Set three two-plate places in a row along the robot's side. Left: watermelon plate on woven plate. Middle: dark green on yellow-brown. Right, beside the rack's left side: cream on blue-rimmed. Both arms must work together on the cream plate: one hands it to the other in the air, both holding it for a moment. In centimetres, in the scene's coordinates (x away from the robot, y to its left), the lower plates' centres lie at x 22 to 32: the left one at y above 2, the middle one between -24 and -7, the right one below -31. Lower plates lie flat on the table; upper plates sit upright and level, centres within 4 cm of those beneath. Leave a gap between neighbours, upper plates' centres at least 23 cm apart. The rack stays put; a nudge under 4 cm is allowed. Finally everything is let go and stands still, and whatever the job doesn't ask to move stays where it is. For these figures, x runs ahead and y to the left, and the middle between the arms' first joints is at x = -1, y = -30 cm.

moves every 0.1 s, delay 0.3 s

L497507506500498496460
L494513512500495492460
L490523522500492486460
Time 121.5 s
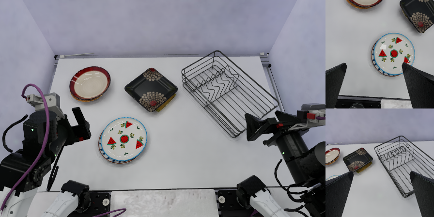C558 R570639338480500598596519519093 L428669343497553585598484513093

L492526530502493481475
L498516528505497483480
L501514532507498481490
L501513535508497480500
L500511532508497483500
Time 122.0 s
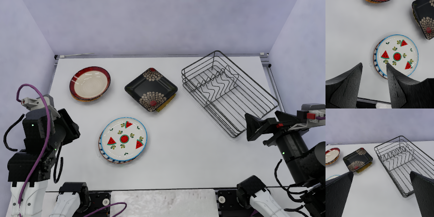C558 R570639338480500598596519519093 L421678347490558581592475529035

L496515533507494482500
L496514536508493481500
L495509531508493483500
L492513533507492482500
L491513535507491481500
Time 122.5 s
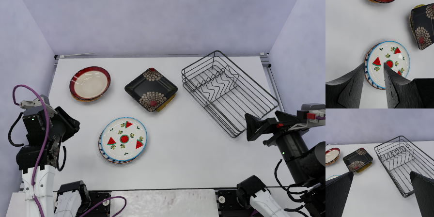C558 R570639338480500598596519519093 L419687354496560580584459535030

L492509530508492484500
L491514532507491483500
L490513533508490482500
L491507530509492485500
L489511532508490483500
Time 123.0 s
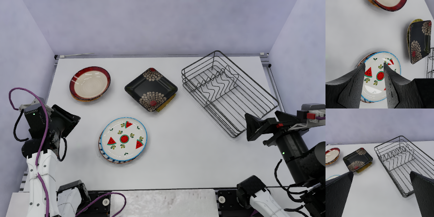C558 R570639338480500598596519519093 L415699364498561579566441547030

L489512533508490482500
L490508529508491485500
L488512530507490484500
L488512532508489483500
L489508529508491486500
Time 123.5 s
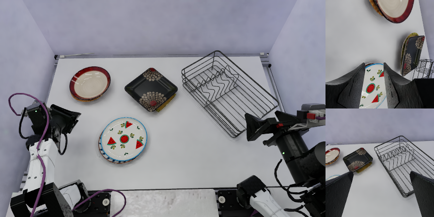C558 R570639338480500598596519519093 L412709373500562579546430555030

L488513530506490484500
L487512532507489483500
L488507529508490485500
L490505531507491487500
L493496532509493491500
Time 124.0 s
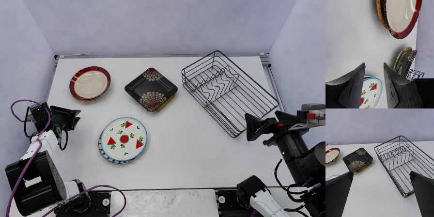C558 R570639338480500598596519519093 L408718381501563578526425560030

L494494533509495493500
L496494532508496494500
L497491527508497496500
L500488524508499498500
L501487522507501500500
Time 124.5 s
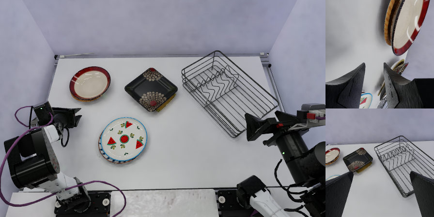C558 R570639338480500598596519519093 L405727389502563577505423563030

L502488521506502501500
L502489520505503501500
L503490518505503501500
L503491517504502501500
L504491514504502501500
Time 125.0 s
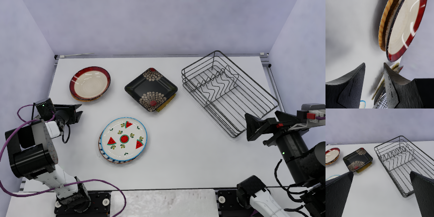C558 R570639338480500598596519519093 L405728395503561579501421561030

L503490512504502501500
L501491510504501501500
L500491508504501501500
L500491508504501501500
L500491508504501501500
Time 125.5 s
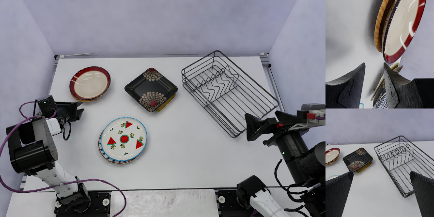C558 R570639338480500598596519519093 L406728398504561579502421561030

L500491508504501501500
L501493506503501501500
L501496503
hold
hold
hold
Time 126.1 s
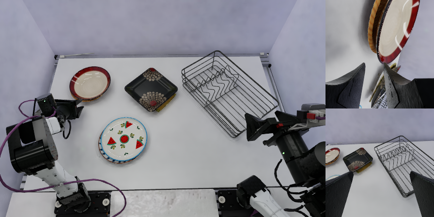C558 R570639338480500598596519519093 L406726400504559581503419559030

L501502504
L503504509500502499500
L504507513
L505508514499503499500
L504505509
L502501505
hold
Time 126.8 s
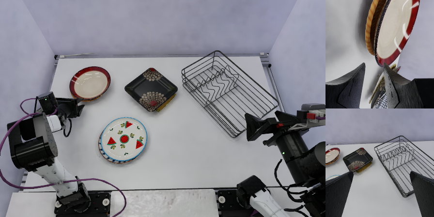C558 R570639338480500598596519519093 L406728403505559581504419559030

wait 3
L501502502
L501505506
L502507509498501500500
L502508510
L502507510
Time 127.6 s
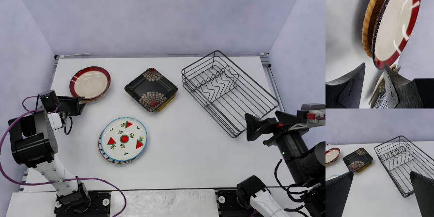C558 R570639338480500598596519519093 L407728405507559581504419559030

L501507508498501500500
L500508506
L500508505
L501508505
L502508504
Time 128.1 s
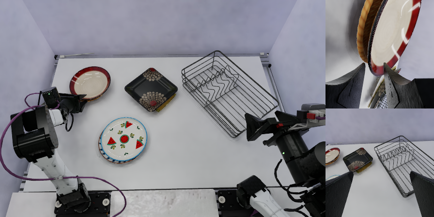C558 R570639338480500598596519519093 L407730410508559580505419559030

L501507503
L500505501
L499503500
L499503499
L499503499
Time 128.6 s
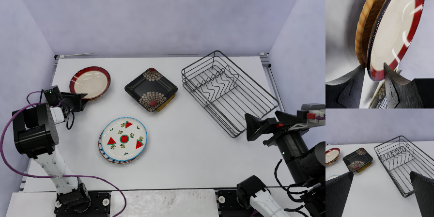C558 R570639338480500598596519519093 L408731412509560580506420559030

L499503499
L500503499
L499503499
L499503499
L499502499
L499502499
L499502499
L500502499
L500502499
L500502499
L500502499
L500502499
L500502499
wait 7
R497506506498500500460 L500501499499501499470
R493511511495500499460 L500501499499501499470
R492513513495500499460 L500499500500501500481
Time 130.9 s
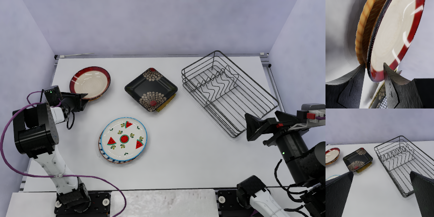C558 R570639338480500598596519519093 L408732412509560580505420560030

R492512513495500499481 L500495501502501500493
R491514515495500500485 L500495501502501500493
R490514517494500500494 L500495501502501501493
R485520523492500500500 L501488501
R482525529490500500500 L501481501501501501493
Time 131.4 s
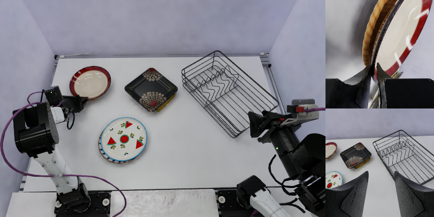C558 R568643341480507598597517518042 L408733411509562578504421562008

R480528531489500500500 L500474501500501501493
R485518523493500501500 L500474500
R483513517497498499500 L502460500502502501493
R481510514501497497500 L504447501504504502493
R477513514502495495500 L505433502506505502493
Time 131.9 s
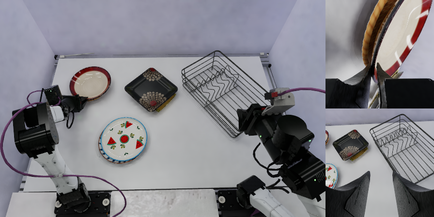C558 R563655351482524595598515515036 L408733411509564576504423564008

R484509512502498495500 L504437506509504502493
R489505508503498493500 L509430508512507502493
R490500503505498490500 L514425508514509501493
R487500499506495488500 L519418506515512501493
R492500500505497490500 L518424509517511500493
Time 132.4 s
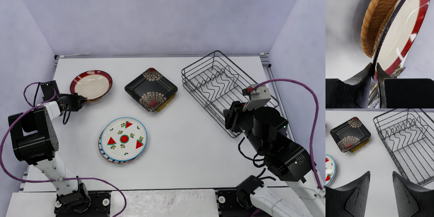C558 R555663356478531592597510520036 L409727406511572569505430572008

R498500502504500493500 L517432512518510500493
R498501501504500491500 L524437507517514499493
R492503498504497488500 L531438500515518498493
R487506497504494485500 L537432496515521498493
R492505499503497489500 L532433502518518498493
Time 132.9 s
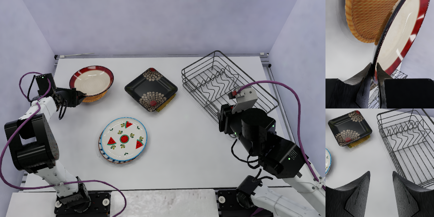C558 R550665355476532591597499526036 L412716404515572568510431571008

R493507499503497487500 L536434500519520498493
R491506497504496485500 L540441495518523497493
R489506496504495485500 L539447493516522497493
R487510496504493483500 L545449489516525496493
R488512496504493482500 L548450487516527495493
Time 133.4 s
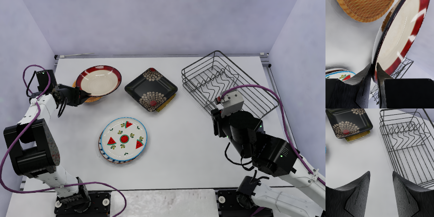C558 R545668354473535590593485533036 L420709400526572564521431569008

R491508497504494484500 L542451490516524495493
R488508496504493484500 L546453488516526494493
R487508496505493483500 L548456486516527493493
R490506496505494485500 L542458488516524493493
R488507496505492484500 L546460485515525492493
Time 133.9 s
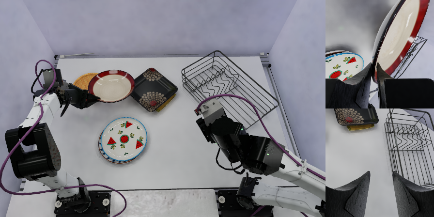C558 R537673352470540587583467544036 L432707393541572556536431563008

R488507496505492484500 L547462482515526491493
R490506497505493486500 L543463485514523491493
R487508496505491485500 L546467482513525490493
R486507496506491485500 L548471479512526489493
R488505497506492487500 L543472482512523489493
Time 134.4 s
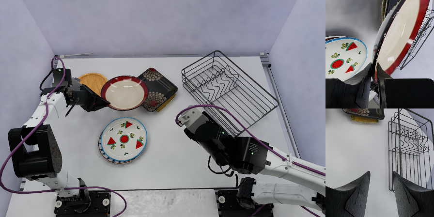C558 R530678350469545583569450553036 L444706387554571545549430552008

R484507496506490485500 L546478479510525489493
R483509496506489483500 L546484477508525488493
R487505497506491487500 L538486481507521489493
R485506496506490485500 L535489482505519488493
R484506495506489485500 L530493484503516488493
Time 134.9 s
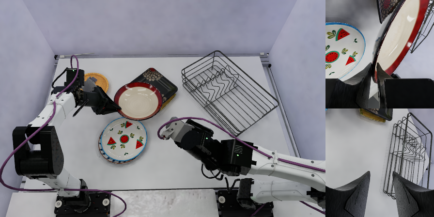C558 R524682348467550580551437559036 L456706381564569534559428536008

R479509494507486482500 L524491487503512488493
R476511493507484480500 L521488490502510488493
R475509493507483481500 L517483494503507487493
R474508493507482481500 L515481497503506487493
R472507493507481482500 L515480497503506487493
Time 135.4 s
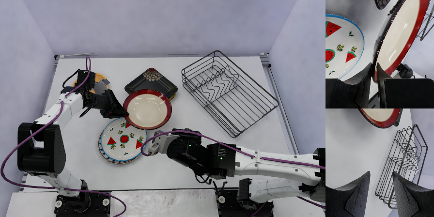C558 R516689345466555577525427563036 L463709376568569524564428525008

R470507493507481483500 L515480497503506487493
R469503498506483486500 L515481497503505488493
R471499503505486490500 L513483498503505489493
R473494507504489494500 L511485498502504491493
R476488507503492499500 L508488497501503493493
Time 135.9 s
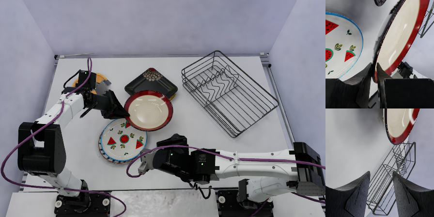C558 R508697343467560573491421561036 L464708376571567523563426523008

R479485508502495502500 L505491497500502495493
R483484510502498503500 L503494497500501497493
R485485511501500504500 L501496498
R486485510501501504500 L500497499
R487485510501502504500
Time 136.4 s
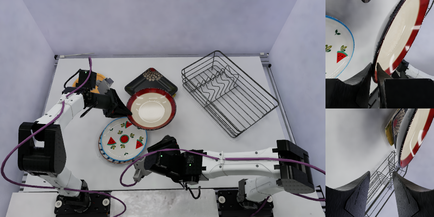C558 R502701344466563570474422557036 L467705376576561522558421519008

R487485510501502504500
R489485508501501504500
R492486505501501504500
R494486503501500504500
R494486502501500504500
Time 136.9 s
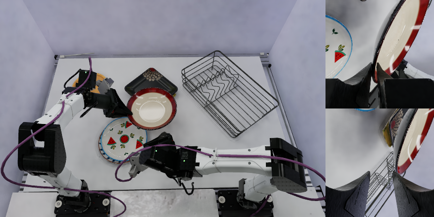C558 R499701347468563570475422558036 L467705375577560521557420519008

R494486502501500504500
R494486502501500504500
R494487502501500504500
R497491501
R500496501
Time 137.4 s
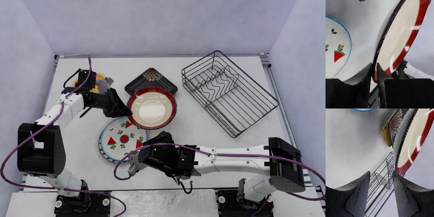C558 R498700347468563571476422558036 L467704375577560522557420519008

R501498500
R501498500
R501498500
R501498500
R501498500
R501498500
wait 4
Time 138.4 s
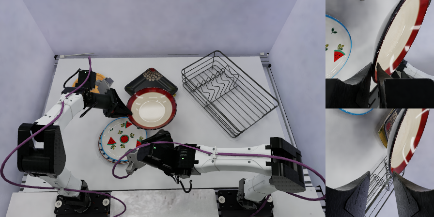C558 R497698348466562571478421557036 L467704375577560522557420519008

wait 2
R499503505500501499500
R497504509500503499500
R496505513500504498500
R493506515500504498500
R492506511500503498500
R494505506
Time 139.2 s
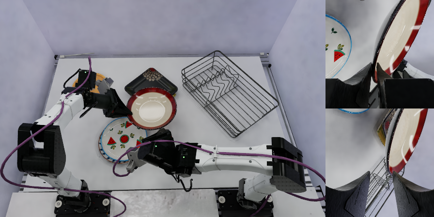C558 R497697349467561572479421557036 L467704375577560522557420519008

R495503502
R495502501
R495502501
R495503501
R495505504500501498500
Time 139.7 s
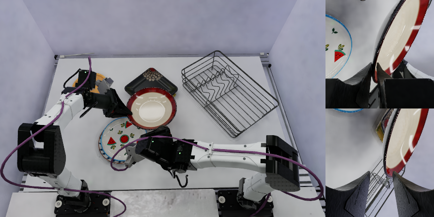C558 R497698352470562573480421558036 L467704375577560522557420519008

R495507507500502498500
R496507510500503498500
R498506512500504498500
R499503509500503499500
R499503508
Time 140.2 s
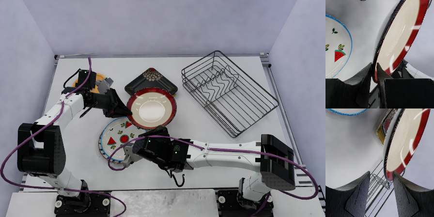C558 R495699353471562573479422559036 L467704375577560522557420519008

R499503507500502499500
R499503507
R498505508500503498500
R499505508500503498500
R499505508500502498500
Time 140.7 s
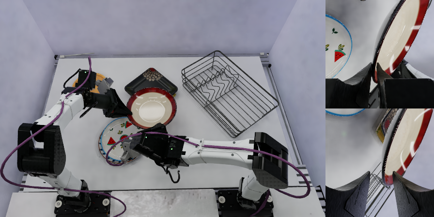C558 R494701357474563573480422560036 L467704375577560522557420519008

R501503506
R502502504
R501500502
hold
hold
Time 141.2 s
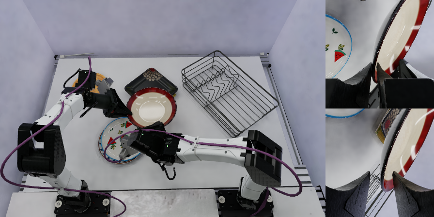C558 R493702359477563574480423560036 L467704375577560522557420519008

R501501501500501499464
R501501501500501499464
R501501501500501499476
R502500500500501500494
R502499500500501500494
R502499500500501500494
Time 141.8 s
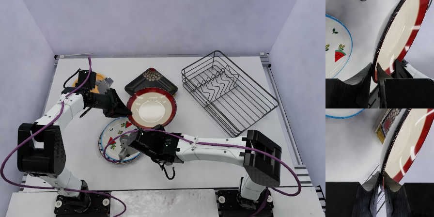C558 R493703359477564574480423560006 L467704375577560522557420519008

R502500500
R502500500
R502500500
hold
R502500500
R502500500
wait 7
L500500500500500500523
L500500500500500500523
L500500500500500500521
R496496502 L497505501
R493493503503498503494 L496507501501499504500
R493493503503498503495 L496507501501499504500
R493493503503498503494 L497507501501499504500
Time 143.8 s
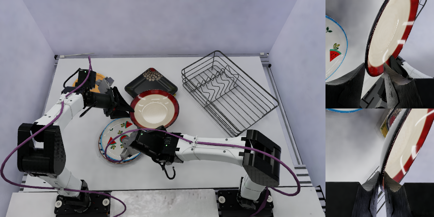C558 R495704359480566572479425563006 L468702375579557521554418519030

R494494502503498502494 L494505500501499504500
R496495501 L491503499500499503500
R498496501 L492502498
R500498500 L494501497
R502498500 L495501497
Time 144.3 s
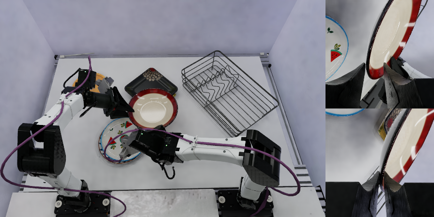C558 R494704359478565573480424562006 L468703375578558522555419519030

R502499500 L495501497
R502499500 L486494495
R502499500 L478488492
R510489502500503500495 L467479492504500503500
R519479505500505500494 L463472492509502504500
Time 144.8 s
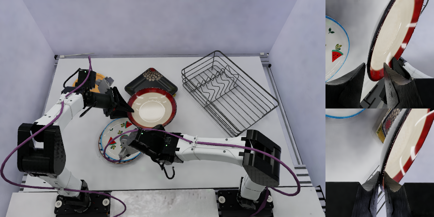C558 R493703360477564573480423561006 L468703375578558521556419518030

R529469508500508500495 L470480493512505506500
R537460511501510501495 L479490494514506507500
R538454512501511502494 L487502495513507507500
R539454513502512503494 L489509498513506508500
R540456513502512502495 L487514502514505509500
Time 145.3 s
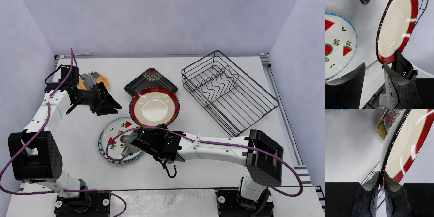C558 R497701360481565573479424562006 L456695376575560529559420511030

R542460513502512502494 L486517504515504510500
R546464513501513501494 L486517508516504511500
R547467514501514501494 L486516509517503511500
R547468513502514501494 L486515511517503512500
R547472513502514501494 L485515511517503512500
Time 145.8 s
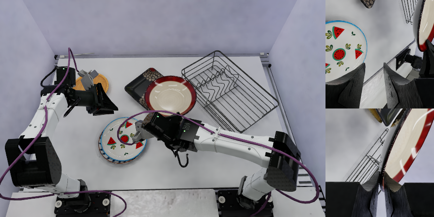C558 R511690366489565575487424564006 L453696375572560533566425494030

R548475513502513501494 L485514512517503513500
R548478513502513501494 L484515512517503513500
R549481513502513500494 L484515511516503514500
R549486512501512499494 L484515511516503514500
R548491511500511498494 L484514512516503515500
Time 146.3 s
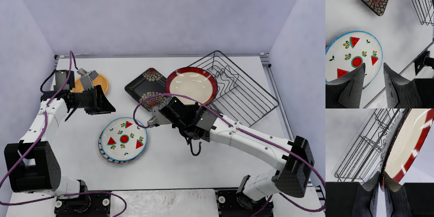C558 R528683371500565576498424565006 L449700377567562541573436477030

R548496511499511498494 L484514512516503515500
R548501510498511498494 L484514512515503516500
R545504510498510498494 L485514512515503516500
R543507511498509499494 L484515513515504517500
R540508512498508500494 L484516513516505519500
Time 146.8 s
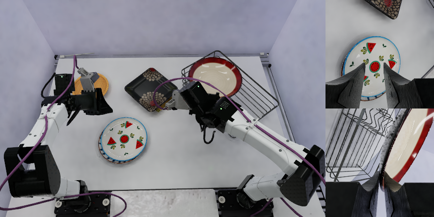C558 R547678378514562577511421561006 L445703380560563549580452464030

R529506511499505502494 L486514512514504516500
R521505510500503502494 L485514512515504518500
R515505509500501503494 L485514514516505521500
R507504507501499504494 L484515515517506524500
R501502506501498504494 L483516516517507526500
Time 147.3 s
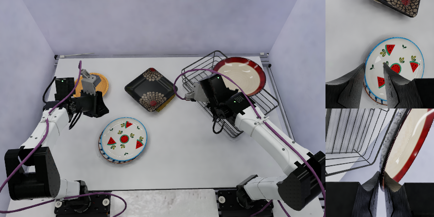C558 R566680382529563572518422560006 L440708383551565556585473454030

R497500504501498504494 L482516516516506527500
R494499504501497504494 L481516516516506527500
R494499503501497504494 L481515517515506528500
R494499503501498504495 L480515517514507529500
R495499503501498503494 L480515518512507529500
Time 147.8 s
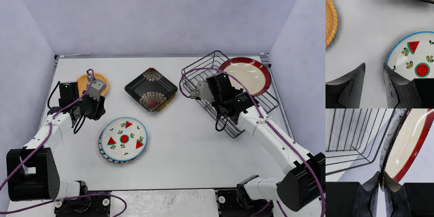C558 R570682383531563571519422560006 L436713386539567563583503445030

R497499502 L480518517511507530500
R498498501 L480522516508506530500
L480523514507506530500
L479521515506506530500
L479519515506506530500
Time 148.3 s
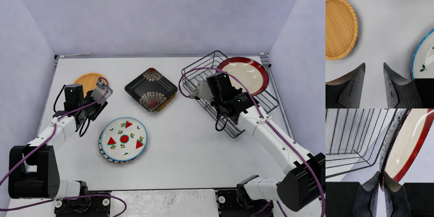C558 R568682384528564572520423561006 L430717390525567570571536440030

L479519515505507531500
L480520514503507531500
L480519513502507531500
L480519513501507531500
L481517512500506528500
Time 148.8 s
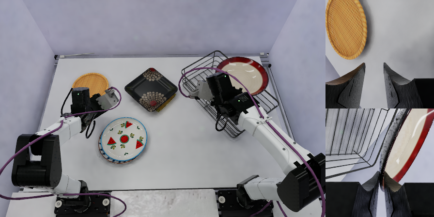C558 R568682384527564572520423561006 L424723395509568572549560437030

L483516511500505524500
L485513510500504520500
L490508508501503514500
L491505508501502510500
L492504509501500508500
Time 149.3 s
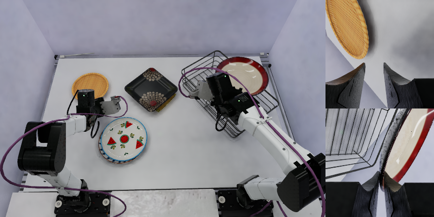C558 R568682384527564572520423561006 L419729398495570571523570433030

L491506509500500506500
L491506511500499506500
L491504512501499505500
L491502510502498504500
L492502507502498503500
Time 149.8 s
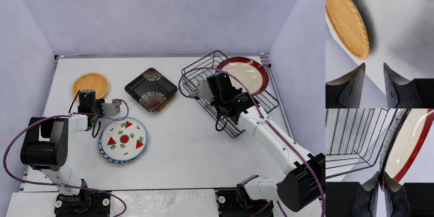C558 R568682384527564572520423561006 L417731400491570571512572431030

L492502505501497502500
L493502504501497502500
L493503504501497502500
L493503503501497502500
L494503503
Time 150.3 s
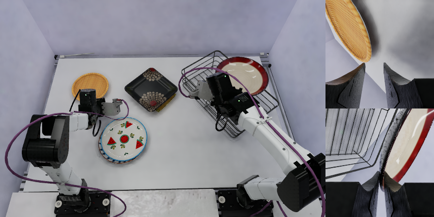C558 R568682384527564572520423561006 L417731402490569572510572431030

L496500503
L498498503
L499498502
hold
hold
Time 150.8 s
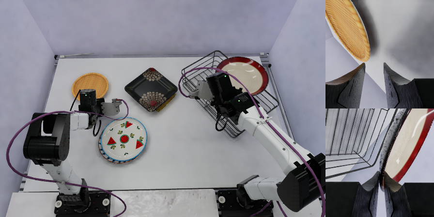C558 R568682384527564572520423560006 L415733403488569571510573432030

L501502499
L501502498
L501502498
L501502498
L501502499
L501501499
L501502498
L501501499
L501501498
L501501499
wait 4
L503503503499501500500
L506504506
L508505510499502500500
L509503514
L508499512
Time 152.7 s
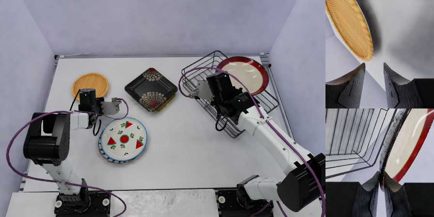C558 R568681384527563572520423560006 L415732403487568572510573433030

L507497509
L504497505
L503497504
L503497504
L503497504
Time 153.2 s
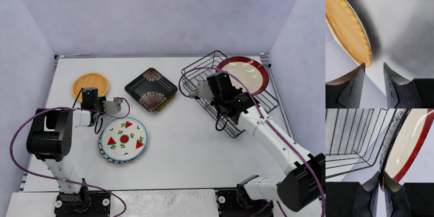C558 R568681384528563572520423560006 L416734406488569571509572432030

L502499506
L501502507
L499505508499500500500
L499506508
L498505509
L497505508
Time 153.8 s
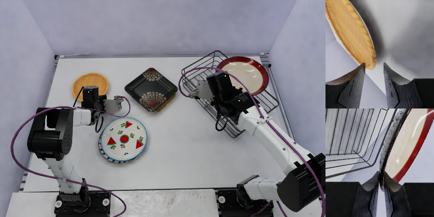C558 R568681384528563572520423560006 L417734408488568572509573432030

L497504506
L497503506499499500500
L497502507
L497501507
L496503503
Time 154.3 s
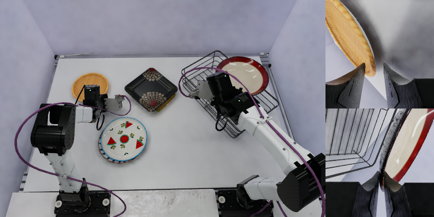C558 R568681384528563572520423560006 L417736411488569571509572431030

L496503499
L496503498
L496502498
L496502498
L497501498
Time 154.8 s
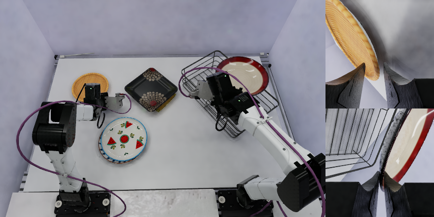C558 R568681384528563572520423560006 L417737413488569571509572431030

L498501499
L498501499
L498501499
L498500500
hold
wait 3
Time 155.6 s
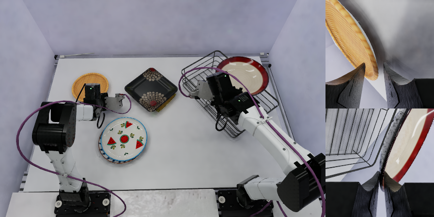C558 R568681384528563572520423560006 L417737413488570571509572431030

hold
L500500500500500500470
L500500500500500500470
L500500500500500500480
L501500500500500499490
L501500500500500499490
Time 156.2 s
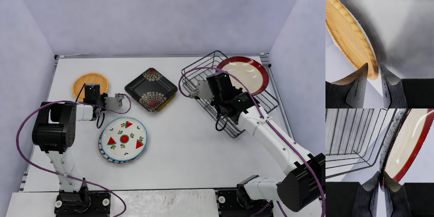C558 R568681384528563572520423560006 L416737413488570571509572431016

L501500500500500499490
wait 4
L500490500
L500479500498501500490
L499465495498496500490
L498452491499491500490
L496455485501484500490
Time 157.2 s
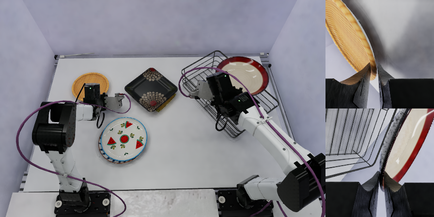C558 R568681384528563572520423560006 L416737413488570570510571430011

L494461483504477501490
L494476480504473502490
L494486476503471502490
L491487476503470503490
L489484478505469503490
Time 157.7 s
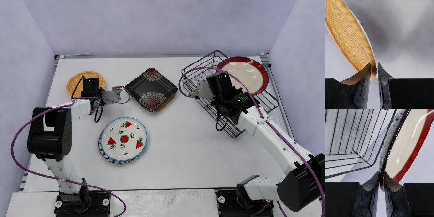C558 R568681384528563572520423560006 L415728409481573565520568429011

L489483479505468504490
L490485477505468504490
L490488475504468505490
L490493472502468505490
L489496470501468505490
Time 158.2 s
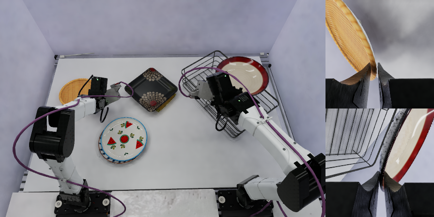C558 R568681384528563572520423560006 L413727401461574555541567438011

L489495470501468506490
L489494469501469506490
L490493468500469507490
L491493467500470507490
L491493467499470508490
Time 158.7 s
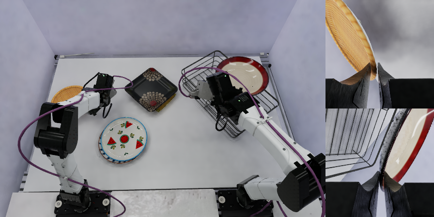C558 R568681384528563572520423560006 L411726394445574538561567457011

L490493465499470508490
L489492465498471509490
L488491464498471509490
L487490464497471509490
L485490464497471509490
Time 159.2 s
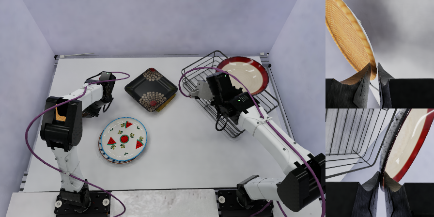C558 R568681384528563572520423560006 L410727387437575519572566478011

L485490464496471509490
L487495465495474508490
L490498468494478507490
L492500472494483506490
L494501477494489505490
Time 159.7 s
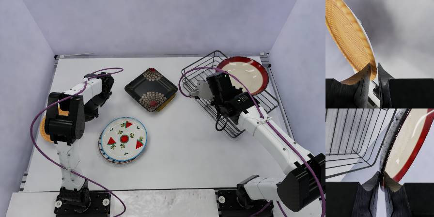C558 R568681384528563572520423560006 L408727378433574494574567507011

L495500483495494505490
L495501486495497504490
L495502487494498504490
L494504486494498504490
L494505486493499504490
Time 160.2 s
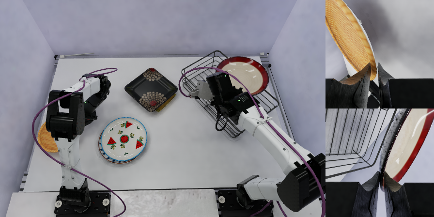C558 R568681384528563572520423560006 L407729373434573481570568521011

L494502487494500504490
L494500488494501504490
L494499488494501504490
L494498488494501504490
L494498488494501504490
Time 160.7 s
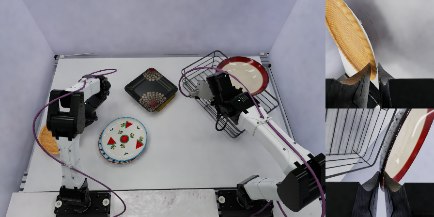C558 R568681384528563572520423560006 L407731372435573479569568523011

L494497488494501504490
L495497489494501504490
L495496492495501504490
L495495494496501504490
L496495496497502503490
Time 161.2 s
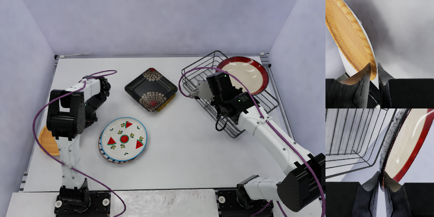C558 R568681384528563572520423560006 L407732371435573478569569522011

L497496498498501502490
L498497500
L499498501
hold
L500500502
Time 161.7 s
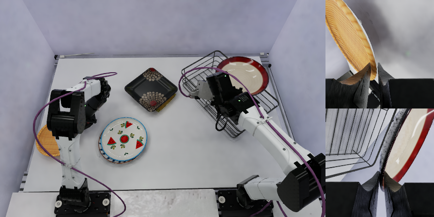C558 R568681384528563572520423560006 L406731369433570476567572519011

L501500502
L501500502
L501500502
L501500502
L501500502
L501500502
L501500502
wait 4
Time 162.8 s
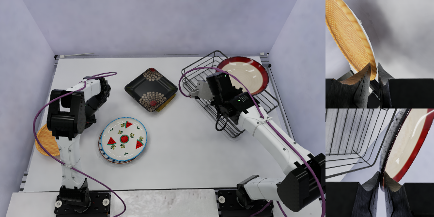C558 R568681384528563572520423560006 L405731369432569476567572519011

L500504501501499501490
L501507501
L501507502502499501490
L501508503503498502490
L501509504505497502490
L501508504505497502490
L501506504504498502490
L500504504504499502490
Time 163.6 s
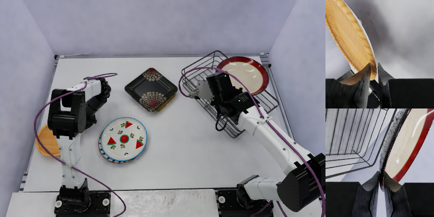C558 R568681384528563572520423560006 L405732369432569475566573519011

L500503503503499501490
L500502504503499501490
L500505503503500501490
L500508503503500501490
L500508502
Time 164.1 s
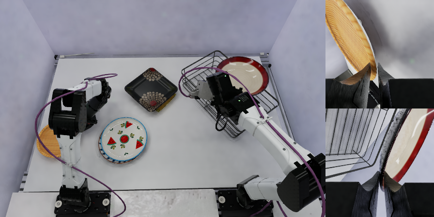C558 R568681384528563572520423560006 L405734369432569474565573521011

L500509500
L499510498
L499509497
L499509496
L499510496
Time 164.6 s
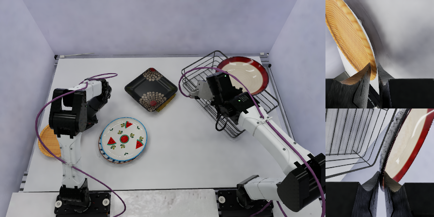C558 R568681384528563572520423560006 L406735371432569476565572524011

L500509497
L500511497
L501513497
L502512497
L503512497
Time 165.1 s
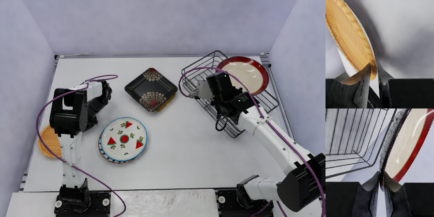C558 R568681384528563572520423560006 L405737371431568476564573523011

L503511497
L504511497
L500500500500500500490
hold
hold
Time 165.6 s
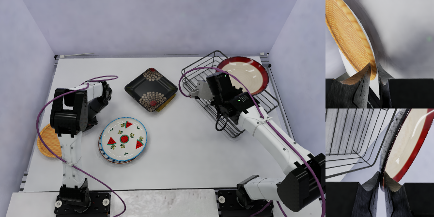C558 R568681384528563572520423560006 L404737371430567477563574523011

hold
L499499499500500500525
L498498499500500500525
L500495500500500500523
L502492500
L502492500
L502492500
L502492500
L501493501
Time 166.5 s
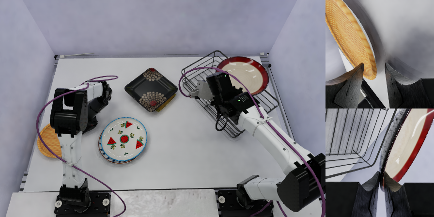C558 R568681384528563572520423560006 L404737371430567477563574522035

L508487503
L515481505
L527468504502502500500
L538458501502504499500
L548453490503510498500
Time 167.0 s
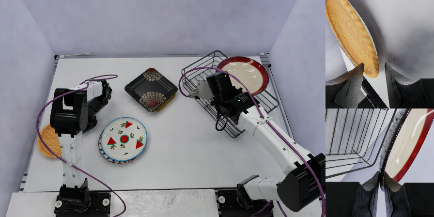C558 R568681384528563572520423560006 L405735371429567476563575523035

L553449482505513497500
L552456477507515496500
L549469474506514496500
L541483474504513496500
L540494475502512496500
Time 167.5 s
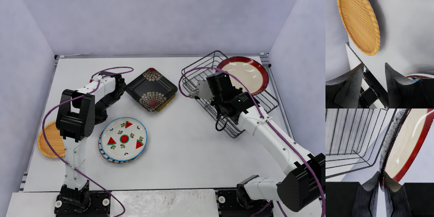C558 R568681384528563572520423560006 L420721373427567489565574519035

L541497476503513495500
L541496478504513494500
L542497478505513493500
L543499479506513492500
L542502480506512492500
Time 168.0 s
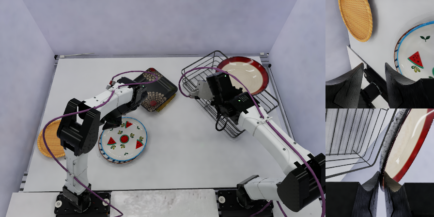C558 R568681384528563572520423560006 L437714366428568509569572509035

L544504480505513491500
L545505481505513490500
L543505481504513490500
L545505481504513489500
L545506480504514489500
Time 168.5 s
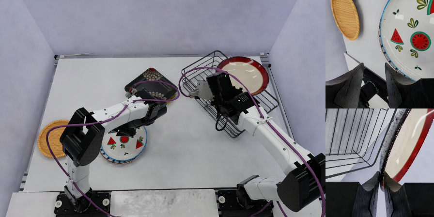C558 R568681384528563572520423560006 L453712359434570527573569499035

L545507481503513489500
L546509481503514488500
L547510482502514488500
L546511483501513488500
L536510488500510490500
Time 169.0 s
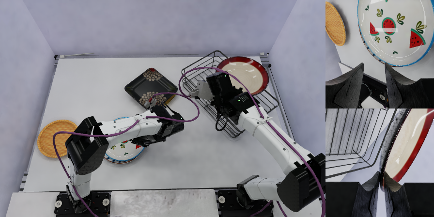C558 R568681384528563572520423560006 L468713352446572543576564487035

L527516492499508492500
L520521496499507494500
L516525496498507495500
L513527495497507497500
L511522496497506498500
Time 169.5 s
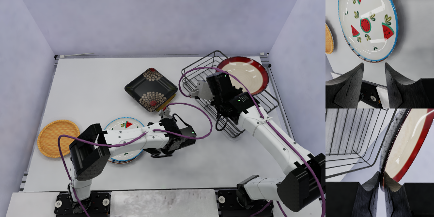C558 R568681384528563572520423560006 L479715347458575551578559479035

L509520498497505499500
L505519498497504500500
L502520497496503501500
L500520498496503502500
L499520499496502502500
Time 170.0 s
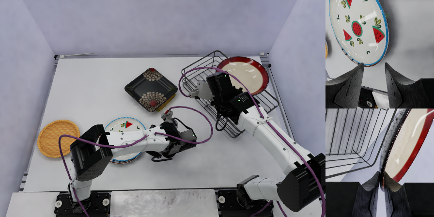C558 R568681384528563572520423560006 L482720347462576553578557475035

L499519499496502502500
L500516498496502501500
L501513498497502500500
L501511498497502500500
L501511498497502500500
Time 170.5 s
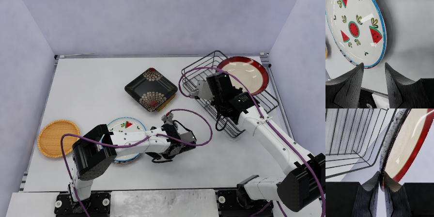C558 R568681384528563572520423560006 L481723347461575553577558473035

L501510498497502500500
L501510498497501500500
L501507499
L501504499
hold
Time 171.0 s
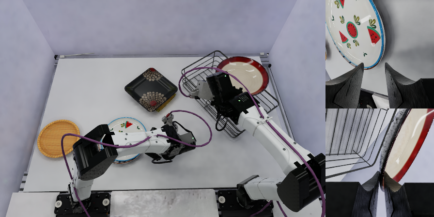C558 R568681384528563572520423560006 L481725346461576552576559471035

hold
hold
hold
hold
L499503504500500500491
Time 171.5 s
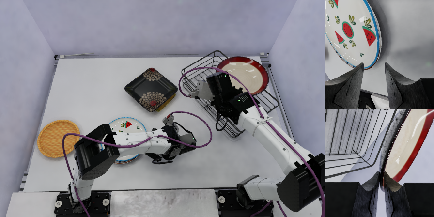C558 R568681384528563572520423560006 L482726346462577551576558470035

L498507508501500500491
L498510511501500500493
L499512513
L501508510
L502504507
L503501504
L502500502
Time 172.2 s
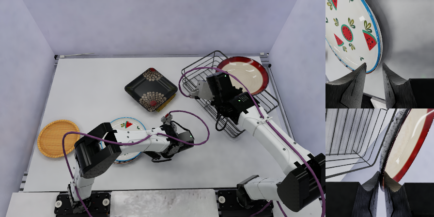C558 R568681384528563572520423560006 L480729348461577550576558470026

L502499502
L501499502
hold
hold
L500501504
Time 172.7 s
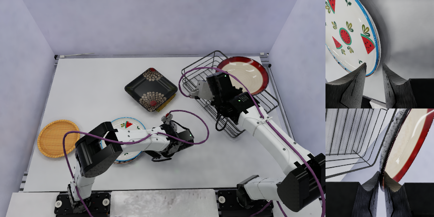C558 R568681384528563572520423560006 L481730349462577551576557470026

L499503507
L499505509
L497506511
L497505508
L497504508
L498505507
L497504507
L496505508
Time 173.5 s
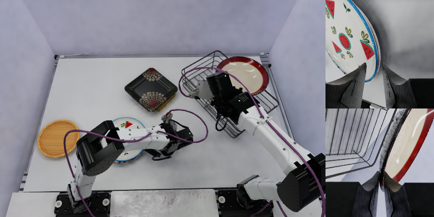C558 R568681384528563572520423560006 L481732352462577551576558470026

L496505509
L497504508
L498503506
L499501503
L499501502
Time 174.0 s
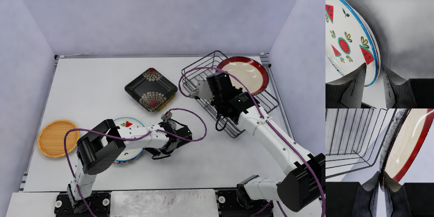C558 R568681384528563572520423560006 L480734354462577551576558470026

L498500502
L498500502
L498500501
hold
hold
hold
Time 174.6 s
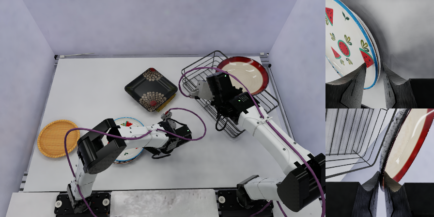C558 R568681384528563572520423560006 L480734355462577551576558470026

hold
L500500500500500500474
L500500500500500500474
L500499500500500500483
L499499499499500500491
L499499499499500500491
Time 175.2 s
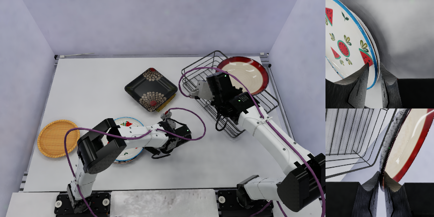C558 R568681384528563572520423560006 L480734355462577552576558470013

L499500499499500500491
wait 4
L499498500501501503491
L499496500503503506491
L499492500506506512491
L499488500509509518491
L500483501511511523491
L502479502513512525492
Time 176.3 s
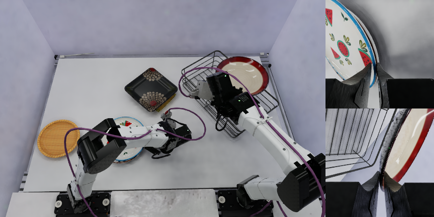C558 R568681384528563572520423560006 L480734355462576552576558470009

L502469504514511524493
L501459507515511524493
L488441507513508519494
L474425508511506516494
L473432506509505513494
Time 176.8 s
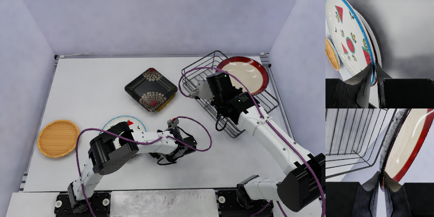C558 R568681384528563572520423560006 L480733354452563561558575468007

L466436506509504510494
L457446507508503510494
L447455506506502511494
L457461507506503511494
L461464508507503509494
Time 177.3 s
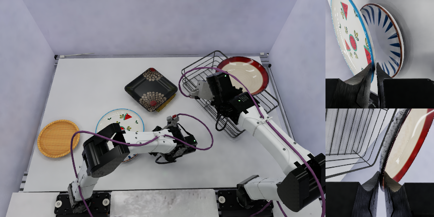C558 R568681384528563572520423560006 L476721354450558564553579471007

L462468509508504508494
L453472508507503508494
L461473509507503508494
L463473511508503507494
L464476512508504507494
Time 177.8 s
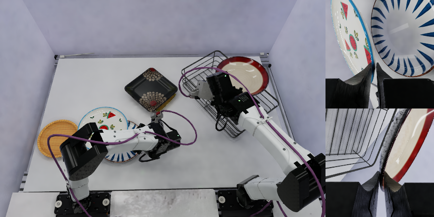C558 R568681384528563572520423560006 L459716353445557561552581472007

L456479511508503507494
L463477510508503508494
L465478511509503508494
L465480512509504508494
L456483512509502508494
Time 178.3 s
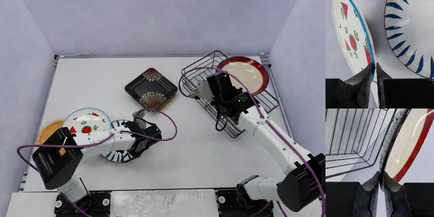C558 R568681384528563572520423560006 L445714353443558559553580472007

L462481512509501508494
L466483513509502508494
L467489514508502508494
L461493513508501508494
L467490512508500508494
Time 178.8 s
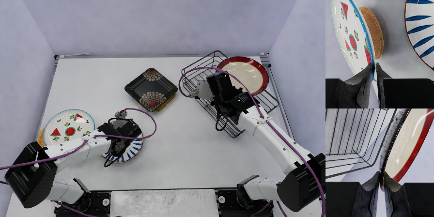C558 R568681384528563572520423560006 L428715352442558557554580473007

L478494514509502506494
L486498517509503505494
L487502516509502504494
L488500515509500503494
L493496517510501502494
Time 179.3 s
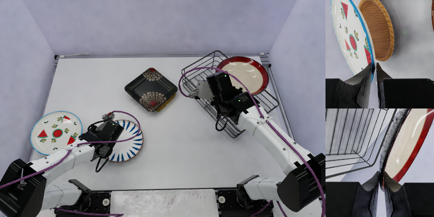C558 R568681384528563572520423560006 L415719351439556556551582473007

L498494518511501501494
L500493517510501501494
L501493515510500501494
L501494514509500501494
L501496513509500501494
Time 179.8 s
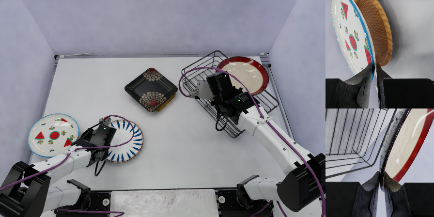C558 R568681384528563572520423560006 L410725352438555556549583472007

L500497512509499501494
L501493513509499501494
L502490514509499501494
L502487514509499501494
L502486513509499501494
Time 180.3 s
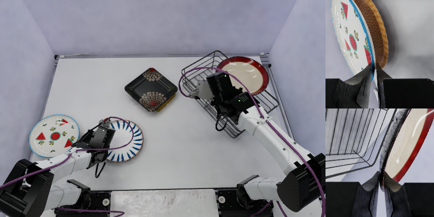C558 R568681384528563572520423560006 L409728352439555557549583472007

L502487512508499501494
L502487512508499501494
L502487511508499501494
L501488510507499502494
L500489508506499502494
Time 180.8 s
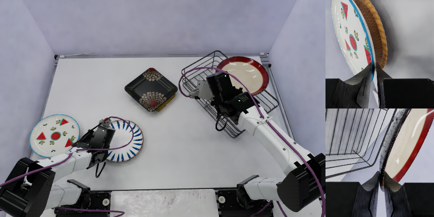C558 R568681384528563572520423560006 L409728352439555558549583473007

L499490505505499502494
L499492503503499502494
L500495502
L500497501
hold
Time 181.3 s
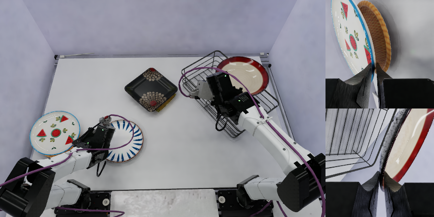C558 R568681384528563572520423560006 L410726355439551561549584478007

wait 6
L500504498498500498494
L500507497496500496494
L501508496496500496494
L501510496495500494494
L502513496494500492494
L503512497495500492494
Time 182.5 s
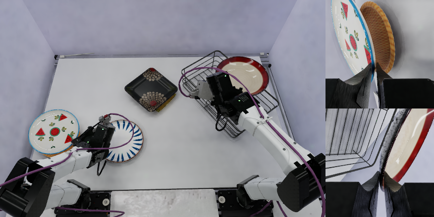C558 R568681384528563572520423560006 L409725355438549561548585479007

L504513497494500491494
L505514497494501490494
L505513497494501491494
L504512497495501492494
L505509498496501493494
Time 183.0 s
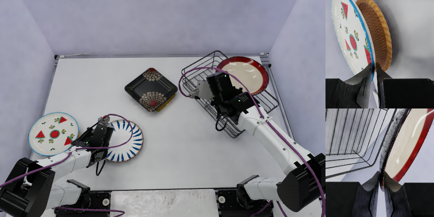C558 R568681384528563572520423560006 L409727354439554558550583476007

L505507499498500494494
L504506499498500495494
L504509499499500495494
L504511500499500495494
L502511499499500497494
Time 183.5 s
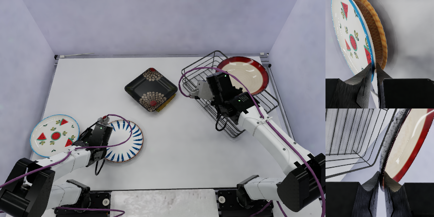C558 R568681384528563572520423560006 L409728353441558556553581473007

L501513499
L501514500
L501512499
L500514498
L500515497
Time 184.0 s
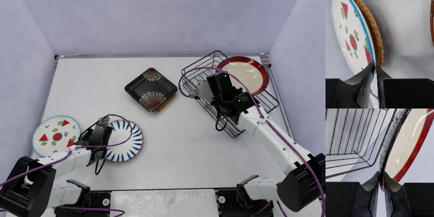C558 R568681384528563572520423560006 L410730354442560556555579473007

L499517496
L499517496
L499515494
L499514493497501499494
L499514492496501499494
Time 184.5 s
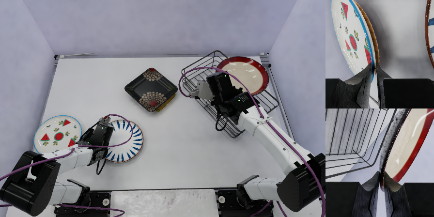C558 R568681384528563572520423560006 L410732355442559557556579474007

L499513491496501499494
L499513491496501499494
L499513491495501499494
L499513491495501499494
L499513491495501498494
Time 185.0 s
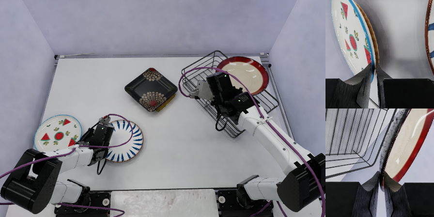C558 R568681384528563572520423560006 L410732355442558558556580476007

L500500500500500500494
hold
hold
hold
L500499500500500500522
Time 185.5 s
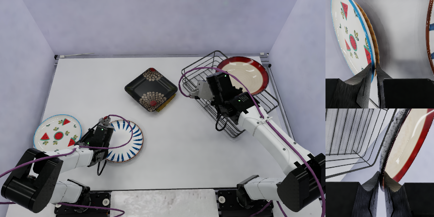C558 R568681384528563572520423560006 L410733355442556558554581476007

L499498500500500500522
L501496498500500500520
L502493497
L503493498
L503493500
L504494502
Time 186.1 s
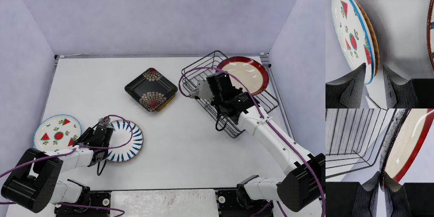C558 R568681384528563572520423560006 L409733355441557557554581476028

L504494503
L509490500
L513485496503501499500
L520475490503501499500
L523468483
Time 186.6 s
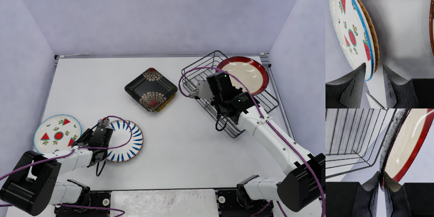C558 R568681384528563572520423560006 L409732353440558556554580475028

L529465477498505499500
L532466471494509500500
L532475468491513501500
L532483468489515501500
L520492474490511502500
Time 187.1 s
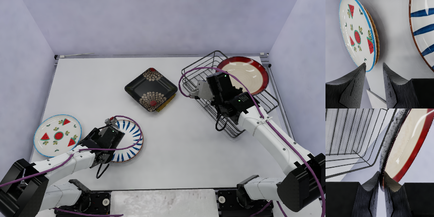C558 R568681384528563572520423560006 L418725351446558561555579475028

L522497475490512501500
L528499476489514500500
L525499481491512499500
L530500481490514499500
L531501480489514499500
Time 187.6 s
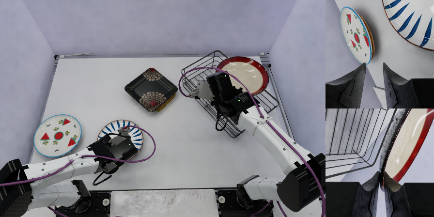C558 R568681384528563572520423560006 L432718342460563567548576457028

L527501483490512500500
L532502481490515500500
L533504480489516500500
L527504482491514501500
L532507481490515501500
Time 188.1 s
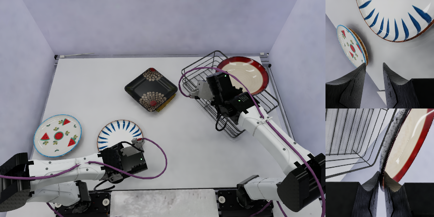C558 R568681384528563572520423560006 L444717337474569567538572441028

L531510482490515501500
L530510484491515501500
L523516489492513501500
L515519495493510501500
L510522498494508502500
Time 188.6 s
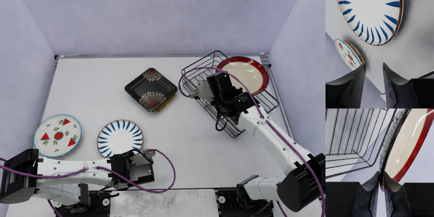C558 R568681384528563572520423560006 L454720331484574565526566430028

L505523498494508503500
L503518498495506503500
L502515499496505502500
L500513501496503502500
L497513501496502503500
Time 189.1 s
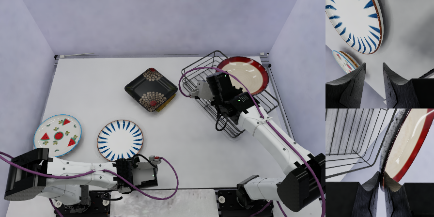C558 R568681384528563572520423560006 L458725329489578562518563424028

L496513501496502504500
L496513501497502504500
L496512501497502503500
L497510500497502503500
L499507499497502502500
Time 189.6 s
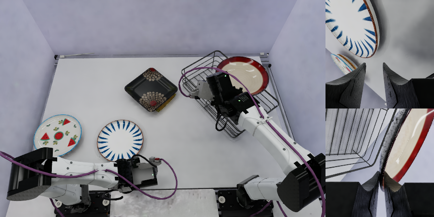C558 R568681384528563572520423560006 L458729330488578561515562423028

L500505499497502501500
L500505498497502501500
L499504498497501501500
L499504498497501501500
L498504498
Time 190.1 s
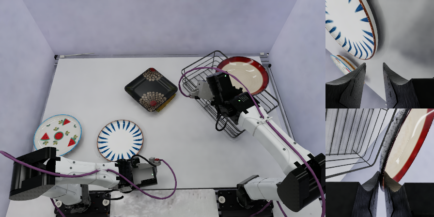C558 R568681384528563572520423560006 L457730331487578561514562423028

L499503499
L499502499
hold
hold
hold
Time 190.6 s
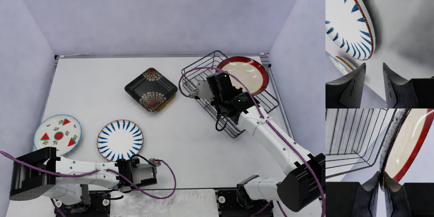C558 R568681384528563572520423560006 L457731330487580559512560421028

L501503504
L503505507
L504508510
L505508511
L505506508
L505503505
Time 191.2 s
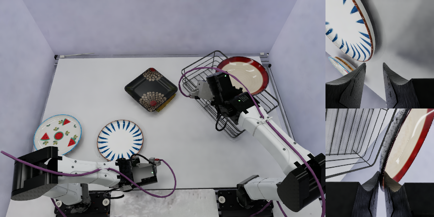C558 R568681384528563572520423560006 L457733331486580559513560421028

L504500502
L503500501
hold
hold
L502502504
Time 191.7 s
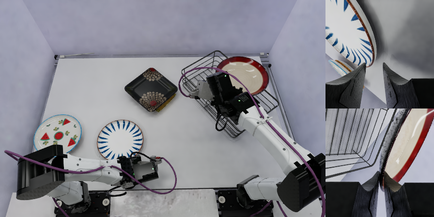C558 R568681384528563572520423560006 L458734334487580559512560421028

L502505507
L502505506
L503505506
L504504506
L504504507
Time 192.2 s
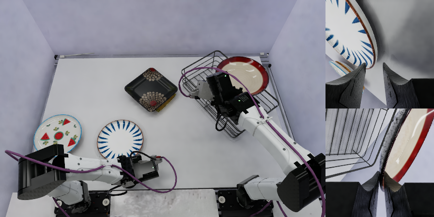C558 R568681384528563572520423560006 L458735335487580559513560421028

L503505507
L504506507
L504506507
L503504505
L503502503
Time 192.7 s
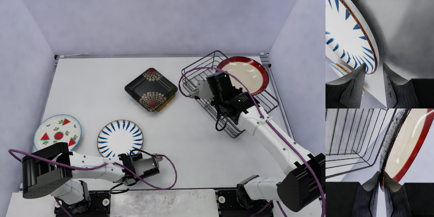C558 R568681384528563572520423560006 L459737337487580559512560421028

L503500502
L502500501
hold
hold
L501500500500500500472
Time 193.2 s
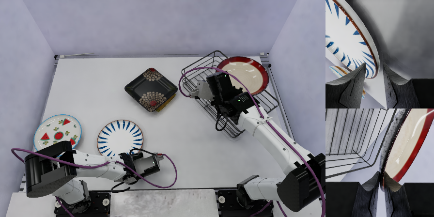C558 R568681384528563572520423560006 L459738338487580559512560421028

L500500500500500500472
L500500500500500500482
L500499501501500500490
L500499501501500500490
L500499501501500500490
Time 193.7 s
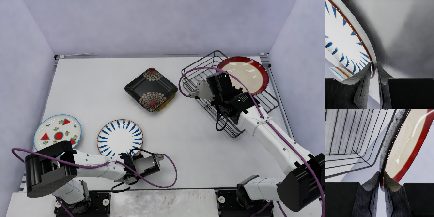C558 R568681384528563572520423560006 L460738338487580558512560421011

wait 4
L500490501504500501490
L500480501508500501490
L504461498509501502490
L508442496510503502490
L523445493510507501490
L532457489509510500490
L531473487508512502490
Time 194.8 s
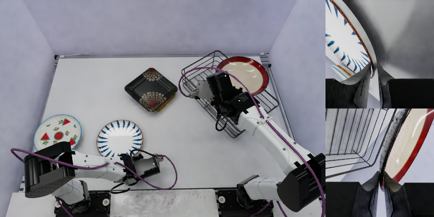C558 R568681384528563572520423560006 L460736337487579559510561421010

L533483493508514504490
L538486501508515503490
L538485507508514501490
L546485511508517499490
L553485514508520497490
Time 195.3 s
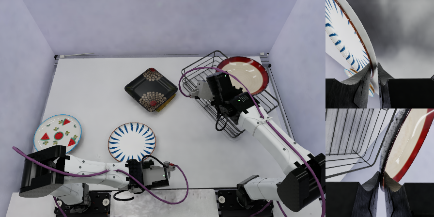C558 R568681384528563572520423560006 L472727331498579561499561421010

L550485513507519497490
L554486515507521497490
L557486517506522496490
L554486516505520495490
L555486522505519494490
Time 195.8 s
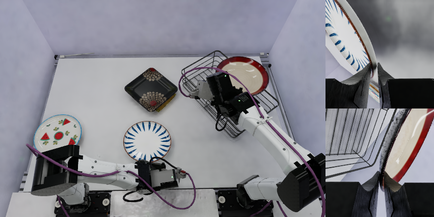C558 R568681384528563572520423560006 L484728332507578562482562424010

L556484528504519493490
L555483530505519492490
L551484531505517492490
L546485529505515491490
L543485527505513490490
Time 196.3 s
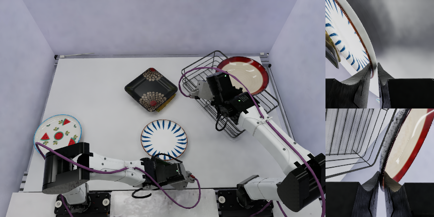C558 R568681384528563572520423560006 L497731337519579558464561429010

L540484525505510490490
L537484521504509490490
L533486516504507490490
L529488512503506490490
L526490509503505491490
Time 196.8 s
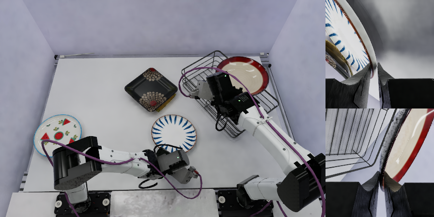C558 R568681384528563572520423560006 L504733346526579555454560435010

L524492508503504491490
L522494507503503491490
L520495506502503492490
L517494505502502493490
L515493505502502494490
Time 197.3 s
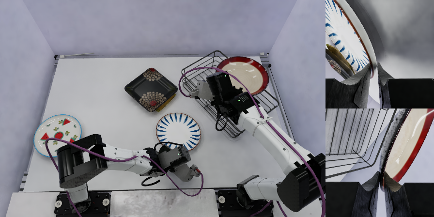C558 R568681384528563572520423560006 L507734348530578554453562437010

L514492504501502494490
L513492504501502494490
L513492503501502494490
L512492503501502494490
L512492502501501495490
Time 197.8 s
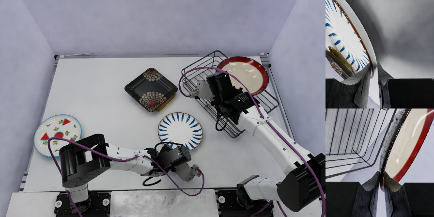C558 R568681384528563572520423560006 L509735349532577555453563438010

L511492502502501495490
L509492503502500496490
L508492503502500496490
L506492503502500497490
L505493503502499497490
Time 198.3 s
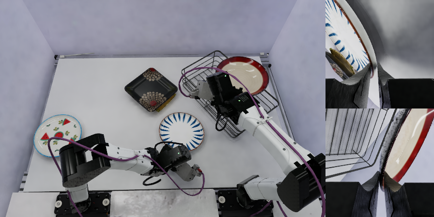C558 R568681384528563572520423560006 L510735349534577554453564438010

L504493502502499498490
L504494502
L503494502
L502495502
L500496502
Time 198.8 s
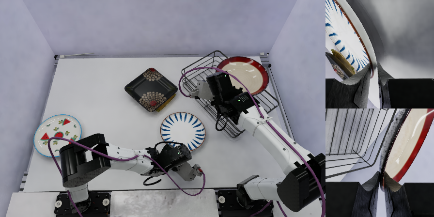C558 R568681384528563572520423560006 L511734349536576554454565439010

L498498501
L498499501
L498499501
L498499501
hold
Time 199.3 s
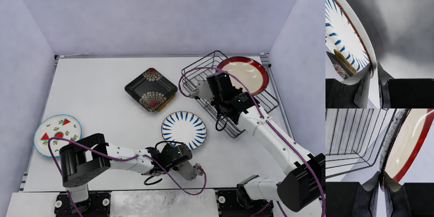C558 R568681384528563572520423560006 L512733350537576554455565439010

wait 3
L501503498498499499490
L501505497497498499490
L501505497497498499490
L502508497496498500490
L503511496495497500490
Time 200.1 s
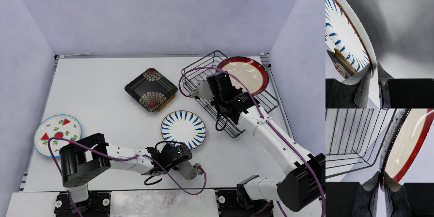C558 R568681384528563572520423560006 L512733350536575555456566439010

L502511496495498501490
L500514494494497502490
L499516493493497503490
L499515493493498503490
L498514493494499503490
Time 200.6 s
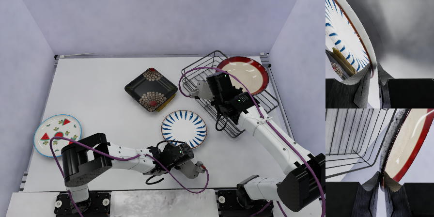C558 R568681384528563572520423560006 L513733350536575555460566436010

L497512493495501503490
L497511493495501503490
L497511493496502503490
L497514493496502503490
L498516494496502503490
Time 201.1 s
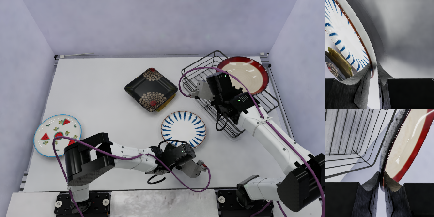C558 R568681384528563572520423560006 L514734350535576555463565434010

L498517494496502503490
L497520494496502503490
L496522493496502503490
L496521493496502504490
L494523492495502504490
L493524491495502504490
L492526491495502505490
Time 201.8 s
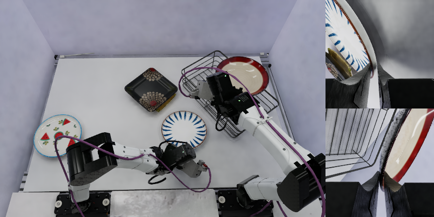C558 R568681384528563572520423560006 L515736351535575555464566434010

L491528491495502505490
L490527490495503505490
L489525489494503506490
L488523489494503506490
L488523489494503506490
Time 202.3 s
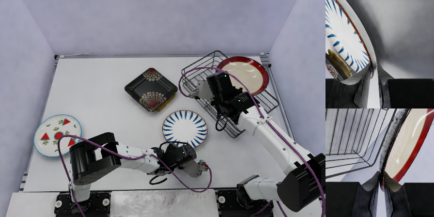C558 R568681384528563572520423560006 L516737351536574556465567434010

L488523489494503506490
L488523489494503506490
L488522489494503506490
L488520490494502506490
L490517490494502506490
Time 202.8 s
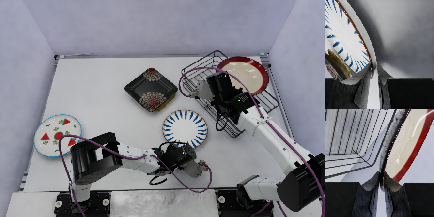C558 R568681384528563572520423560006 L516737351537574557465567435010

L500500500500500500490
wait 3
L501499501500500500527
L502497503500500500527
L501493502500500500524
L497493498
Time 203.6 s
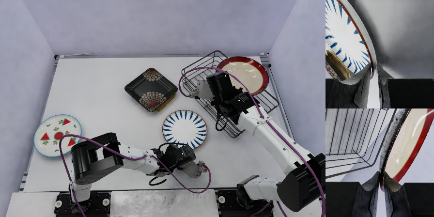C558 R568681384528563572520423560006 L515739351537574557465567435011

L497494497
L497494497
L497494498
L497494498
L493487492
L489479486
R497495498500496500494 L481468489
R494489496500492500494 L477457496502501499500
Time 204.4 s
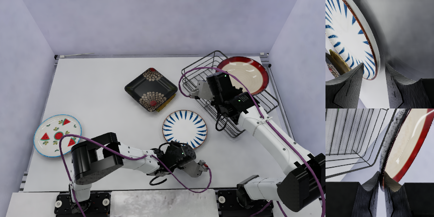C558 R568681384528563572520423560006 L516738352537573558465568436035

R493487495500491501494 L479456503503500497500
R487487489500487501494 L476463516505501497500
R480488484500484501494 L472474529505502498500
R473491481499480501494 L466482538506503500500
R465500475498478501494 L468480541507504499500
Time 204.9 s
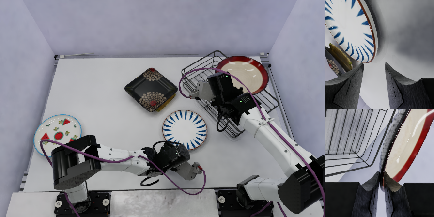C558 R568680383526563573517422561006 L509729347538575553463565434035

R462511472497478500494 L476475540508507497500
R460520469496479499494 L481472540509508495500
R460526468495480499494 L481471542510508494500
R462526469496482499494 L481472541510508495500
R464525470497484500494 L481473541510509495500
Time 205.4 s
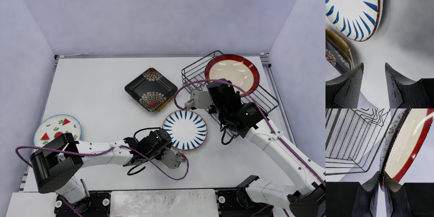C558 R558675376509560579506420560006 L494728358536577552460563434035

R476519478498490501494 L490475531510508495500
R478520480499492501494 L489475531510508496500
R479523481500492501494 L488475532510508496500
R474528477501490501494 L482473538510508496500
R478522482501492502494 L485473534510505496500
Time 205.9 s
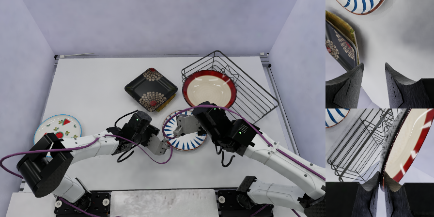C558 R544683364491564576489423563006 L483725370540576552458565437035

R481524487501493503494 L487470534511507496500
R484527491502494504494 L489468535512508496500
R482535489502492504494 L483466542512508495500
R486528490502493502494 L486467538512506496500
R487529494502494503494 L490471534511507497500
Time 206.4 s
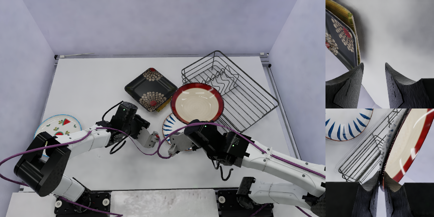C558 R536692357482565574480424562006 L474725378543575550456566439035

R490531499502494504494 L491476530509508498500
R491539500502493505494 L486479533508507499500
R492532499501494503494 L486480530507505499500
R490528499501493503494 L491481524507505500500
R487522501501494505494 L496483518506506500500
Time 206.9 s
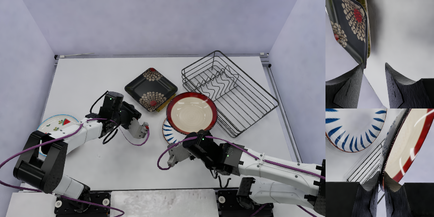C558 R534703354477565573476424560006 L468720386548571552456571444035

R488524501501494505494 L496484517506504500500
R491528500499494503494 L494485518506503500500
R491525499499494502494 L495485517506502500500
R491519499499495502494 L497486515506502500500
R491515500500496503494 L498486513506502500500
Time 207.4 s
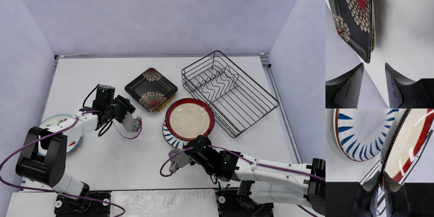C558 R534716353473563572474423558006 L463718393551569552455572447035

R492513500500497503494 L499486512506501500500
R494514499499497502494 L499486512505501500500
R495515499499497501494 L499486512505500500500
R495516498499497501494 L499486512505500500500
R496513498499497501494 L498487511505500500500
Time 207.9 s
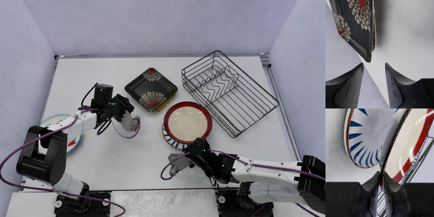C558 R533721353471563572473422557006 L462718394551569551454572449035

R496510498499497501494 L499492507504500500500
R496506498499497502494 L499496504
R495506498499497502494 L501497502
R496506498499497501494 L501497502
R497507497498497500494 L501498502
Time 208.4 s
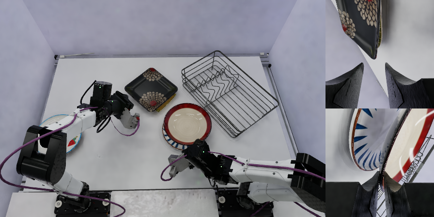C558 R532724353471563572473422557006 L461715397551567553454574451035

R498507498498497500494 L501498501
R498505498
R499503499
hold
hold
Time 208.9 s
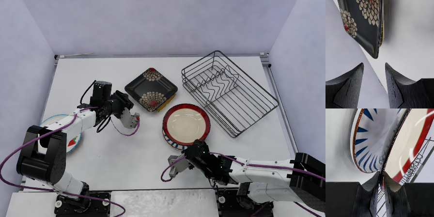C558 R532724353469563571473422557006 L462714397552566554454575452035

hold
hold
hold
hold
R500503501
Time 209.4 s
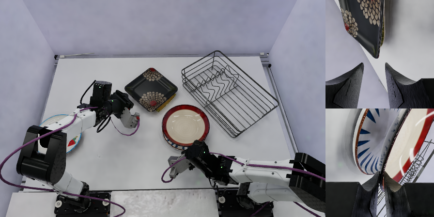C558 R531725353468564570472423557006 L462714397552566554454575453035

R500506501
R500506501
R501507501499501500494
R500506501
R499504502
R499506501
R500507501499500501494
R500506501
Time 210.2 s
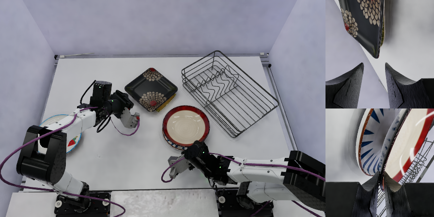C558 R532728353469564570472424558006 L462714397552566554454575453035

R499504500
hold
R498500499
hold
R499503499
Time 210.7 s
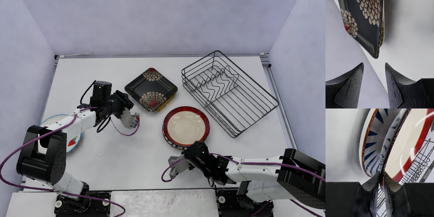C558 R532730354469565570472424559006 L462714397552566554454575452035

R499506499
R499507499
R499509499
R499508500
R498508500
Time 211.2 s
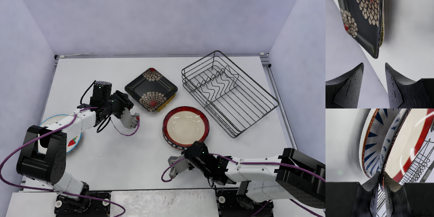C558 R532731354469565570472424559006 L462714397552566554454575452035

R499508500
R500510499
R502511498
R503510497
R504510496498500497494
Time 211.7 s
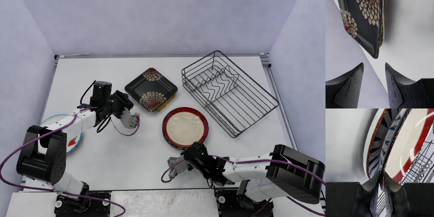C558 R531733354468564570473423558006 L462714397552566554454575452035

R505509496497500497494
R506509495497500496494
R507509495497500496495
R506509495497499496494
R507509496497500496495
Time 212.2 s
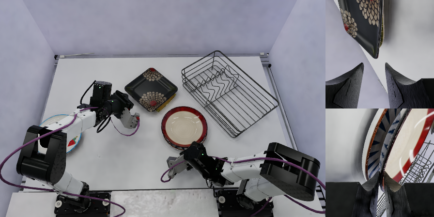C558 R530733355467562571475421557006 L462714397552566554454575452035

R507509496497500496495
R506508495497500496495
R506508495497500496495
R506508496497500496495
R507508496497500496494
R506508496497500497494
R505507496498500497495
R504506497498500498495
R504506497
R504505498
R504505497
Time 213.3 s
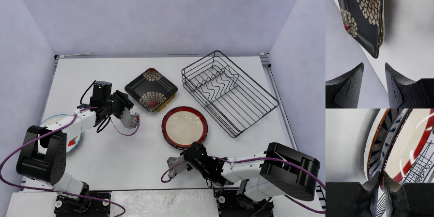C558 R531734355467563571474422557006 L462714397552566554454575452035

R500500500500500500495
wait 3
R499498502500500500521 L497505496503498497510
R499495503500500500521 L494510492507497494511
R499491502500500500519 L492515488512494491508
R496488499 L491511491518493487500
R496489499 L503503510520494488500
R494489500 L514495528520496489500
R491490502500499504500 L524487542517499492500
R490490503501499504500 L526490540512501494500
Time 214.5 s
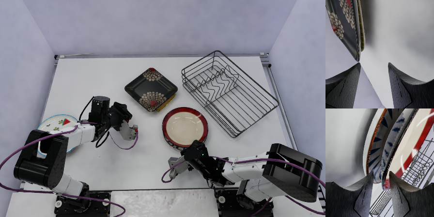C558 R533734354470564571472423557025 L459725388552563558460578451046

R492484496501499504500 L521485531510501496500
R496478489501499504500 L514482523509500496500
R500469482501499505500 L508487514507500498500
R501463481501499505500 L506492510505500498500
R502461484502500505500 L505494509504501499500
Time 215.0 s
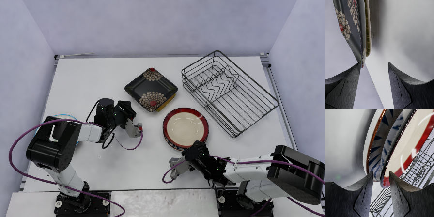C558 R534733353471565570471424558025 L464727396555553565466585459046

R500467491503501504500 L505494509504501499500
R496468496502496503500 L505495508503501499500
R493469499502491503500 L505495506
R489466501502487505500 L503497503
R484467502502488507500
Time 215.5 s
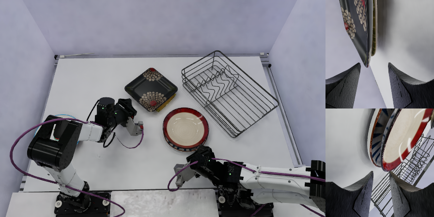C558 R537726345468567568469425559026 L464726398555550567467587462046

R482469503502487506500
R481471502502486505500
R480469502502485506500
R480468503503485507500
R478466503504485508500
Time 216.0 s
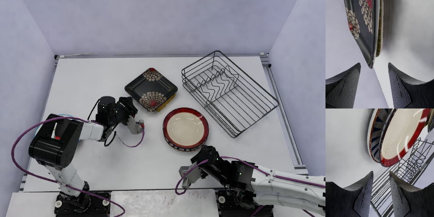C558 R539722343464568563464427558026 L465724399556548567468588464046

R479466503504485507500
R479469503504487507500
R480470504505490508500
R480471505505493508500
R481472506506495509500
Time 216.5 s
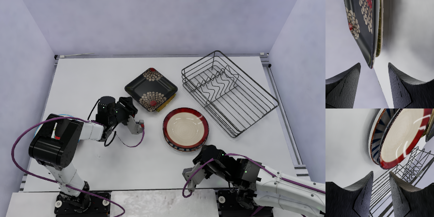C558 R539721342458572555454431556026 L465724399556548567468588464046

R482471507506496509500
R481470508507496510500
R483473507506497509500
R487480506505498508500
R492489504503499505500
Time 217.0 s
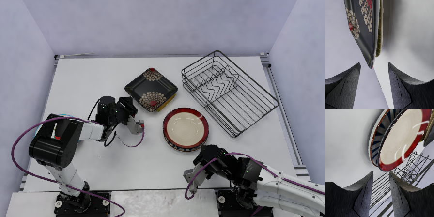C558 R537719342456573552451431554026 L465724399556548567468588464046

R496495503502500503500
R499498502
hold
hold
R501502500
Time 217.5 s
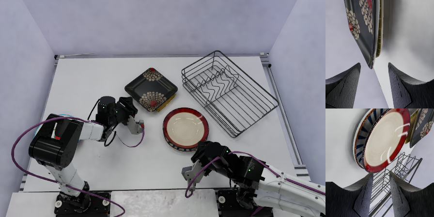C558 R534713343449567555455425549026 L465724399556548567468588464046

R501502499
R501502499
R501502499
R502502500
R502502500
R502502500
R501502499
R501502499
R501502499
R502502500
R502502500
R501502500 L502502502
R501502499 L504504504
R501502499 L505505506499500501500
R501502500 L507503509
R501502500 L507497509
R501502500 L505496506
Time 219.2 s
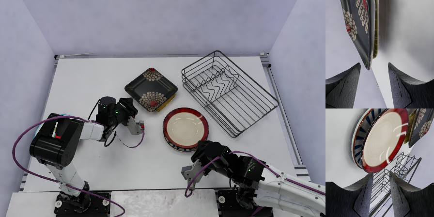C558 R533713344449566555456425549026 L465727399556550566467587462046

R501502499 L503496504
R501502499 L502494503
R501502500 L502494504
R501502500 L502494504
R501502500 L501495504
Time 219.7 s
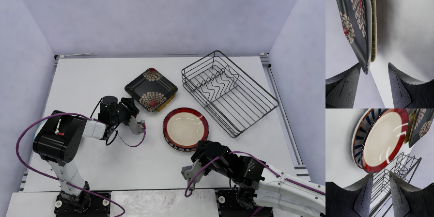C558 R533713344449566555456425549026 L467728400556551565467586462046

L500496503
L501499505501500500500
L504502507
L507504509500501500500
L508506508
L509506508499502500500
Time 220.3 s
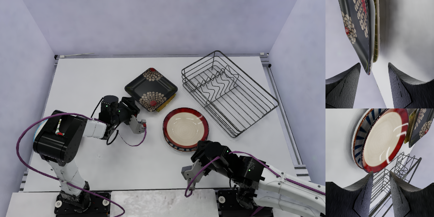C558 R533713344449566555456425549026 L468727401556550566467586463046

L508505508
L508506509
L508508507
L509509507499502500500
L508508507
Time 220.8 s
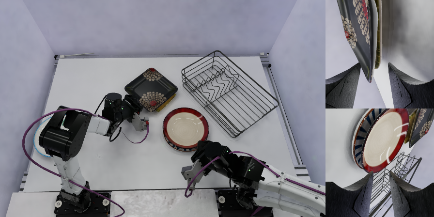C558 R533713344449566555456425549026 L470729405557550565466586463046

L505504506
L505503505
L505503505
L506503506500501500500
L506504506
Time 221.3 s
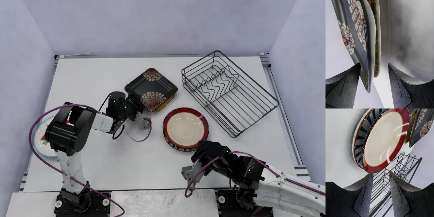C558 R534713344449566555456425549026 L473732407558552563465586462046

L506504506
L505505505499501500500
L503505502
L501504501
L500504499
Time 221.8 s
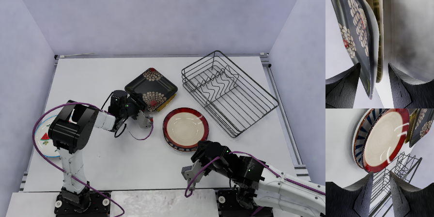C558 R534713344449566555456425549026 L475733410558551563465586463046

L500504498
L500504498
L500504498
L500504498
L500503498
L500502499
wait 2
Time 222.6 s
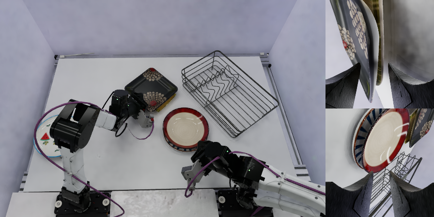C558 R534713344449566555456425549026 L476733410558551563465586463046

hold
hold
hold
hold
L501499500501501499460
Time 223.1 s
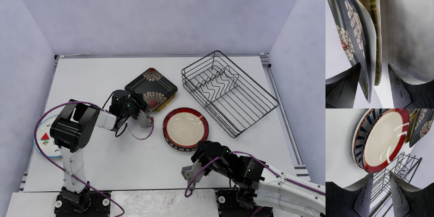C558 R534713344449566555456425549026 L476734410558552562464585462046

L501499500501501499460
L500499500501500499465
L500502499500500500479
L500501499500500500479
L500501499500500500479
hold
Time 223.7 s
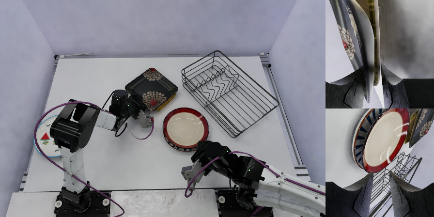C558 R534713344449566555456425549026 L476733410559551562465586463022

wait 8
L500493500503500497490
L500485500507500494490
L500466499509500492490
L499447499510499491490
L498429491509495492490
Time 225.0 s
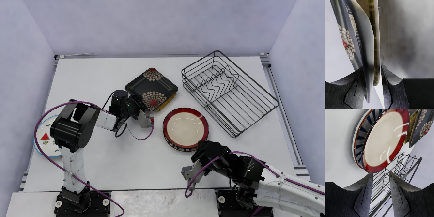C558 R534713344449566555456425549026 L476733410559550563465586463021

L496412482509490493490
L497416490511490494490
L501424503515492494490
L499431503518489494490
L494434494519484494490
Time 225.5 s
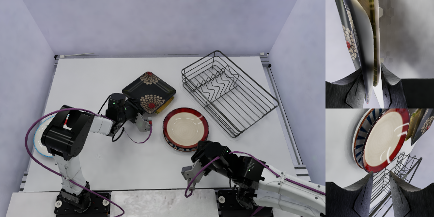C558 R534713344449566555456425549026 L474728402558552562469585458020

L492427486520481494490
L497422496522485492490
L498424512523488491490
L499427526524490490490
L500430528524492490490
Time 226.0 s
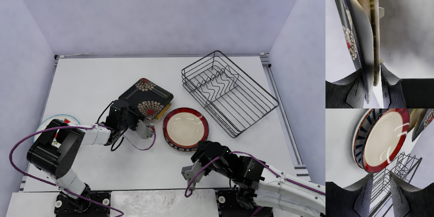C558 R534713344449566555456425549026 L473726390549558565468581451020

L501430528524494490490
L503429527524495489490
L505430526524496489490
L504432510523491490490
L502440494521486491490
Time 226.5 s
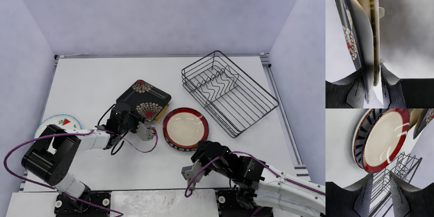C558 R534713344449566555456425549026 L471725388544559567469581449019

L499451483517484492490
L496470470512482493490
L488488464507480496490
L482499466504478498490
L478505464502475499490
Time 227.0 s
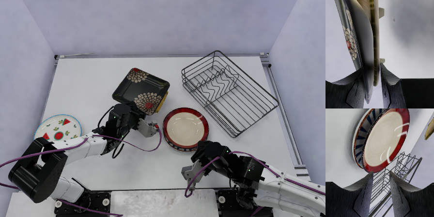C558 R534713344449566555456425549026 L472708386539544581478590461019

L475507463502473499490
L475508463503473500490
L473515463503473500490
L469523463502473502490
L466528463502472503490
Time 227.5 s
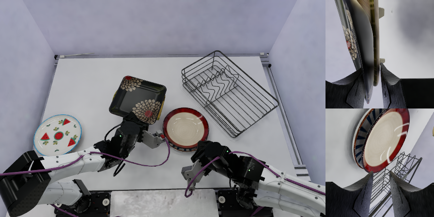C558 R534713344449566555456425549026 L472705371526541588487591461019

L466535468502474505490
L466537475502477507490
L467536482502480510490
L466531485503482511490
L467524487505484512490
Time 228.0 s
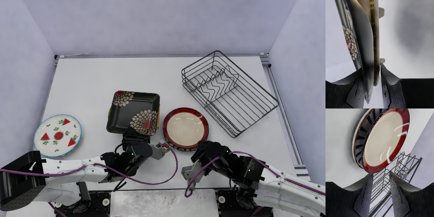C558 R534713344449566555456425549026 L471710358512540591501591459019

L469520490506486513490
L469516493506488514490
L469514495507489515490
L468512496507490516490
L468512496508491517490
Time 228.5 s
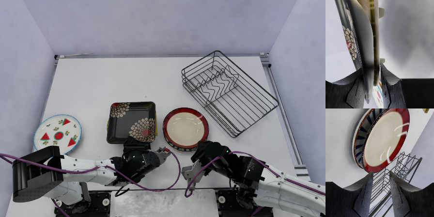C558 R534713344449566555456425549026 L470719353505544590508589456019

L469512497508491516490
L470508498508491516490
L471504498508491515490
L471501498508492515490
L471500498509492516490
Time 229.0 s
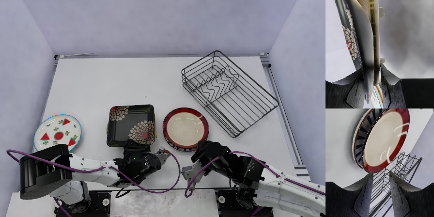C558 R534713344449566555456425549026 L469723352503545589510589455019

L471500499509492516490
L471500499509492516490
L471499499508492516490
L475495500508493513490
L482490501508494509490
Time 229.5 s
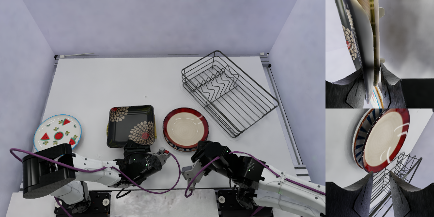C558 R534713344449566555456425549026 L469725352502545589509589455019

L486489502508495506490
L489490501506496505490
L491493501505497505490
L494494501503498503490
L497496501502499502490
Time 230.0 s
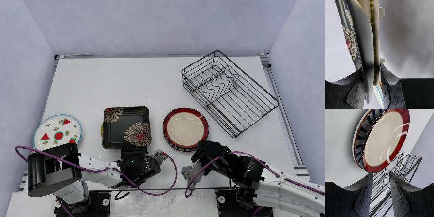C558 R534713344449566555456425549026 L464726352494541591503591459019

L498498500
hold
hold
hold
hold
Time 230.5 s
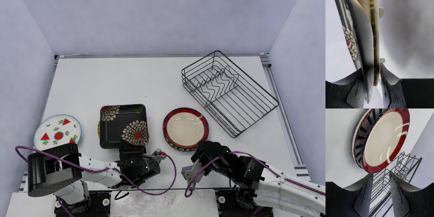C558 R534713344449566555456425549026 L462724352491537592501593463019

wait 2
L501503499
L502506497
L502507497
L502509496499500499490
L501511496
L501511496
L501512495498499498490
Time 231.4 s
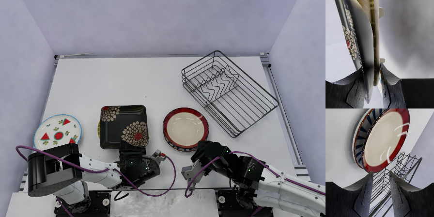C558 R534713344449566555456425549026 L462725351492538592499593462019

L500512495
L500511496
L500509497
L500507498
L500505499
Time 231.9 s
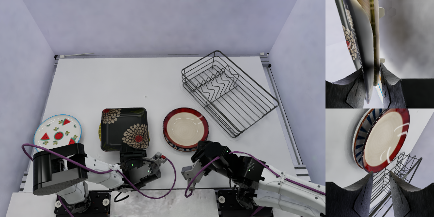C558 R534713344449566555456425549026 L463728350492539592499592461019

L500505499
L499508499
L500510499
L500509499
L501509500
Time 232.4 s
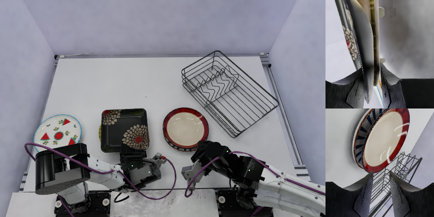C558 R534713344449566555456425549026 L463729349492539592500592461019

L502509500
L502510500
L502511500
L501510500
L501511499
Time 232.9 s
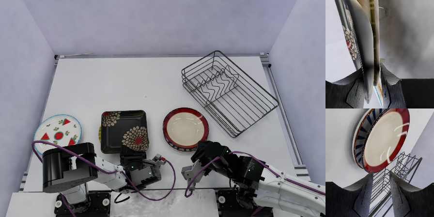C558 R534713344449566555456425549026 L462732349490539592499592461019

L501513499
L501512499497501500490
L500511498496501500490
L500510498496501500490
L500509498495502501490
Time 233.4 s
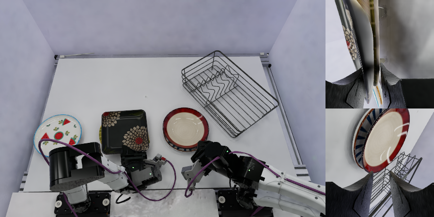C558 R534713344449566555456425549026 L463733350490536593501593464019

L500509498495502501490
L500509498495502501490
L500509498495502501490
L500509498495502501490
L500509498496502501490
L500509498496502501490
L500508498496502501490
L500507498496502501490
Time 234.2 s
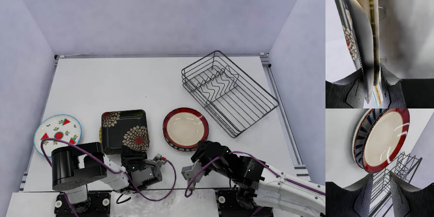C558 R534713344449566555456425549026 L463733350490536593502593464019

L500506498496502501490
L500505498496502501490
L500505498496501501490
L500505498496501501490
L500505499496501501490
L500504499497501501490
R500489500 L500500500498500500527
R500479500 L500495501500500500527
R500466500 L501492499501500499525
R498453501 L503485498504499496500
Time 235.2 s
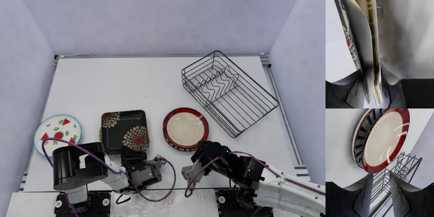C558 R534713344449566555456425549026 L462734350490537593501593463020

R498455501 L504484498505498495500
R500464500 L504486500506497494500
R502480499 L506488502507497493500
R502489498 L508488503507497491500
R501493499 L510486499507497490500
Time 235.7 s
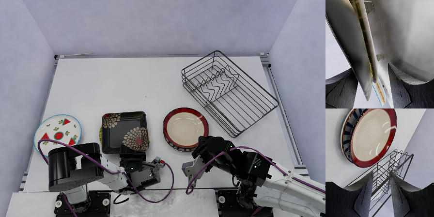C558 R533702344448565556457424549026 L461735348490542590493590457045

R499492500 L510484495507497490500
R498491501 L510479487507497491500
R497490501 L507475482507496493500
R497490501 L503470478508496494500
R498493501 L499467476508495496500
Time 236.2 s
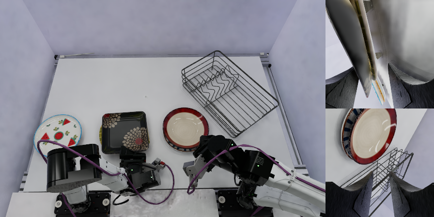C558 R534701343449567555455425550026 L462734346491543590495590457045

R499497500 L495463475509495497500
L495461476509495497500
L494467484509496497500
L492468493508496499500
L492470501507497500500
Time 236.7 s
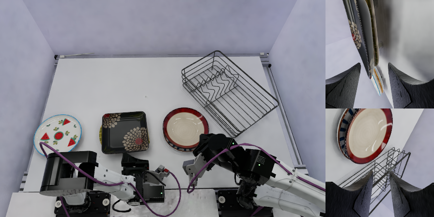C558 R533698344448565555456424549026 L466727336492543590499590456045

L497469504506498499500
L502470504506500497500
L504476504506500496500
L504480505506501496500
L504482507506501497500
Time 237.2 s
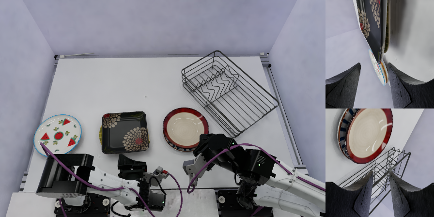C558 R533698344448566555456425549026 L463719332488541591499591459045

L505481508506501496500
L506480509506501496500
L506479510506501497500
L506480510506501497500
L506483509506501498500
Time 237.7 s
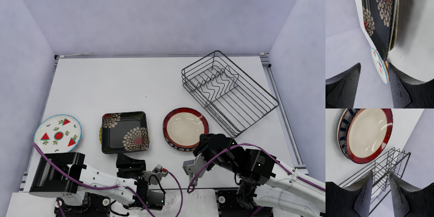C558 R533698344449566555456425549026 L463715332488541590500591459045

L506485508506501498500
L506487507506501498500
L506487507507501498500
L506487507507501497500
L506488506506501497500
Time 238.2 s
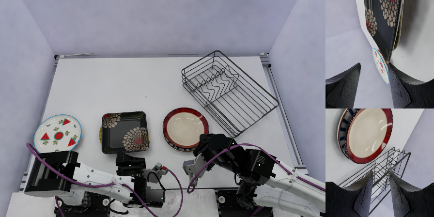C558 R533698344449566555456425549026 L463713333489542590500591458045

L504490505505501498500
L503494503504501498500
L502497502
hold
hold
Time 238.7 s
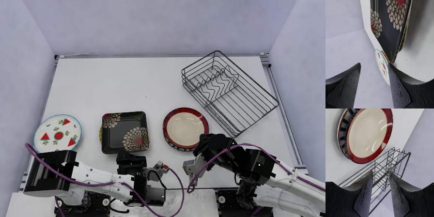C558 R533698344449566555456425549026 L464710334490538592501592462045

L500502499
L500503499
L500503499
L500503499
L500502499
L499502499
L499502499
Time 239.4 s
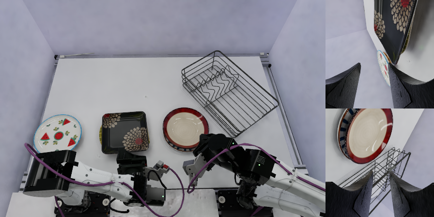C558 R533698344449566555456425549026 L465709335491536593502593464045

L499502499
L499502499
L499502499
L499502499
L499502499
L499502500
L499502500
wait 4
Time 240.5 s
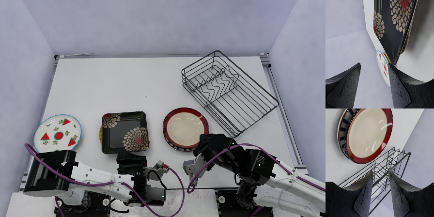C558 R533698344449566555456425549026 L465710335491536593502593464045

hold
hold
hold
hold
hold
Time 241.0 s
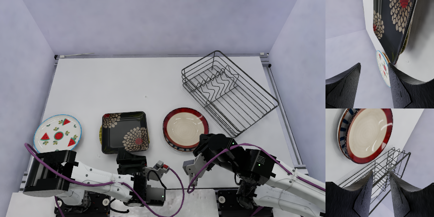C558 R533698344449566555456425549026 L464710335491536593503593464045

hold
hold
hold
hold
hold
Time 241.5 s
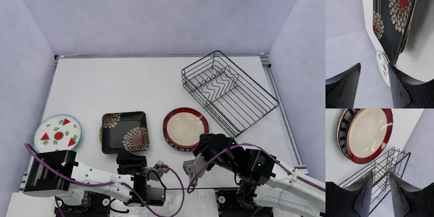C558 R533698344449566555456425549026 L464710335491536593502593464045

done
